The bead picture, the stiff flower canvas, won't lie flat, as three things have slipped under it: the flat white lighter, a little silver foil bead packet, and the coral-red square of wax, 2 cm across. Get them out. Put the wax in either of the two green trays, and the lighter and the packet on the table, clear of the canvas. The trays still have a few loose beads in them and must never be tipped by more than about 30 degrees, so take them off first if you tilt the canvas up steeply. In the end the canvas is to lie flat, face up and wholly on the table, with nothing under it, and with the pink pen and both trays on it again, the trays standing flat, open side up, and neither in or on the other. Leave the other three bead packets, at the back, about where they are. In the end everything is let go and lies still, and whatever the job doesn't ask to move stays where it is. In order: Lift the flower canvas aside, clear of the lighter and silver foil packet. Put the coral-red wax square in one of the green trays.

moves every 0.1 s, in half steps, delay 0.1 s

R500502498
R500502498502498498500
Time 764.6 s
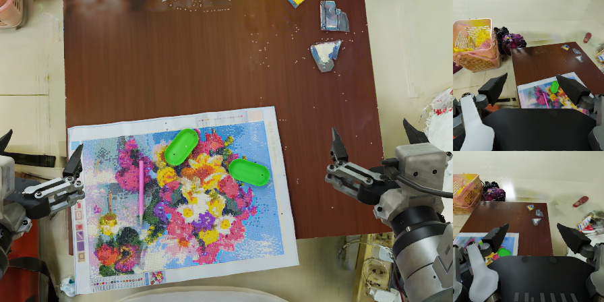C580 R559643285490555583599500513092e628604156 L454649279514561578599497485093e385606149

R500504496502496498500e527464516
R500508494502496496500e534456519
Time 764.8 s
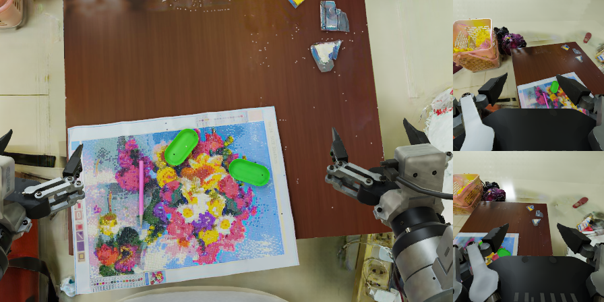C580 R558643285488555583599500514092e630601157 L454649279514561578599497485093e385606149

R501516488505488490500
R498522480509482487500
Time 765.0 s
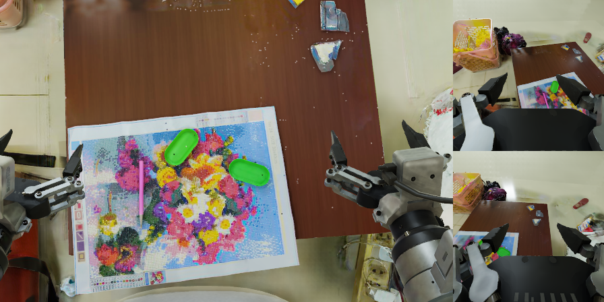C580 R558643284488553584599497516092e633598158 L454649279514561578599497485093e385606149

R500536470509478483494
R497540464510474479494
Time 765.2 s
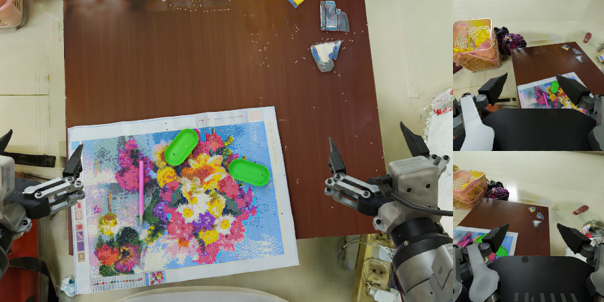C580 R557645282483549585596489525091e636590158 L454649279514561578599497485093e385606149

R499542462512472479492
R499544462512472479495
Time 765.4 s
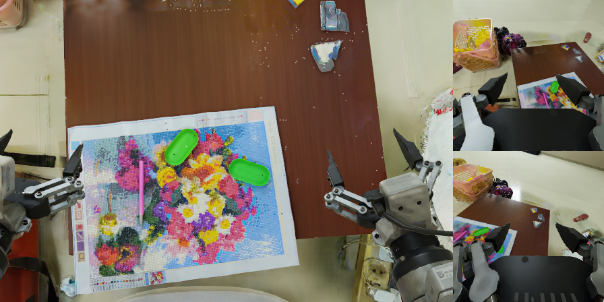C580 R557648278478546586592480534086e639583159 L454649279514561578599497485093e385606149

R501546464512474477494
R501544464512474479495
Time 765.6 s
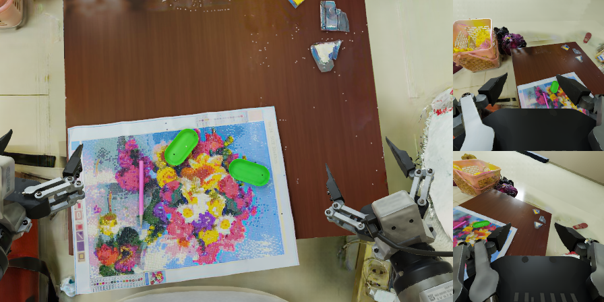C580 R556652275473543586586471542083e641579160 L454649279514561578599497485093e385606149

R501544464510474479493
R501544464510474479495
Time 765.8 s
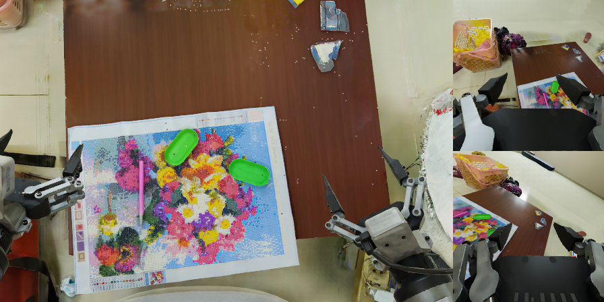C580 R556655272467541585579462548080e642576161 L454649279514561578599497485093e385606149

R499542464512472479494
R501542464512472479500
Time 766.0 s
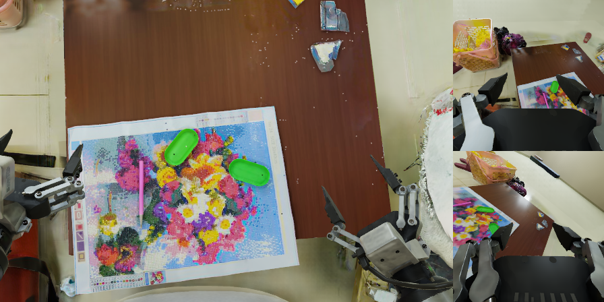C580 R555658268461539584570454554077e642575161 L454649279514561578599497485093e385606149

R503542466512474479494
R503542466514474479495
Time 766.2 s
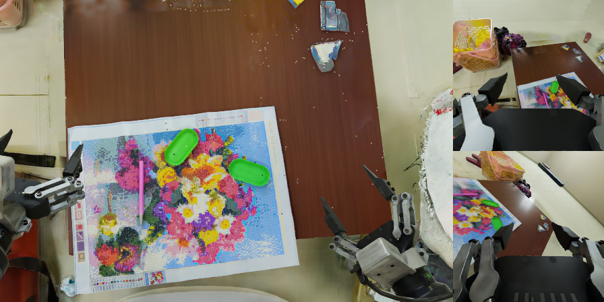C580 R554662265456537582561446558074e642574162 L454649279514561578599497485093e385606149

R503542466514474479494
R503540468512474479495
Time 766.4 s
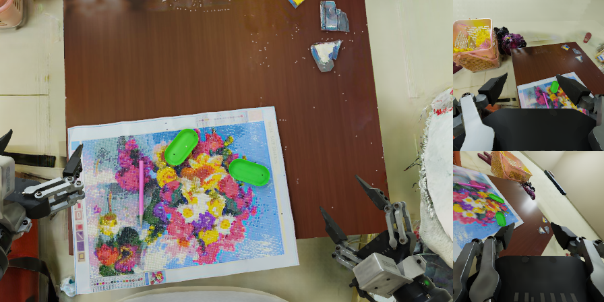C580 R554665262451536580553440560071e642574162 L454649279514561578599497485093e385606149

R502538470512474479494
R500536470514474479495
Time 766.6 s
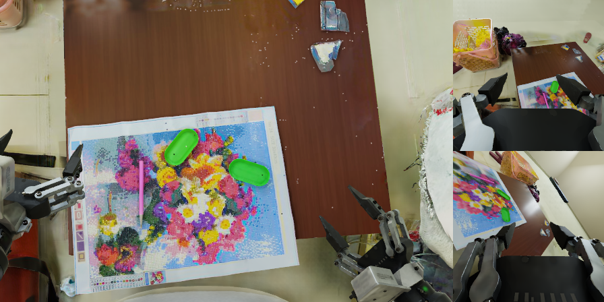C580 R554669258445536575539431561067e642575162 L454649279514561578599497485093e385606149

R500536470514474481494
R502536470514474481500
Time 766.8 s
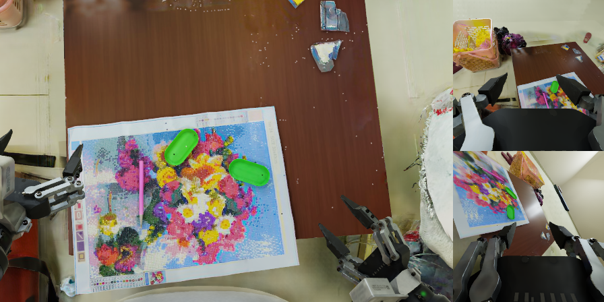C580 R553672254440536571527425561064e642575162 L454649279514561578599497485093e385606149

R504536472514474479494
R502536472514474479495
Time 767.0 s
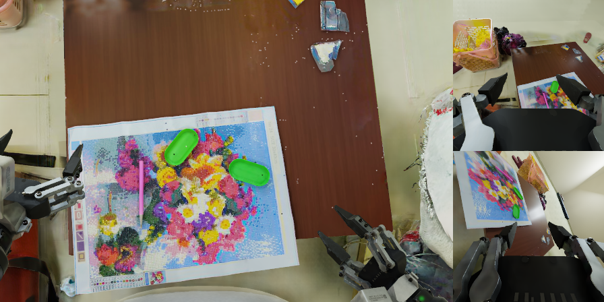C580 R553675252437537568518422559062e642576162 L454649279514561578599497485093e385606149

R500534472514474481494
R500534472514474481500
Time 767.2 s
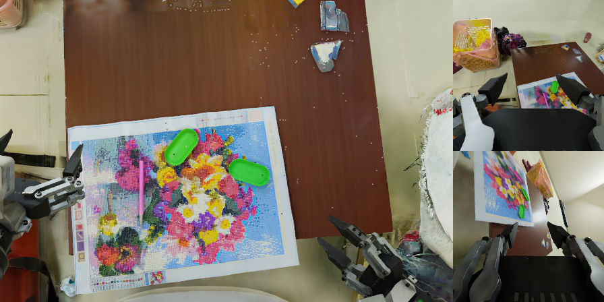C580 R552679247432539562503417555058e642577162 L454649279514561578599497485093e385606149

R500534472516474481494
R500534472516474481495
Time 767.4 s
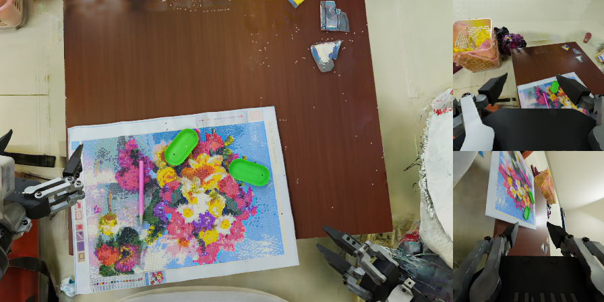C580 R552683244429540557491413549055e641578162 L454649279514561578599497485093e385606149

R500534470514474481494
R500532474514476481495
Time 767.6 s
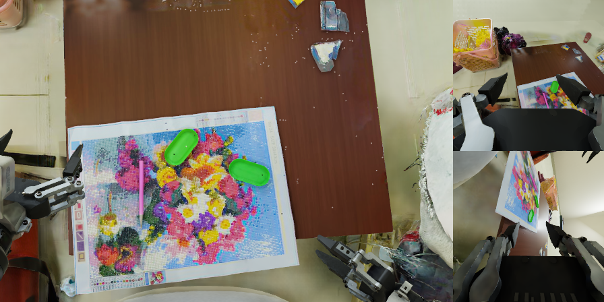C580 R551685241427542554482412545052e641579162 L454649279514561578599497485093e385606149

R501520486509486489500
R499516488507490491495
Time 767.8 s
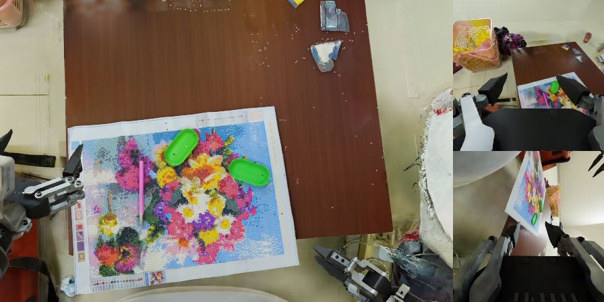C580 R551689239425544549473412538049e641580162 L454649279514561578599497485093e385606149

R497518484507486489500
R499518486507486489500
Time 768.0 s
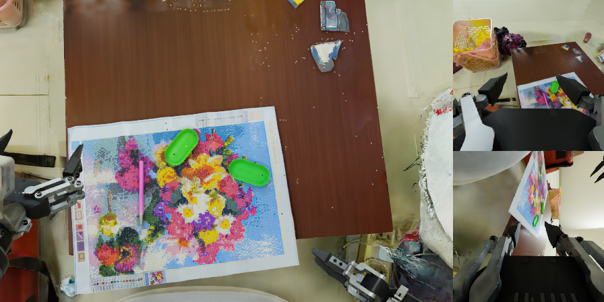C580 R551690237424545547469412535047e641580162 L454649279514561578599497485093e385606149

R501514490507490491500
R499512492505492494500
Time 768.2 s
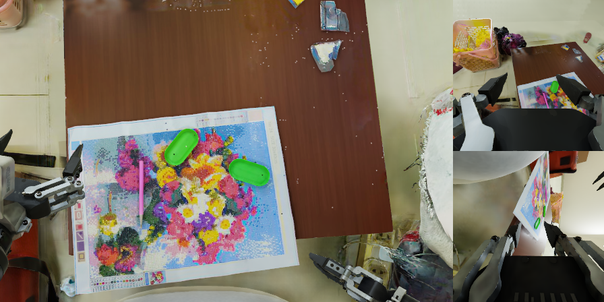C580 R551692236424547545464412531046e641581163 L454649279514561578599497485093e385606149

R497510490503492494500
R499510492505492494500
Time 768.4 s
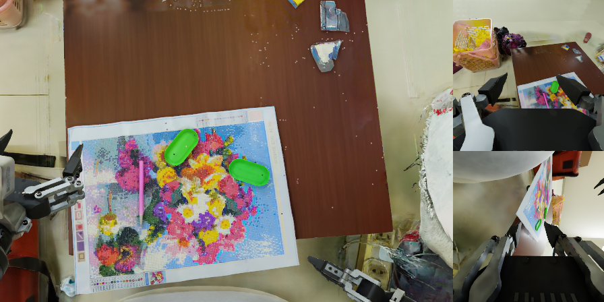C580 R551693234424548543460413528046e641581163 L454649279514561578599497485093e385606149

R499512492505490494500
R500508496504492496500
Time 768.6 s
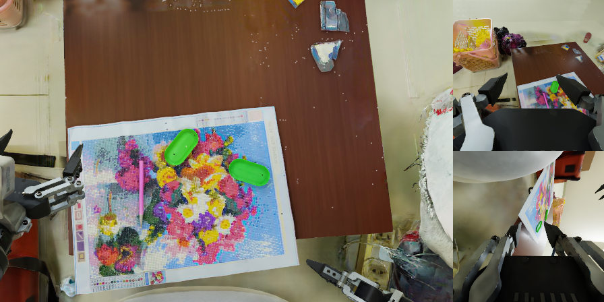C580 R551694233423549541457413525046e640581163 L454649279514561578599497485093e385606149

hold
hold
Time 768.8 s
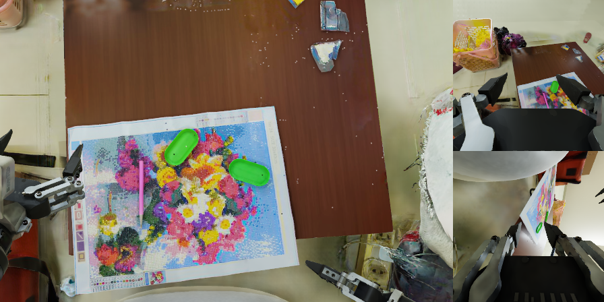C580 R551694233423550540456413524046e640582163 L454649279514561578599497485093e385606149

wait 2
R498514500
R494524502
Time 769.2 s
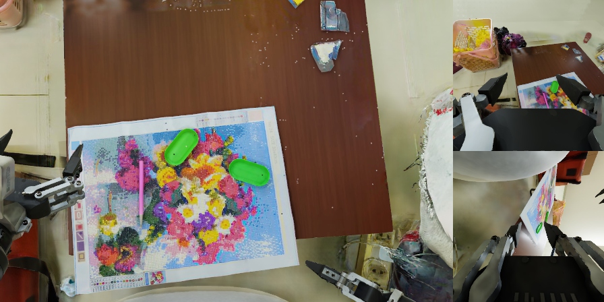C580 R550695233423550540456413523046e640583163 L454649279514561578599497485093e385606149

R491544507 Le472470524
R489560511 Le462462531
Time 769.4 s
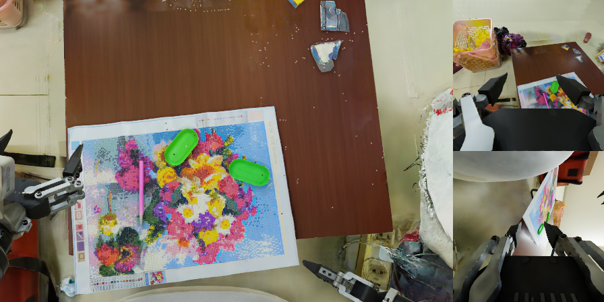C580 R549699234423549540456413523046e638587162 L454648279514561578599496485093e384604151

R475550518
R464532525
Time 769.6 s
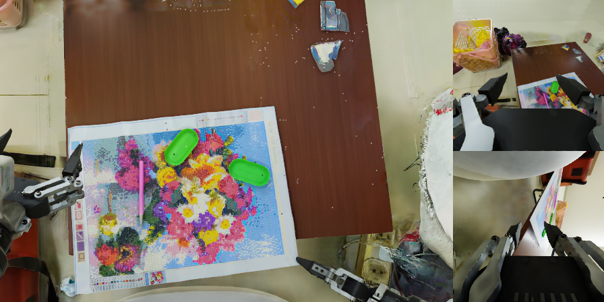C580 R548704234423550540456413524046e636592161 L454648279514561578599497485093e382602153

R456512528 Le474470526
R454504526 Le468462531
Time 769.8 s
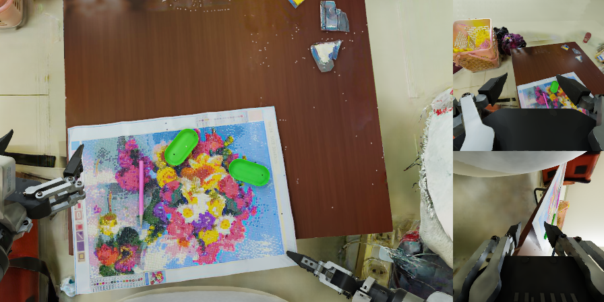C580 R543707238423550540456413524046e633598162 L454648279514561578599497485093e381601154

R467500519502500502485
R479498512502500502485
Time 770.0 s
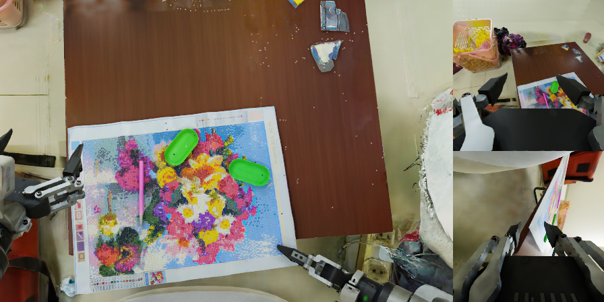C580 R540707239423550540456413524044e632600162 L454648279514561578599497484093e379599155

R494500502502500504476 L500502498498500500500
R500496500503500508483 L502504498498502500500e476468526
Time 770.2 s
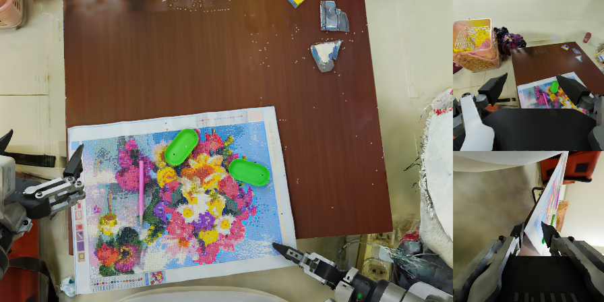C580 R538707240422548541458412522028e631601162 L454649279514562577599497484093e378598156

R502490500503500514484 L510510495496510504500e473462534
R504486500506502520488 L513516491493516507500
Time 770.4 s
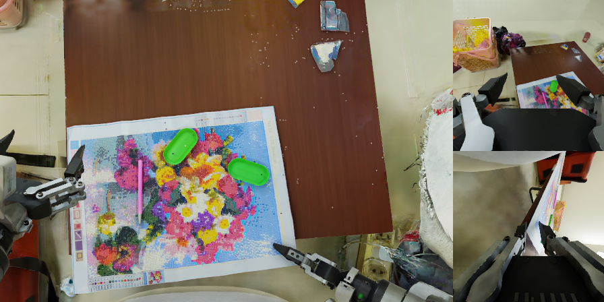C580 R538705240420545541461410522023e631602162 L455649278515562577598497483093e377596158

R506478500506502528486 L515522489491518507495
R508474497509502531489 L515522489491518507495
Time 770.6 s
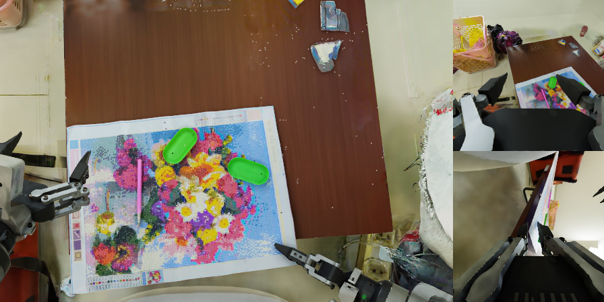C580 R537702240417536543470407519016e630603162 L457651277519565574597499476092e375593161

R508470501512502527492 L515522489491518509493e481470538
R506468500512502525495 L515520489491518509500e481468542
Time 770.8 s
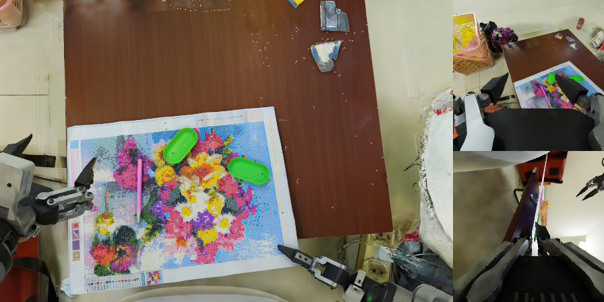C580 R538698240413521545483402514007e628606162 L459653276523568569595501468087e373591164

R503462508510500521493 L515522489491518507495
R503462512507502515500 L515522489491518507500
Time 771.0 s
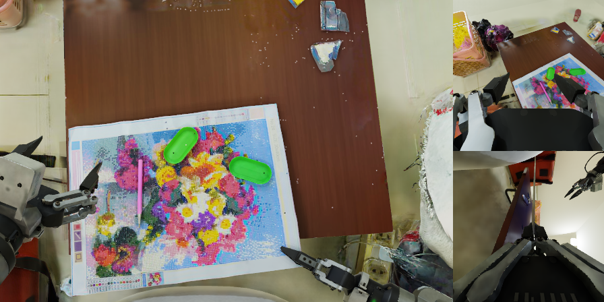C580 R538695240412514545490401511003e627608162 L461655275525571566593502463085e372590167

R501474540505502508500 L511522491491518509495e491482535
R497488566 L511518493493516507500e489478539
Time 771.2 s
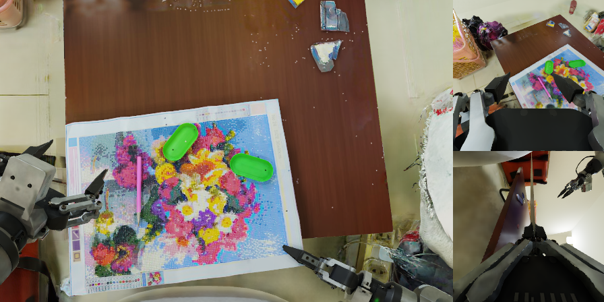C580 R538692242411510546494401510002e626609163 L463657273528573562590503456083e372589169

R499492564 L503514494494510504500
R499496562 L505514494494510504500
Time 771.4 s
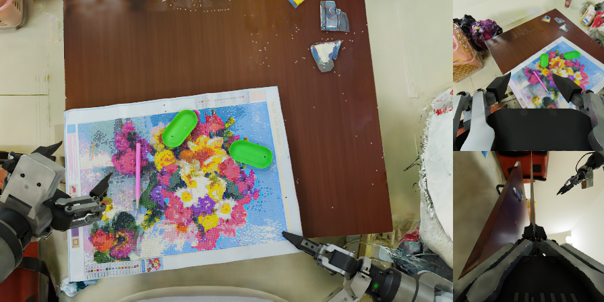C580 R537691248411509546495401509002e625610166 L465659272530575559587503452080e371588172

R498500568500502498499 L507516493493512507500
R498494568 L508514495493512507500e495484533
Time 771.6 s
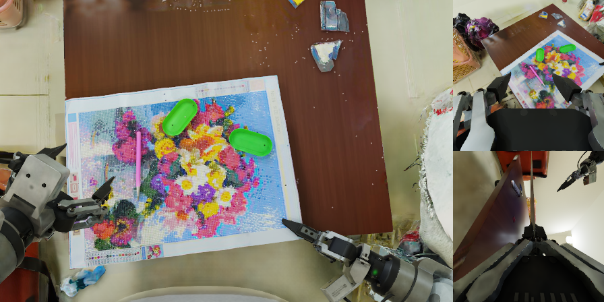C580 R537691256412510546494401510002e624612169 L466661271531578554584503447080e371588175

R497492566 L508514495494512504495e491476537
R498496572 L505516494495512506495
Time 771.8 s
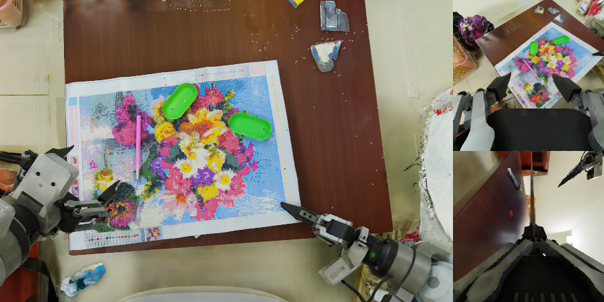C580 R537691262412510546494401510002e622614172 L468662271533579551582503442079e371587178

R500496568500504500499 L505516492495510506500
R499496566 L507514493494512504500e495476539
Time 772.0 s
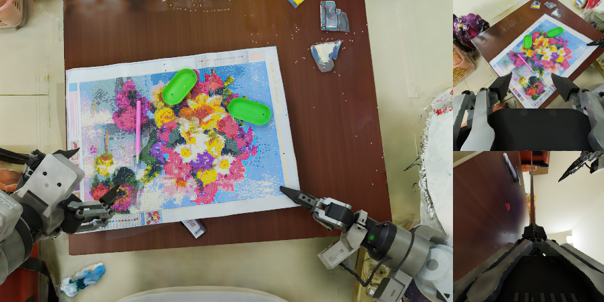C580 R537691268412510546494401509002e621616175 L468663270533581549580504440076e371586180

R498498568e488510551 L507516493492514505500
R498494568e488506553 L502514496493510507500
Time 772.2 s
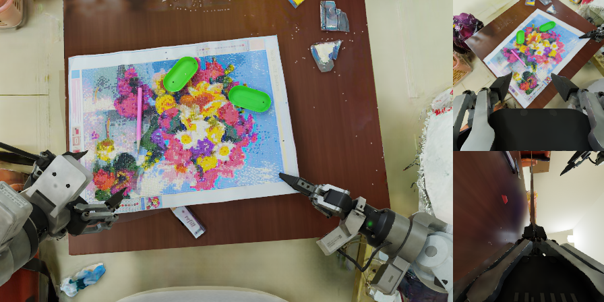C580 R536691276413510547494401510002e620617180 L471665269535583544575503434075e371584185

R497498566 L503514494493510507495
R500500572 L503516494495512506495
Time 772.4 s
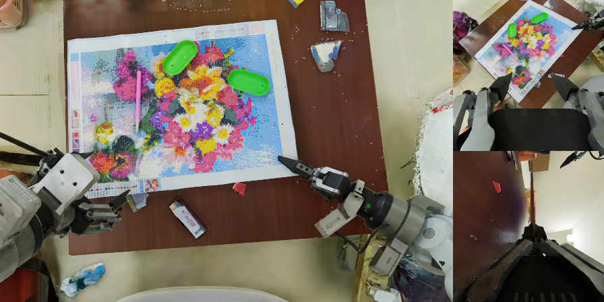C580 R535691281412510547494401510002e618618185 L472666268535585541572503431074e371581190

R502498568502504500499 L502516494494510504500
R502498568 L503516494494510504500
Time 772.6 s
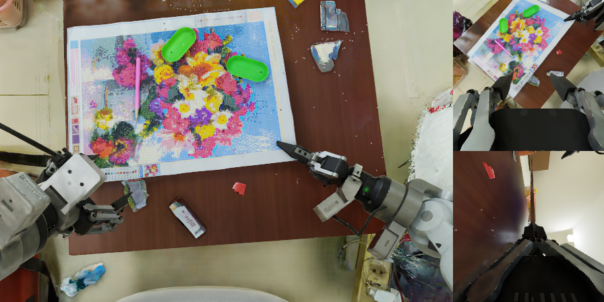C580 R535691289413510548494401509002e615620189 L473667267535586537569503428071e371579194

R500500570e483498562 L505516494493512507500
R502496568e487492563 L503516494493510507500e506466548
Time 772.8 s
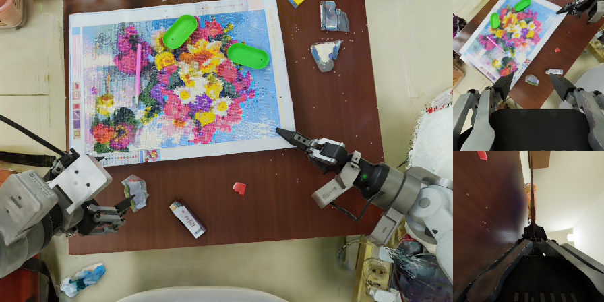C580 R535691293413510548494401510002e614620193 L474668266536587534566502425071e371577197

R501498558500502498499 L500514496494510504494
R498500548 L502514496494508504494
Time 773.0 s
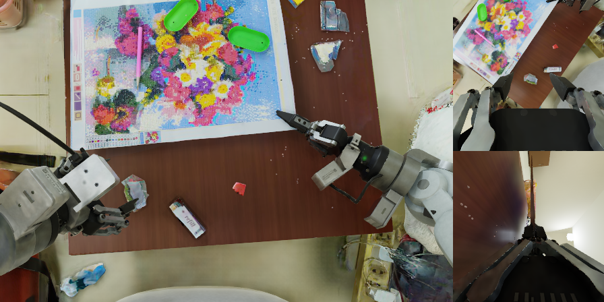C580 R535691301413511549493401510002e611620200 L476670265536589530562501421070e372574203

R500496544 L500510500496506504500
R501496538 L500508498496506504500
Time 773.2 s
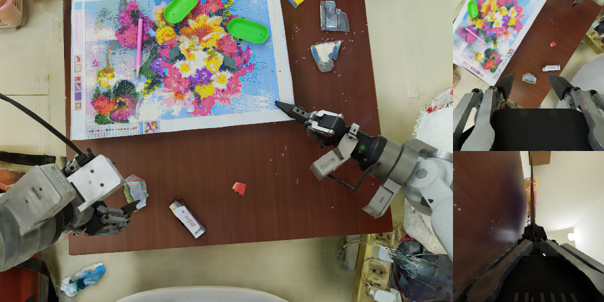C580 R535691306413511549494401510002e609620203 L477671265535589527559501420066e373573206

R500498528e495490533 L494508498
R500498522e498486530 L496506498498502502500
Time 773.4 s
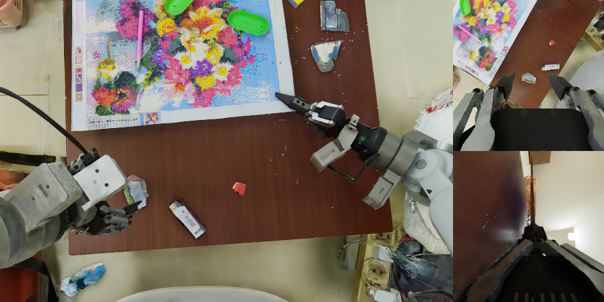C580 R535691308413511549494401511002e608620205 L477672264535590526558501419065e373572208

R499498518 L498508498496502502500e506478520
R501498518 L498506500498504502500e506472526
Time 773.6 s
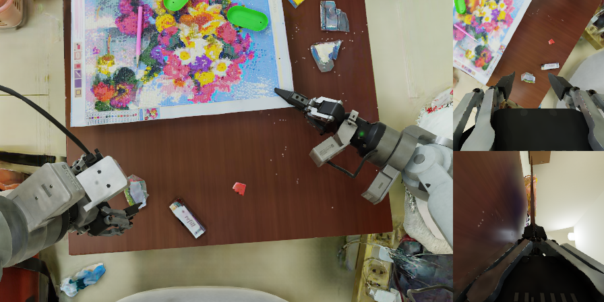C580 R535691310413511549493401511002e607619209 L478672264534591524556500417065e374570210

R499496518 L496506502498502502500
R499496518 L496506500498502502500
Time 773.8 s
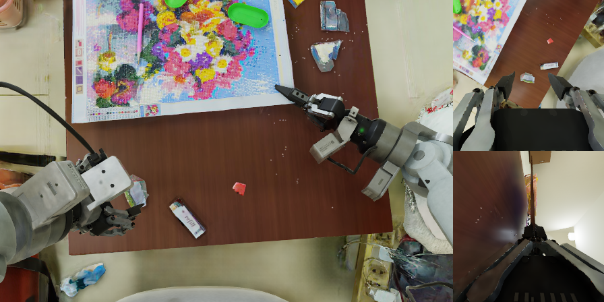C580 R534691312413511549493401510002e606619210 L478673264534591523555501416065e375568213

R499496518e500490520 L498506498498502500500
R499496512e505488516 L494504500e506470520
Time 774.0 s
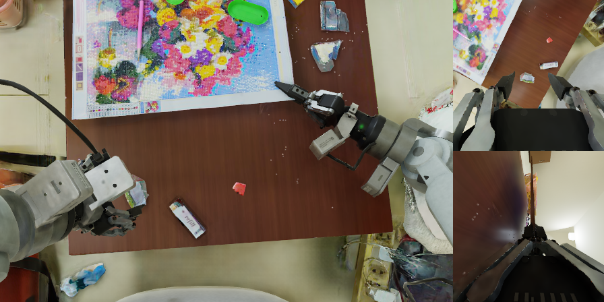C580 R534691313414511549494401511002e606619212 L478673263535591522553500415065e376567214

R500498504 L492502503e505470518
L490500505
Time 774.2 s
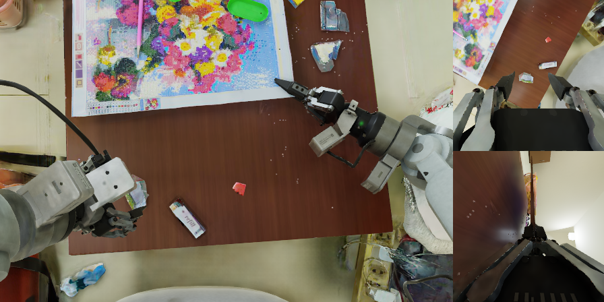C580 R534691313413511549493401511002e605618213 L479673263535591522553500415065e376565215

R500494502 L492502503
R500494504 L494500502
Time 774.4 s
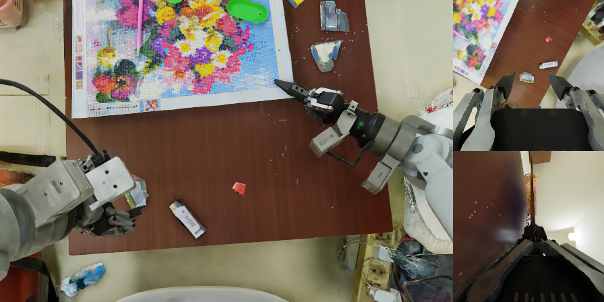C580 R534691313413511549493401511002e605618213 L478674263535591521553500415065e376565216

R500496502 L494500504
hold
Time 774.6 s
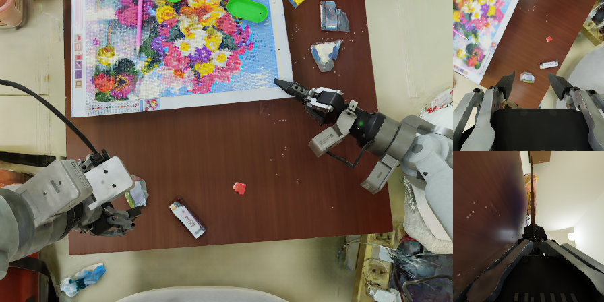C580 R534691314413511549494401510002e605618213 L478673263534591522554500416065e376565215

hold
hold
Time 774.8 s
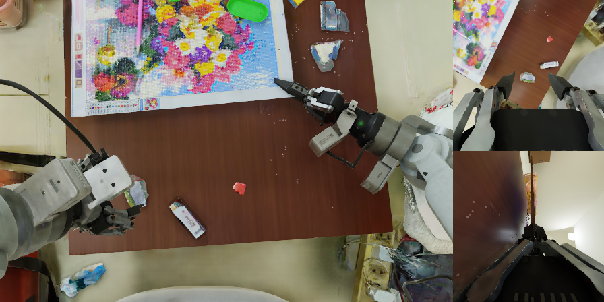C580 R534691314413511549494401510002e605618213 L478674264534591522554500416065e376564215

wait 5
L508504499500498500500
L514508501498494500500
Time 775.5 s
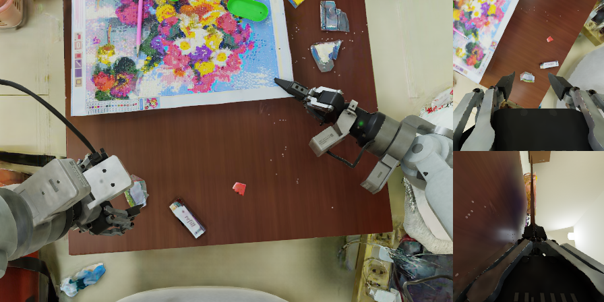C580 R534691314413510549494401510002e606618213 L478674264534591522555500416065e376565216

L540522499498486500493
L556532503500480498493e548520568
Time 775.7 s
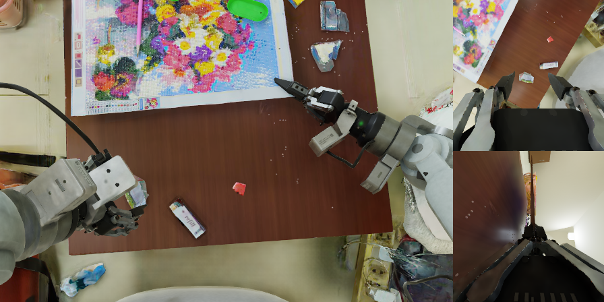C580 R534691314413510549494401510002e606618213 L480676265532592524560500420064e379567220

L568536494498480496489e556524574
L558538499498478500492
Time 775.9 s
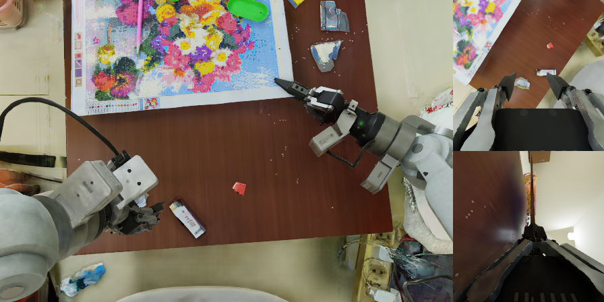C580 R534691314413510549494401510002e606618213 L487679264532591526566499425058e384570227

L562538497498476498495
L540522499500488498500
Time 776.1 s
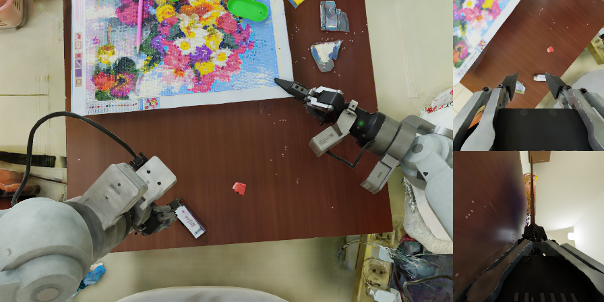C580 R534691314413510549494401510002e606618213 L494683264529591528573498431053e389574231

L540522501500488500493e541526533
L553530506500478500493e557544537
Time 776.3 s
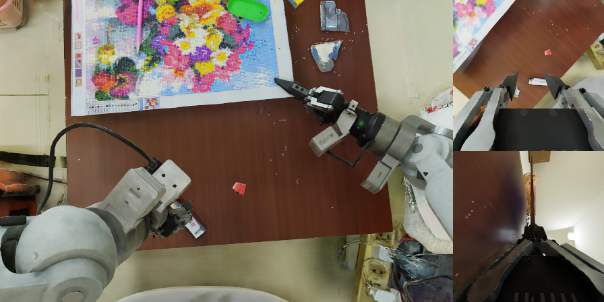C580 R534691314413510549494401510002e606618213 L496685264529591529575498434052e393577234

L568538494498478498495
L538524499498488498500
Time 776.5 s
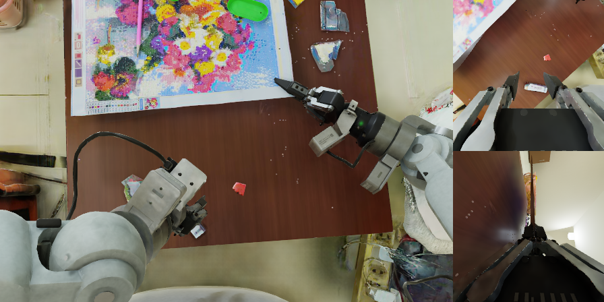C580 R534691314413510549494401510002e606618213 L503689264526591531581497442047e400583238

L538520503500488498494
L543524505500482498494
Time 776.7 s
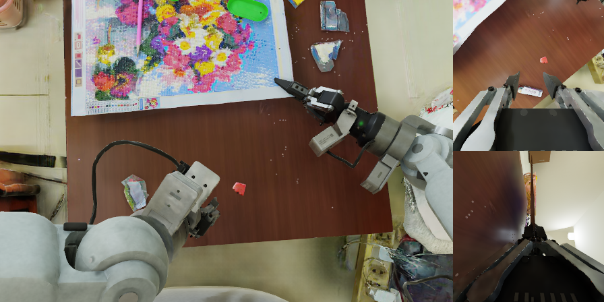C580 R534691314413510549494401510002e606618213 L506691265524591533584497446045e404587240

L552526494498484496500
L536522503498486498500
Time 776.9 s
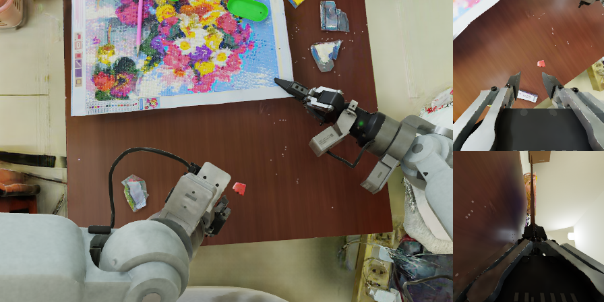C580 R534691314413510549494401510002e606618213 L510693264524591533586496449042e408590241

L526514502500492500500
L522510502500494500500
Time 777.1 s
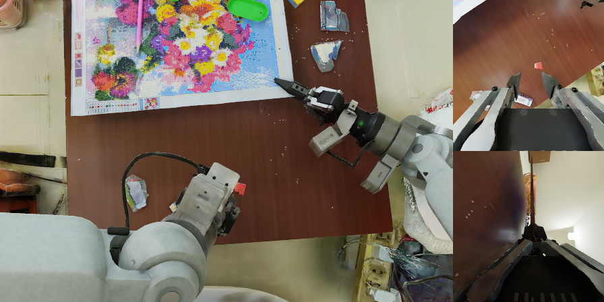C580 R534691314413510549494401510002e606618213 L513696264522591534589496454041e412594241

L520510500500494498500e518528495
L520508502500494498500e515526493
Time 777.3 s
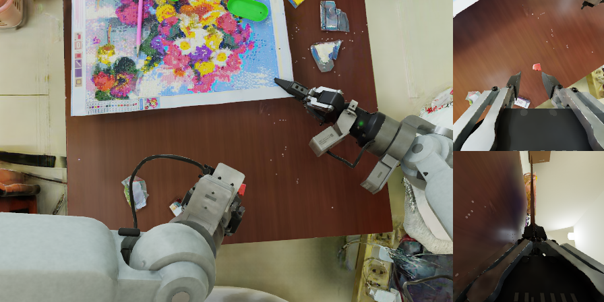C580 R534691314413510549494401510002e606618213 L515697264522591534589495455041e414595241

L516508501500494500500
L518504503500494498500
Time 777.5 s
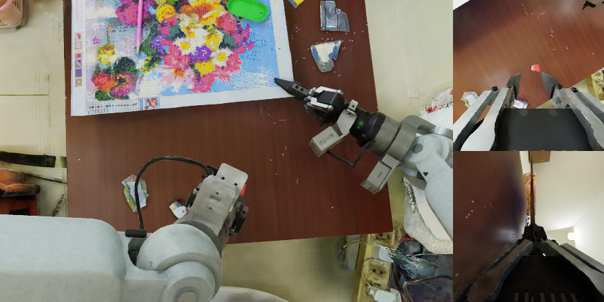C580 R534691314413510549494401510002e606618213 L517698264521591535590495458041e415598241

L516506501500494498500
L516506501
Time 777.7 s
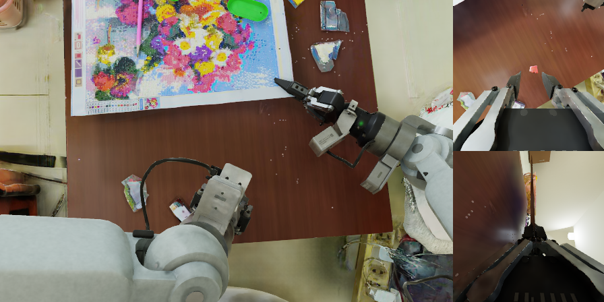C580 R534691314413510549494401510002e606618213 L518699265521591535591495460041e417599241

L514504499500498500500
L506500502
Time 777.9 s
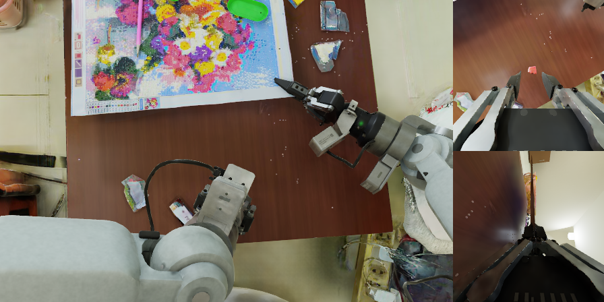C580 R534691314413510549494401510002e606618213 L519699265520591535592495460041e418600241

L504498500
L504498500
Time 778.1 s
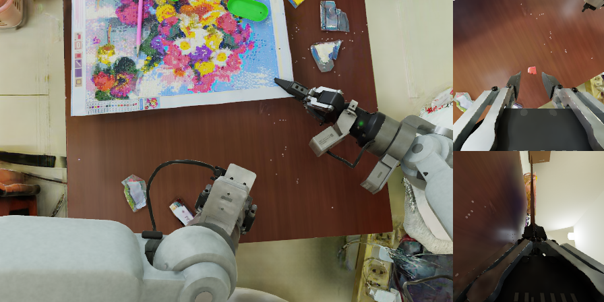C580 R534691314413510549494401510002e606618213 L519699265520591536592495461041e418600241

L504498500
L504498500
L504500500
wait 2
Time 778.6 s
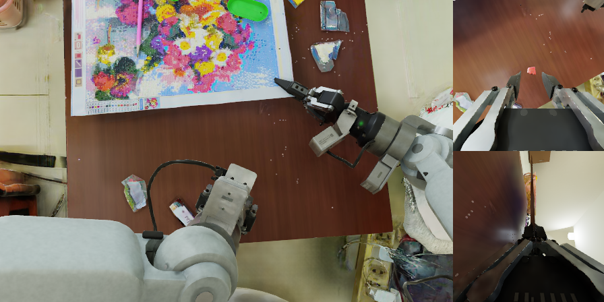C580 R534691314413510549494401510002e606618213 L519699265520591535592495461041e418601241

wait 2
L502514502
L504530502500498500500
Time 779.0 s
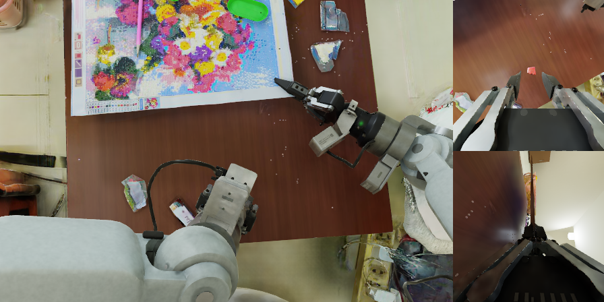C580 R534691314413510549494401510002e606618213 L520700265520591535592495461041e419601241

L504544502
L502550502498496500500
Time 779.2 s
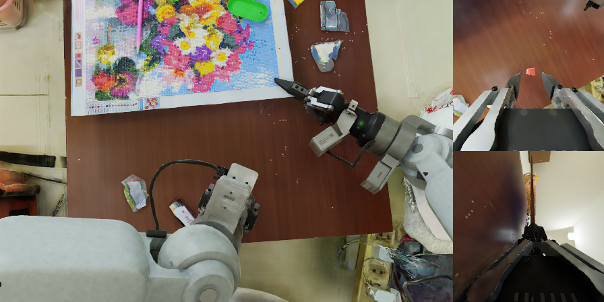C580 R534691314413510549494401510002e606618213 L521704265520591536592494461041e421603240

L498536502
L496520502
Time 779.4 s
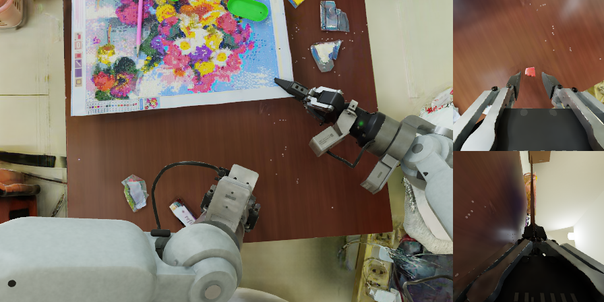C580 R534691314413510549494401510002e606618213 L521708265520591535593494463041e422604240

L500510500
L500508498
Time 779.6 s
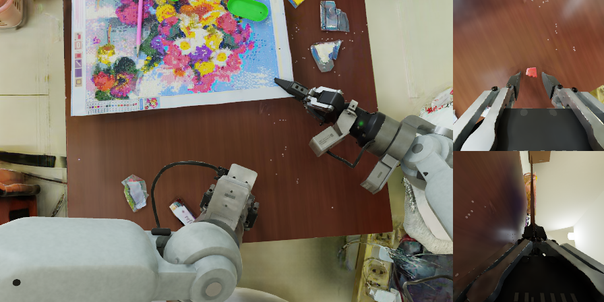C580 R534691314413510549494401510002e606618213 L521708266520591535593494463041e422605239

L498508498e497510492
L498508498e497510490
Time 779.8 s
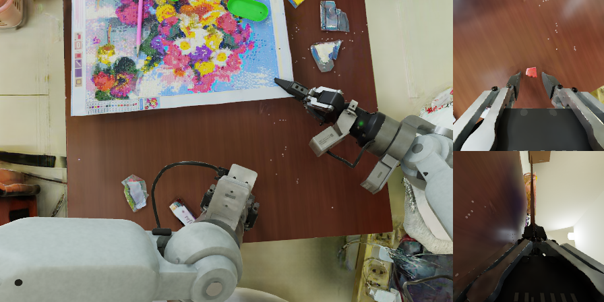C580 R534691314413510549494401510002e606618213 L521709265520591535593494463041e422606239

L498506500500500500495
L496506498500502502495
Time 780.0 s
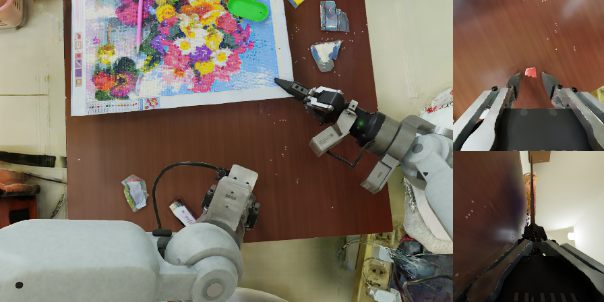C580 R534691314413510549494401510002e606618213 L521709266520591536593494463040e422606238

L496506498500502502494
L496504496500500502494
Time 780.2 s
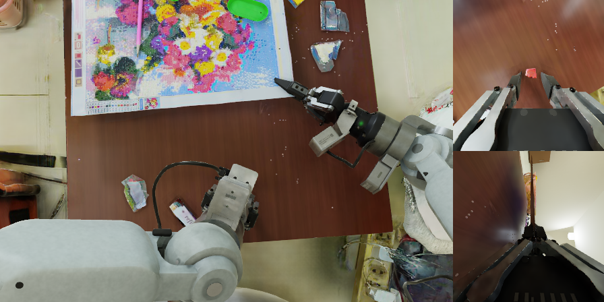C580 R534691314413510549494401510002e606618213 L521709266520591536593494463036e422606238

L496504496500500500494
L498504494500500500494
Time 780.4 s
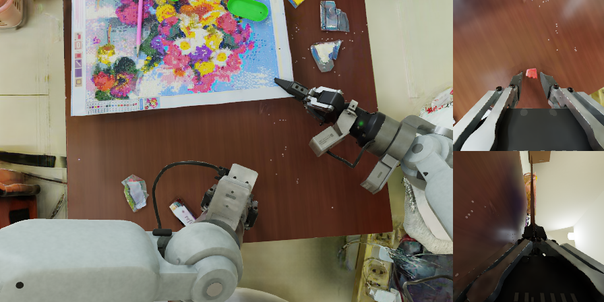C580 R534691314413510549494401510002e606618213 L521709266520591536593495463032e422606238

L498504494498500500494
L498504494498502500494
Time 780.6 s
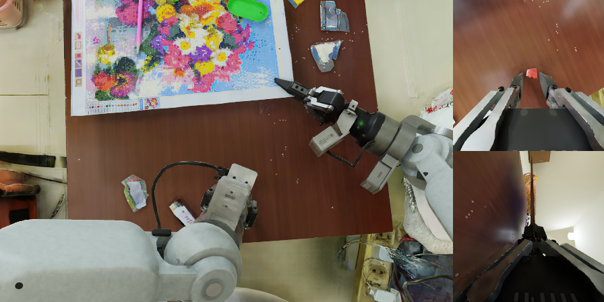C580 R534691314413510549494401510002e606618213 L521709266520591536593495463029e422606238

L500504494498502500494
L500504494498500500494
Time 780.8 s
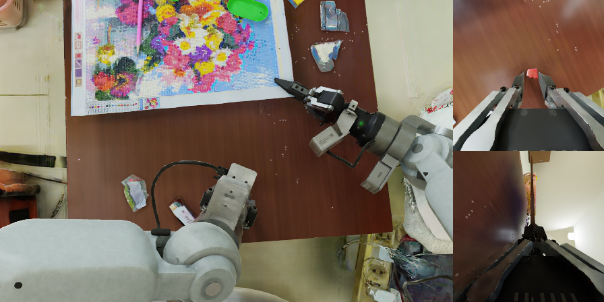C580 R534691314413510549494401510002e606618213 L521709266520591536593494463026e422606238

L500504494500500500494
L500502494500500500494
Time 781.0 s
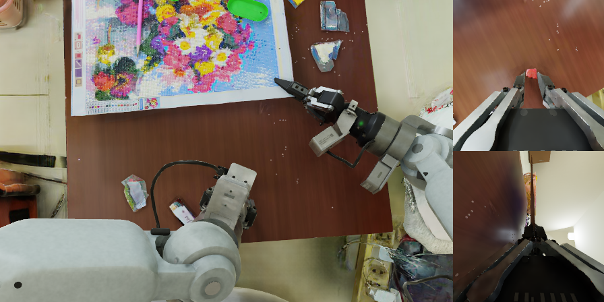C580 R534691314413510549494401510002e606618213 L521709266520591536593495463023e422606238

L502502494498500500494
L502502494498500500494
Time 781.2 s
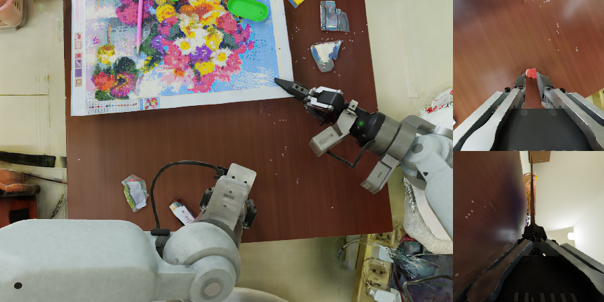C580 R534691314413510549494401510002e606618213 L521710266520591536593495463021e422606238

L502502494498500500495
L500502494500500500495
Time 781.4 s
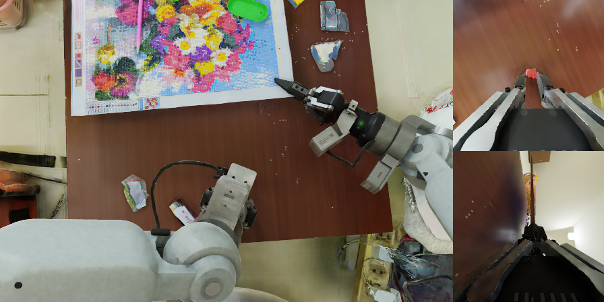C580 R534691314413510549494401510002e606618213 L521710266520591536593494463020e422606238

L500492494500502500507
L500482494
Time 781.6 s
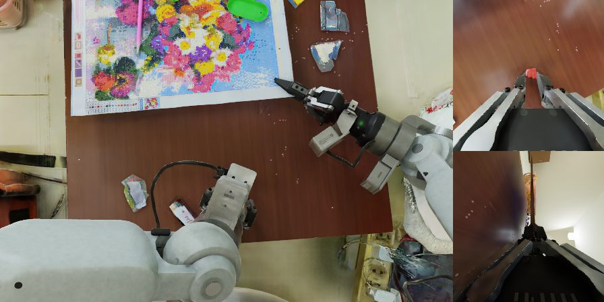C580 R534691314413510549494401510002e606618213 L521710266520591536593494463020e422606238

L500458500
L503436508
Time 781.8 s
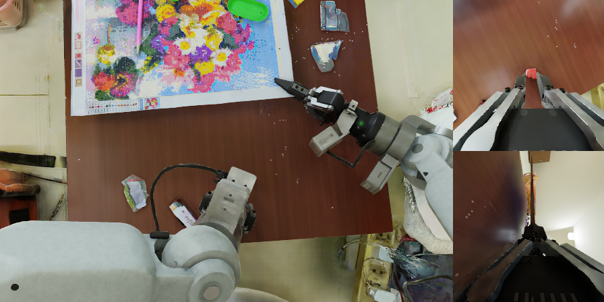C580 R534691314413510549494401510002e606618213 L520708264520592535592495462020e421605238

L507420509
L507416507
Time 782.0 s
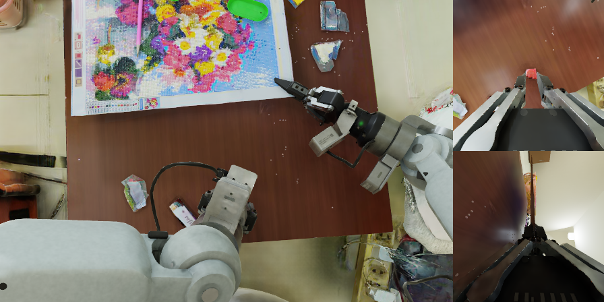C580 R534691314413510549494401510002e606618213 L520700264519592535592495462020e419603240

L507416507e486486501
L507420507e488488501
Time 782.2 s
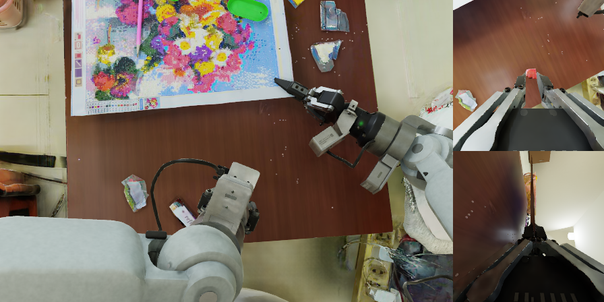C580 R534691314413510549494401510002e606618213 L520692265519592535592495462020e418601240

L506452503
L504478506
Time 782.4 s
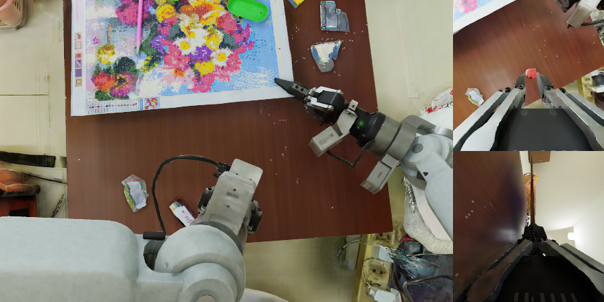C580 R534691314413510549494401510002e606618213 L521687265520591535592494462020e417600240

L498492506
L500494506
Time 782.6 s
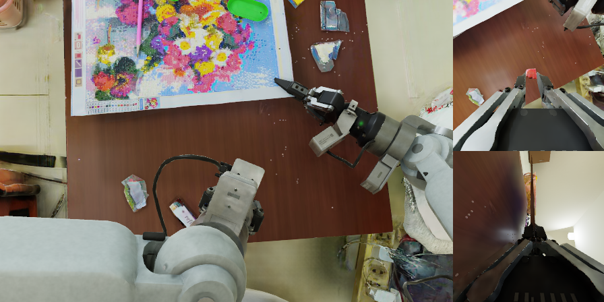C580 R534691314413510549494401510002e606618213 L521687265520591535592494462020e417600240

L500494506
L500494506
L500494506
L500494504
L500496504
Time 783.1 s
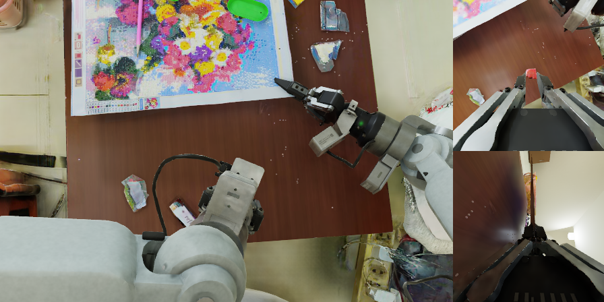C580 R534691314413510549494401510002e606618213 L521686265520591536592494462020e417600240

hold
hold
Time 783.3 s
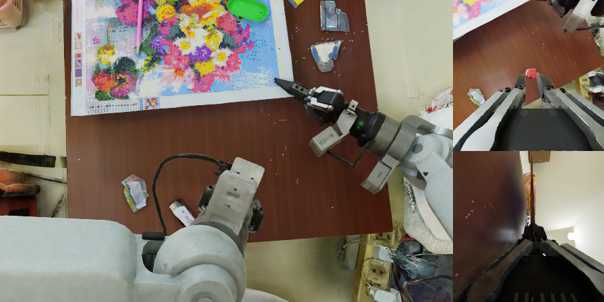C580 R534691314413510549494401510002e606618213 L521686265520591536592494462020e417599240

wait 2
R501502488 L497500510
R504502474 L494500521
R504506452 L484498543
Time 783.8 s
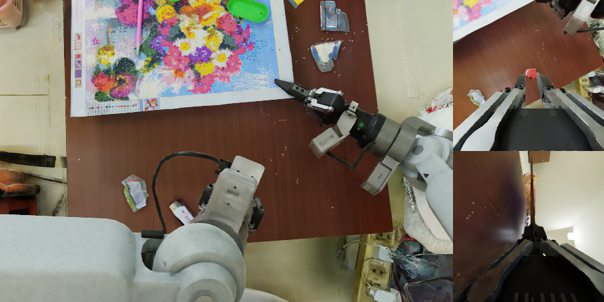C580 R534690312413510549494401510002e607618212 L521686266520591536592494462020e416599241

R503506438 L477498562
R500506456e529484482 L480498546
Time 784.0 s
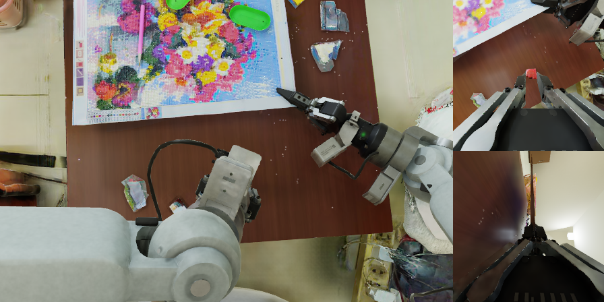C580 R535691306414510549494401509002e611617208 L519686273521591536592494461020e415597241

R500508456498498498499e527482486 L482498544
R502508446 L482500552
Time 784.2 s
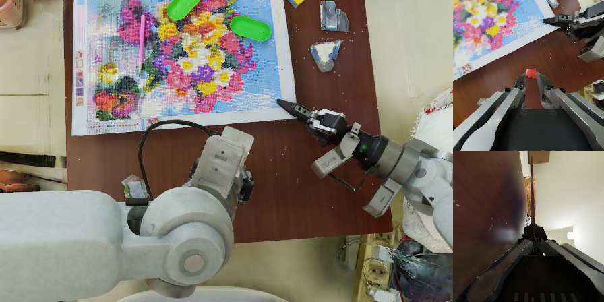C580 R536691303414510549493401510002e614615206 L517685276521591535592494461020e413595241

R500506454 L478498554
R497510468 L478500550e494496498
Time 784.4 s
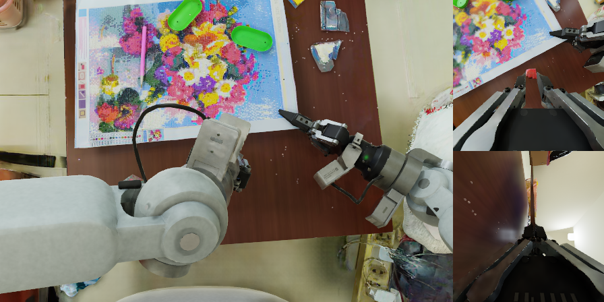C580 R536692297413512549493401510002e616614204 L515685283520591536592495462020e413594242

R498512478 L479502556e494494500
R501512482 L480500550
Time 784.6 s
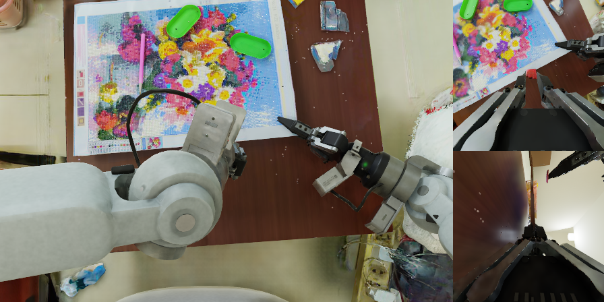C580 R536692296413511549493401510002e616614203 L513685288521591535592494461020e412593242

R499518490496498498514 L478502550
R500522494494498497505e497496512 L479506556
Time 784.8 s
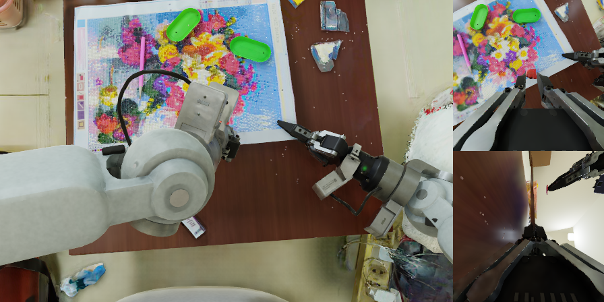C580 R536693295413511549493401511003e616615203 L512685292521591535592494461020e412592242

R502520496494500497500e499494514 L478502552
R502522496489498491508 L476504552502502502500
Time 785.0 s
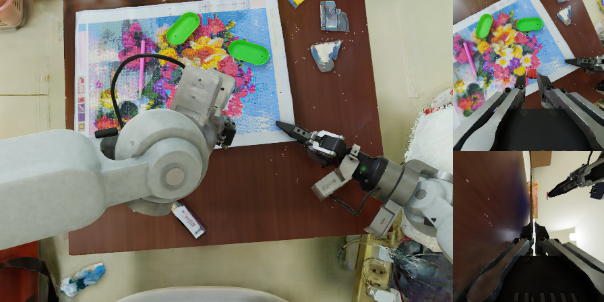C580 R536694295413512548493401512006e616614203 L510685297521591536592494462020e411591243

R500528496485498485510 L477510558e503470516
R498514500489498491508 L476508548e503468518
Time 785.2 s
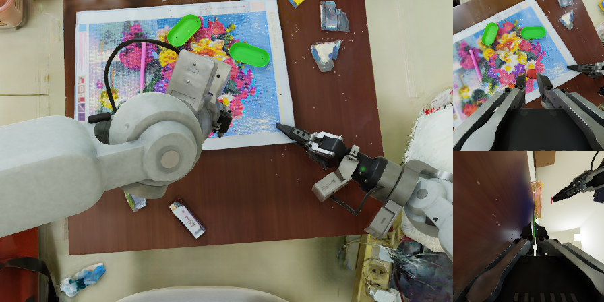C580 R536698294414521547487403519012e617613204 L508686304522591536591494460020e412588244

R494508498491498487508 L476510548500502502500
R498514500490498477506 L480516552500506500500
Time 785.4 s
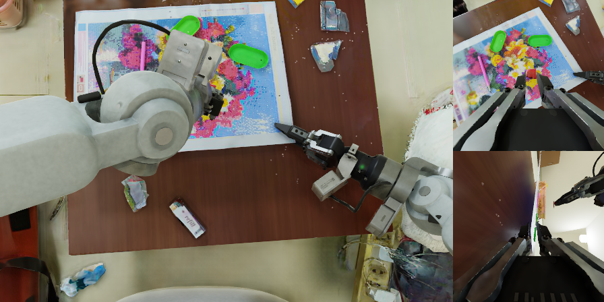C580 R536699294415524546484403521015e619611204 L506686307521591536591495460020e412586245

R496502500495496484500 L474514548
R494500500493496487506 L476516546500502500500
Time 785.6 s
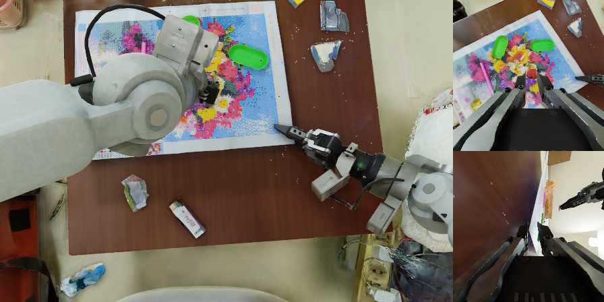C580 R536701294416532545477406524019e621609204 L504687313522591536591495458020e412585246

R498512498488496479505 L478520552500506500500e516472519
R496504500493498485500e513474513 L474516546e516466521
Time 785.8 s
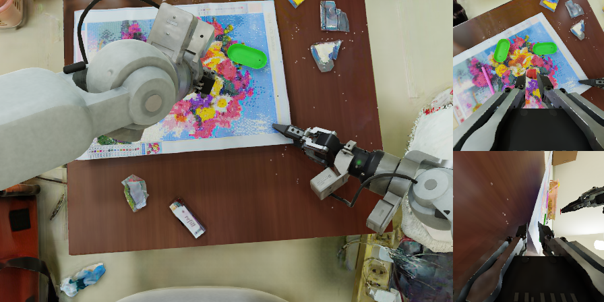C580 R536703294419541542468409528023e623607204 L503689318524590535589493456020e414583247

R500500500497498488500e511478513 L474514550502504502500
R509512491495496484500 L478522554502508500500
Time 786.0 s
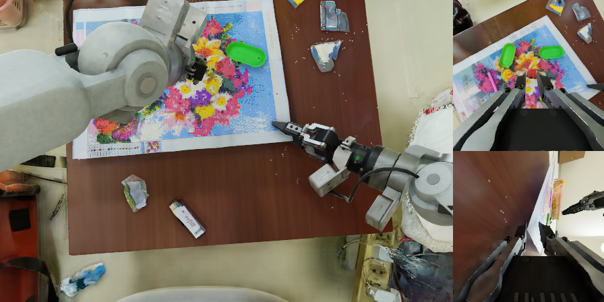C580 R536702294421545541465411529023e624604205 L501690323525590536589494454020e416581249

R510506497495498490500 L472518546
R514500499 L475516540500502502500
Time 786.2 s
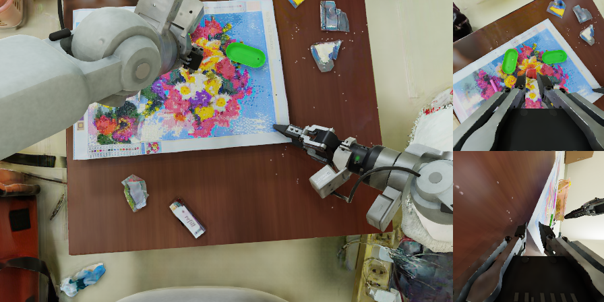C580 R537703294422549540461413530023e625603205 L498691329525590537588495453020e417581250

R522504494 L485514535e523480516
R528506496 L479514538502502500500e524478518
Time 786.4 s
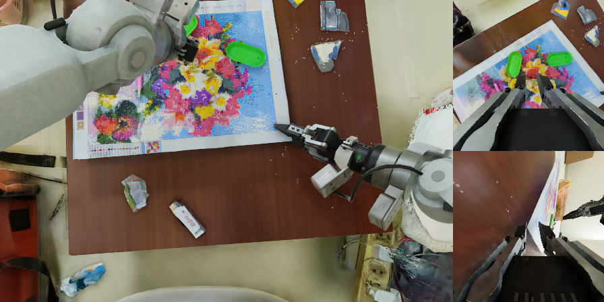C580 R539703294422548540462413530023e625602205 L498693332526590535587494452020e419580251

R524506496 L479510534
R512506495 L483510517
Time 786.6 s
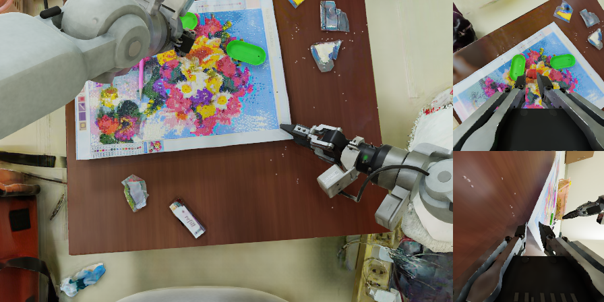C580 R541703294422548540462413531023e626602205 L496693335527589536587494451020e421578252

R512506495 L493508513500502502500
R514506495 L495508512
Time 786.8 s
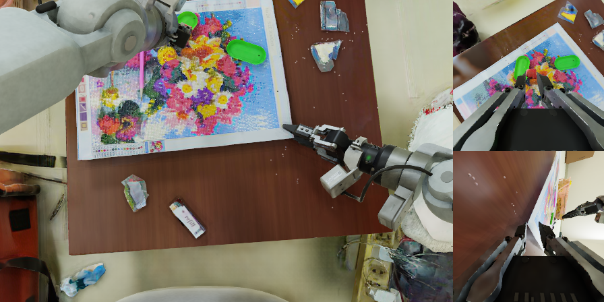C580 R542703294422548540462413531023e626602205 L495694337527589537587494451020e422578253

R518506495 L491508513e517488511
R516506495e504488506 L489510513500502500500e517486511
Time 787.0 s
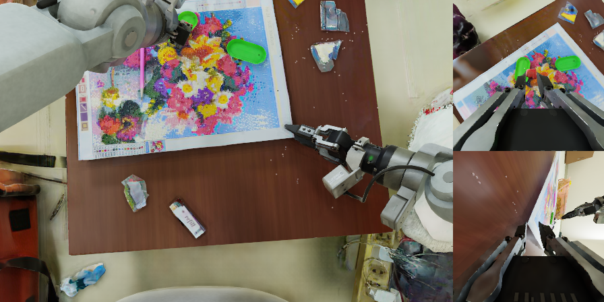C580 R543703294422548540462413530023e626601205 L495694338527589536587494450020e423577253

R513506493e505488508 L491508513
R516504497 L489506513
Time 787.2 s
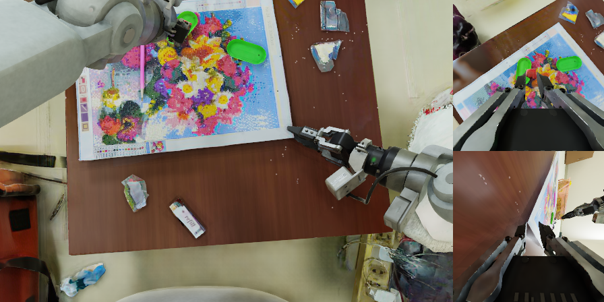C580 R544703293422548539461413531024e627600205 L494695339527589536586494449020e425577254

R516504499 L493506513
R510504499 L496506504
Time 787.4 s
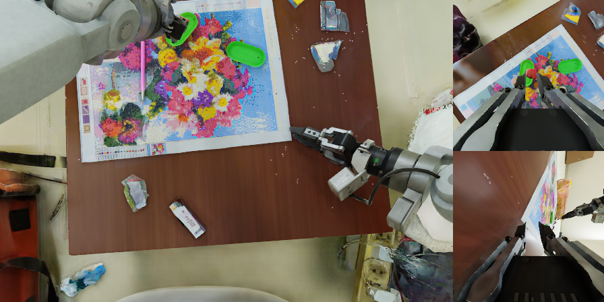C580 R545703293422548540462413531023e627600206 L494695341528589537586494449020e425577254

R504504498 L496506498
R502504498 L498506496
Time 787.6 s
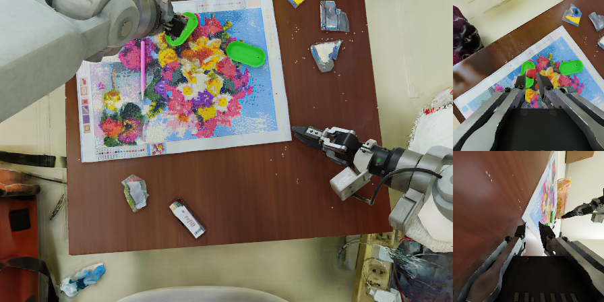C580 R546703293422548540462413531024e627600205 L493695342528589537586494449020e426577254

R502504498 L498506496
R502504498 L500506496
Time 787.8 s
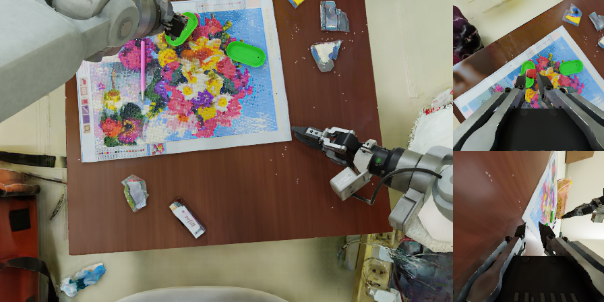C580 R546703293422548540461413531024e627600205 L493695342527589537586494449020e426577254

L502504496
hold
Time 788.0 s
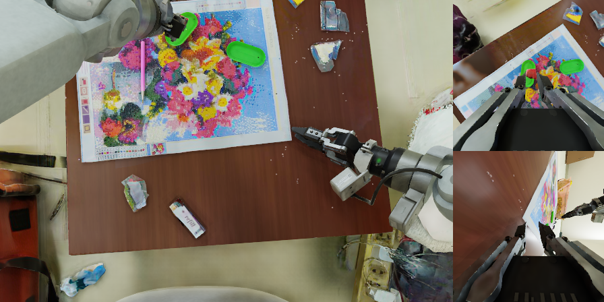C580 R546704293422549539461413531024e627600206 L493695341527589536586494449020e426577254

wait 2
R506486498 L500510502500498500500
R512474495 L498518504500494500500
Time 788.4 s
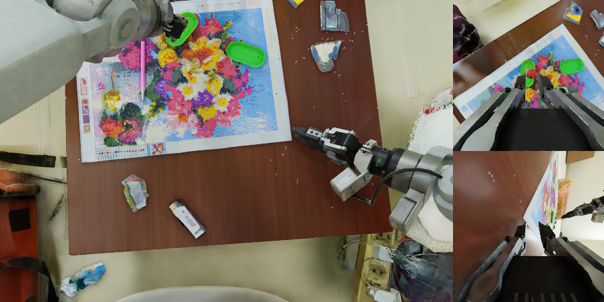C580 R546703292422549539461413531024e628599205 L493696341527589536586495449020e426578254

R521452492500500500514 L499530508500488500500
R523436488500500500514 L499536514500484500500
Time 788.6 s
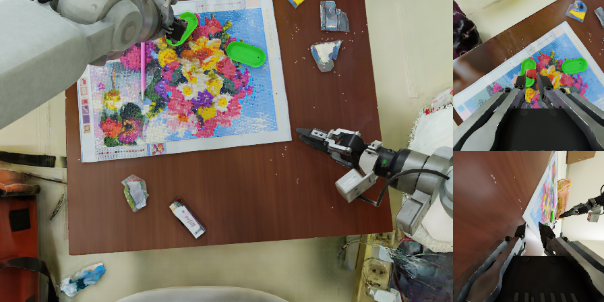C580 R549700291422550539460414531027e630595203 L493699341525589537588495453020e428580254

R514452495502500500510 L503522510502488500500
R507458493502500502522 L501514508502494500500
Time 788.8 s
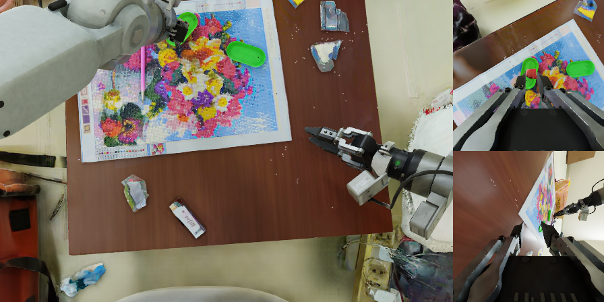C580 R551694290423550539460414531036e633592201 L493703342523590538590495457020e430582254

R511454489500500502519 L501514508500496498500
R523448492500502500532 L500518506
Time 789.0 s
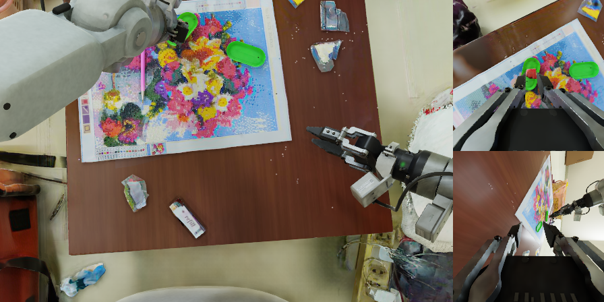C580 R553690289423550539460414531051e635589199 L493704342523589538590495458020e431584254

R519446492500500502523 L500516506
R515446491500500502533 L500506506502498500514
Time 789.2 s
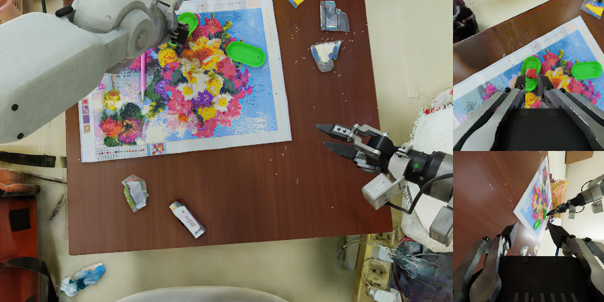C580 R555685288423550539460414531070e637585197 L493706343523589538591494458020e432585254

R517446493502500500523 L500502504502498500512
R508466495502500502514 L500484502502498500509
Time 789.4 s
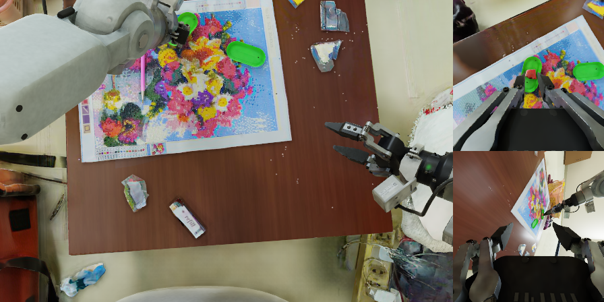C580 R557680287423550539460414531088e639582195 L493707343523589539591495459030e432585254

R500486500500500502505 L500468500
R496496500 L498444498500500498507
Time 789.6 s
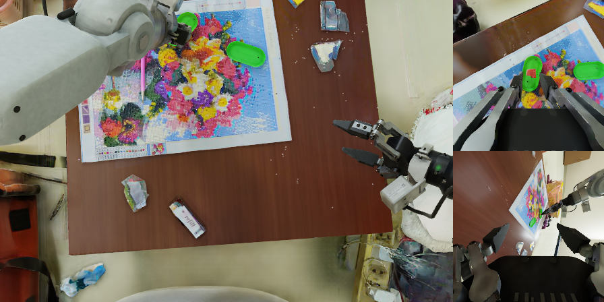C580 R558679287423550539460414531091e640580194 L492704343522589539591496459032e430584254

R496498500 L493430491500500498507
R496496502e501492510 L497448492502500498505
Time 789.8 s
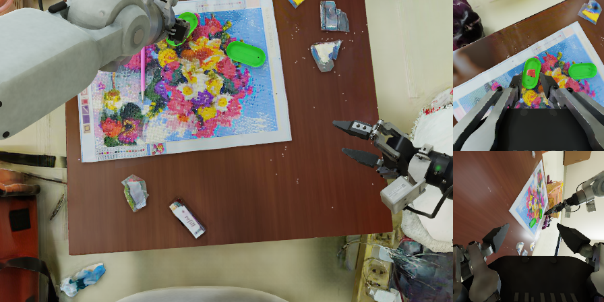C580 R558679287423550539460414531091e640580195 L490698342522589539591496460037e427580254

R496496502e501490510 L494456478500502498520
L481454465500502498519e451452492
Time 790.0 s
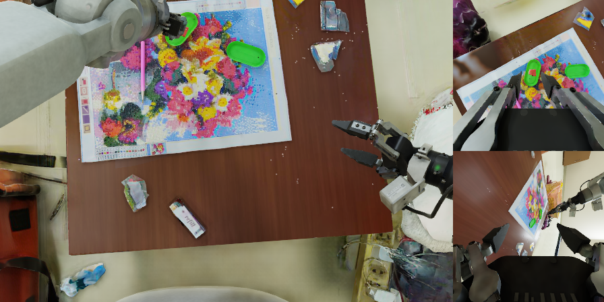C580 R557679287422550539460414531091e640579195 L490694340522589539591495459043e422576253

L476452476500500498513e455452492
L478456472500502500523
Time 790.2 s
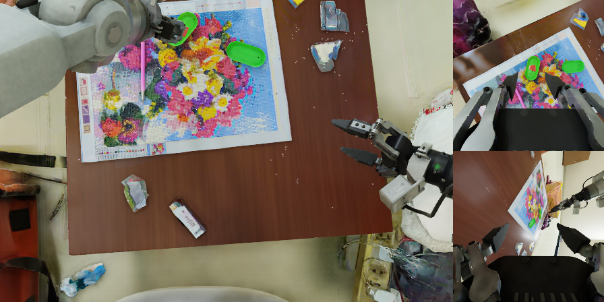C580 R557679287422549539460414531091e640579195 L487690338523589539591495460054e418573253

L479460466500502500520
L477464470500500500514
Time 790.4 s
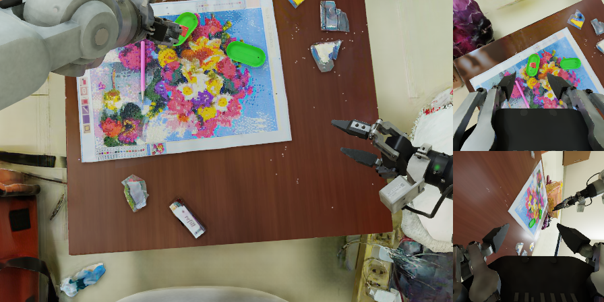C580 R557679287422550539460414531091e640579195 L484686335523589539591495459066e414569251

L492478479
L495482482500502498518
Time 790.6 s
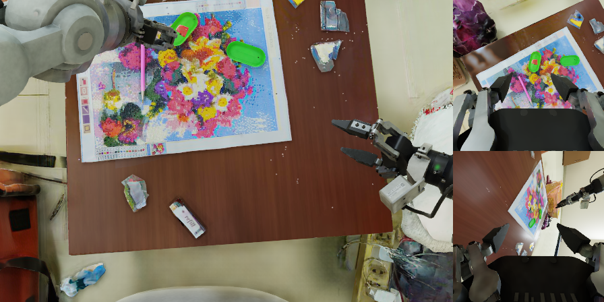C580 R557679287422550539460414531091e640579196 L482682332523589539591495459075e409566249

L489480485500500500517e488470497
L487480489500500500513e490466497
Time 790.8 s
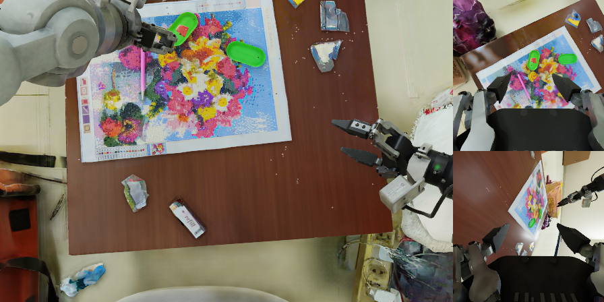C580 R557679287422550539460414531091e640579196 L481681331523589539591495459084e408565249

L493482493
L491488493
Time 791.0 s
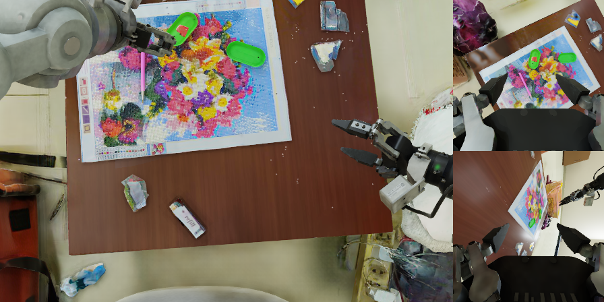C580 R557679287422550539460414531091e640579196 L480679330523589539591495459092e407562249

L493488493
L493486493
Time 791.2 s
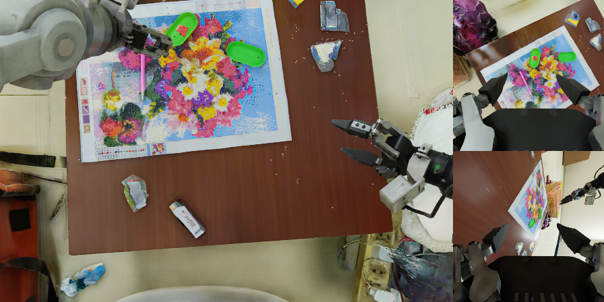C580 R557679287422550539460414531091e640579196 L479678329523589539591495459092e406561248

Re501492508 L493486493
Re501490510 L493490493e500478500
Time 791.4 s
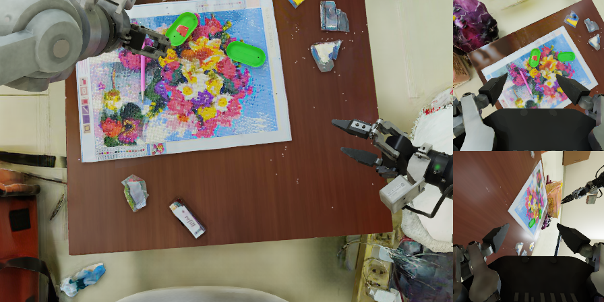C580 R557678287422549539461413531091e640578196 L478677328523589539591495459092e405560247

L498496496e504480504
hold
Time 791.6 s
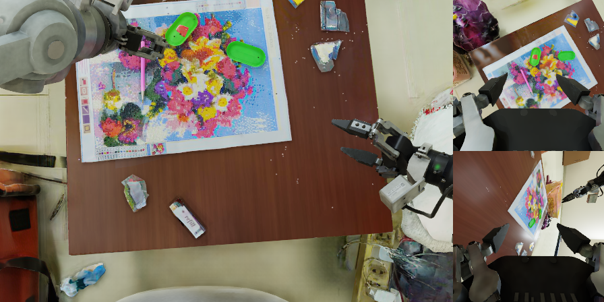C580 R557678287422549539460413531091e640578197 L477677328523589539591495459092e405558247

L504498500
L502496502
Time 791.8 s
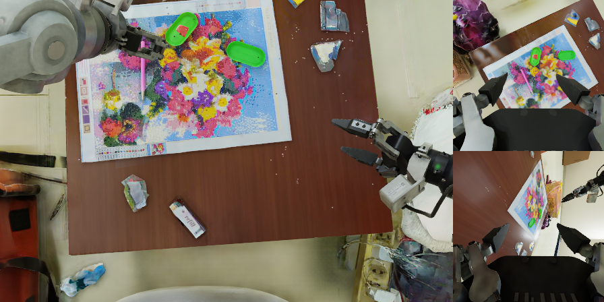C580 R557678287422549539461413531091e640578197 L478677328523589539591495459092e405558248

L502496502
hold
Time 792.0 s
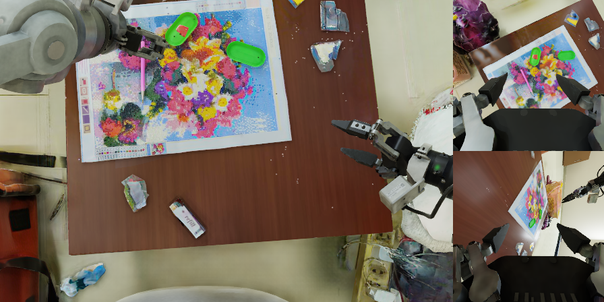C580 R557679287422550539460414531091e640578197 L478677328523589539591495459092e405558248

hold
hold
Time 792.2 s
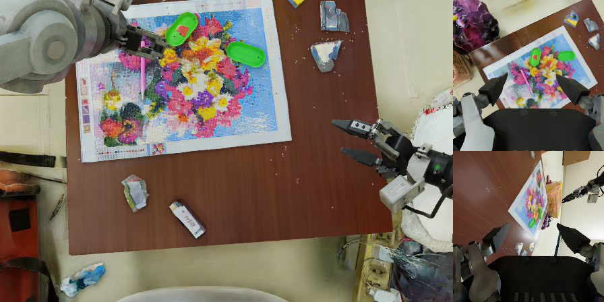C580 R557679287422550539460414531091e640578197 L478676328523589539591495459092e405558248

hold
hold
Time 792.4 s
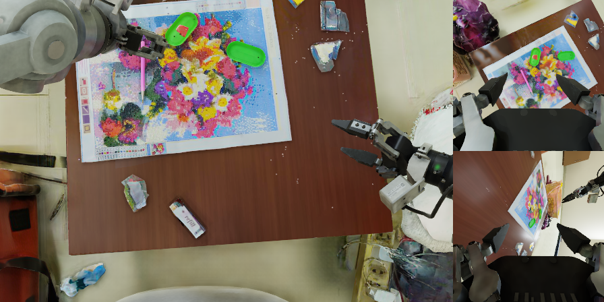C580 R557679287422550539460414531091e640578197 L478676328523589539591495459092e405558248

hold
hold
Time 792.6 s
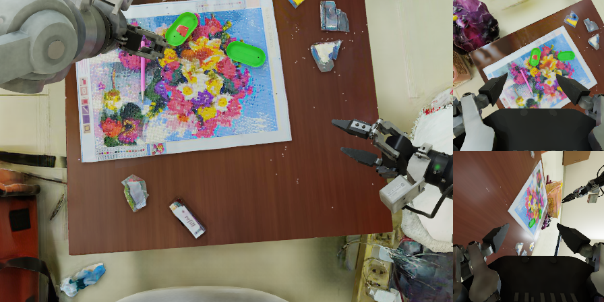C580 R557679287422550539460414531091e640578197 L478676328523589539591495459092e405557248

hold
hold
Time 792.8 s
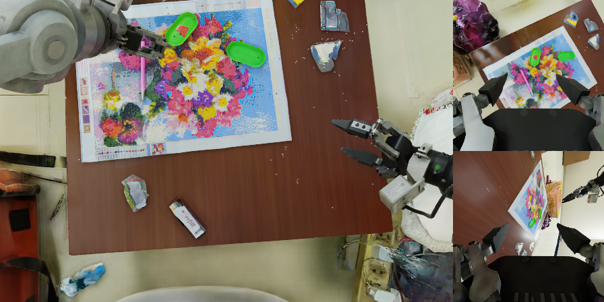C580 R557679287422549539460414531091e640578197 L478676328523589539591495459092e405557248

hold
hold
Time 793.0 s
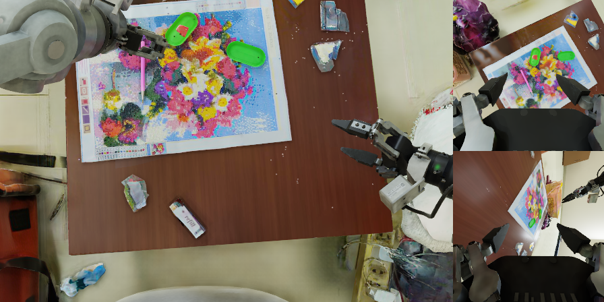C580 R557679287422549539460414531091e640578197 L478676328523589539591495459092e405557248

hold
hold
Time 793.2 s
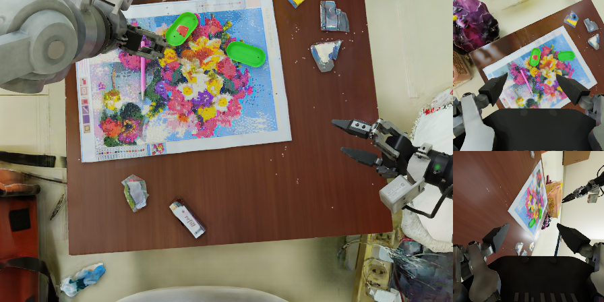C580 R557679287422549539460414531091e640578197 L478676328523589539591495459092e405557248

done
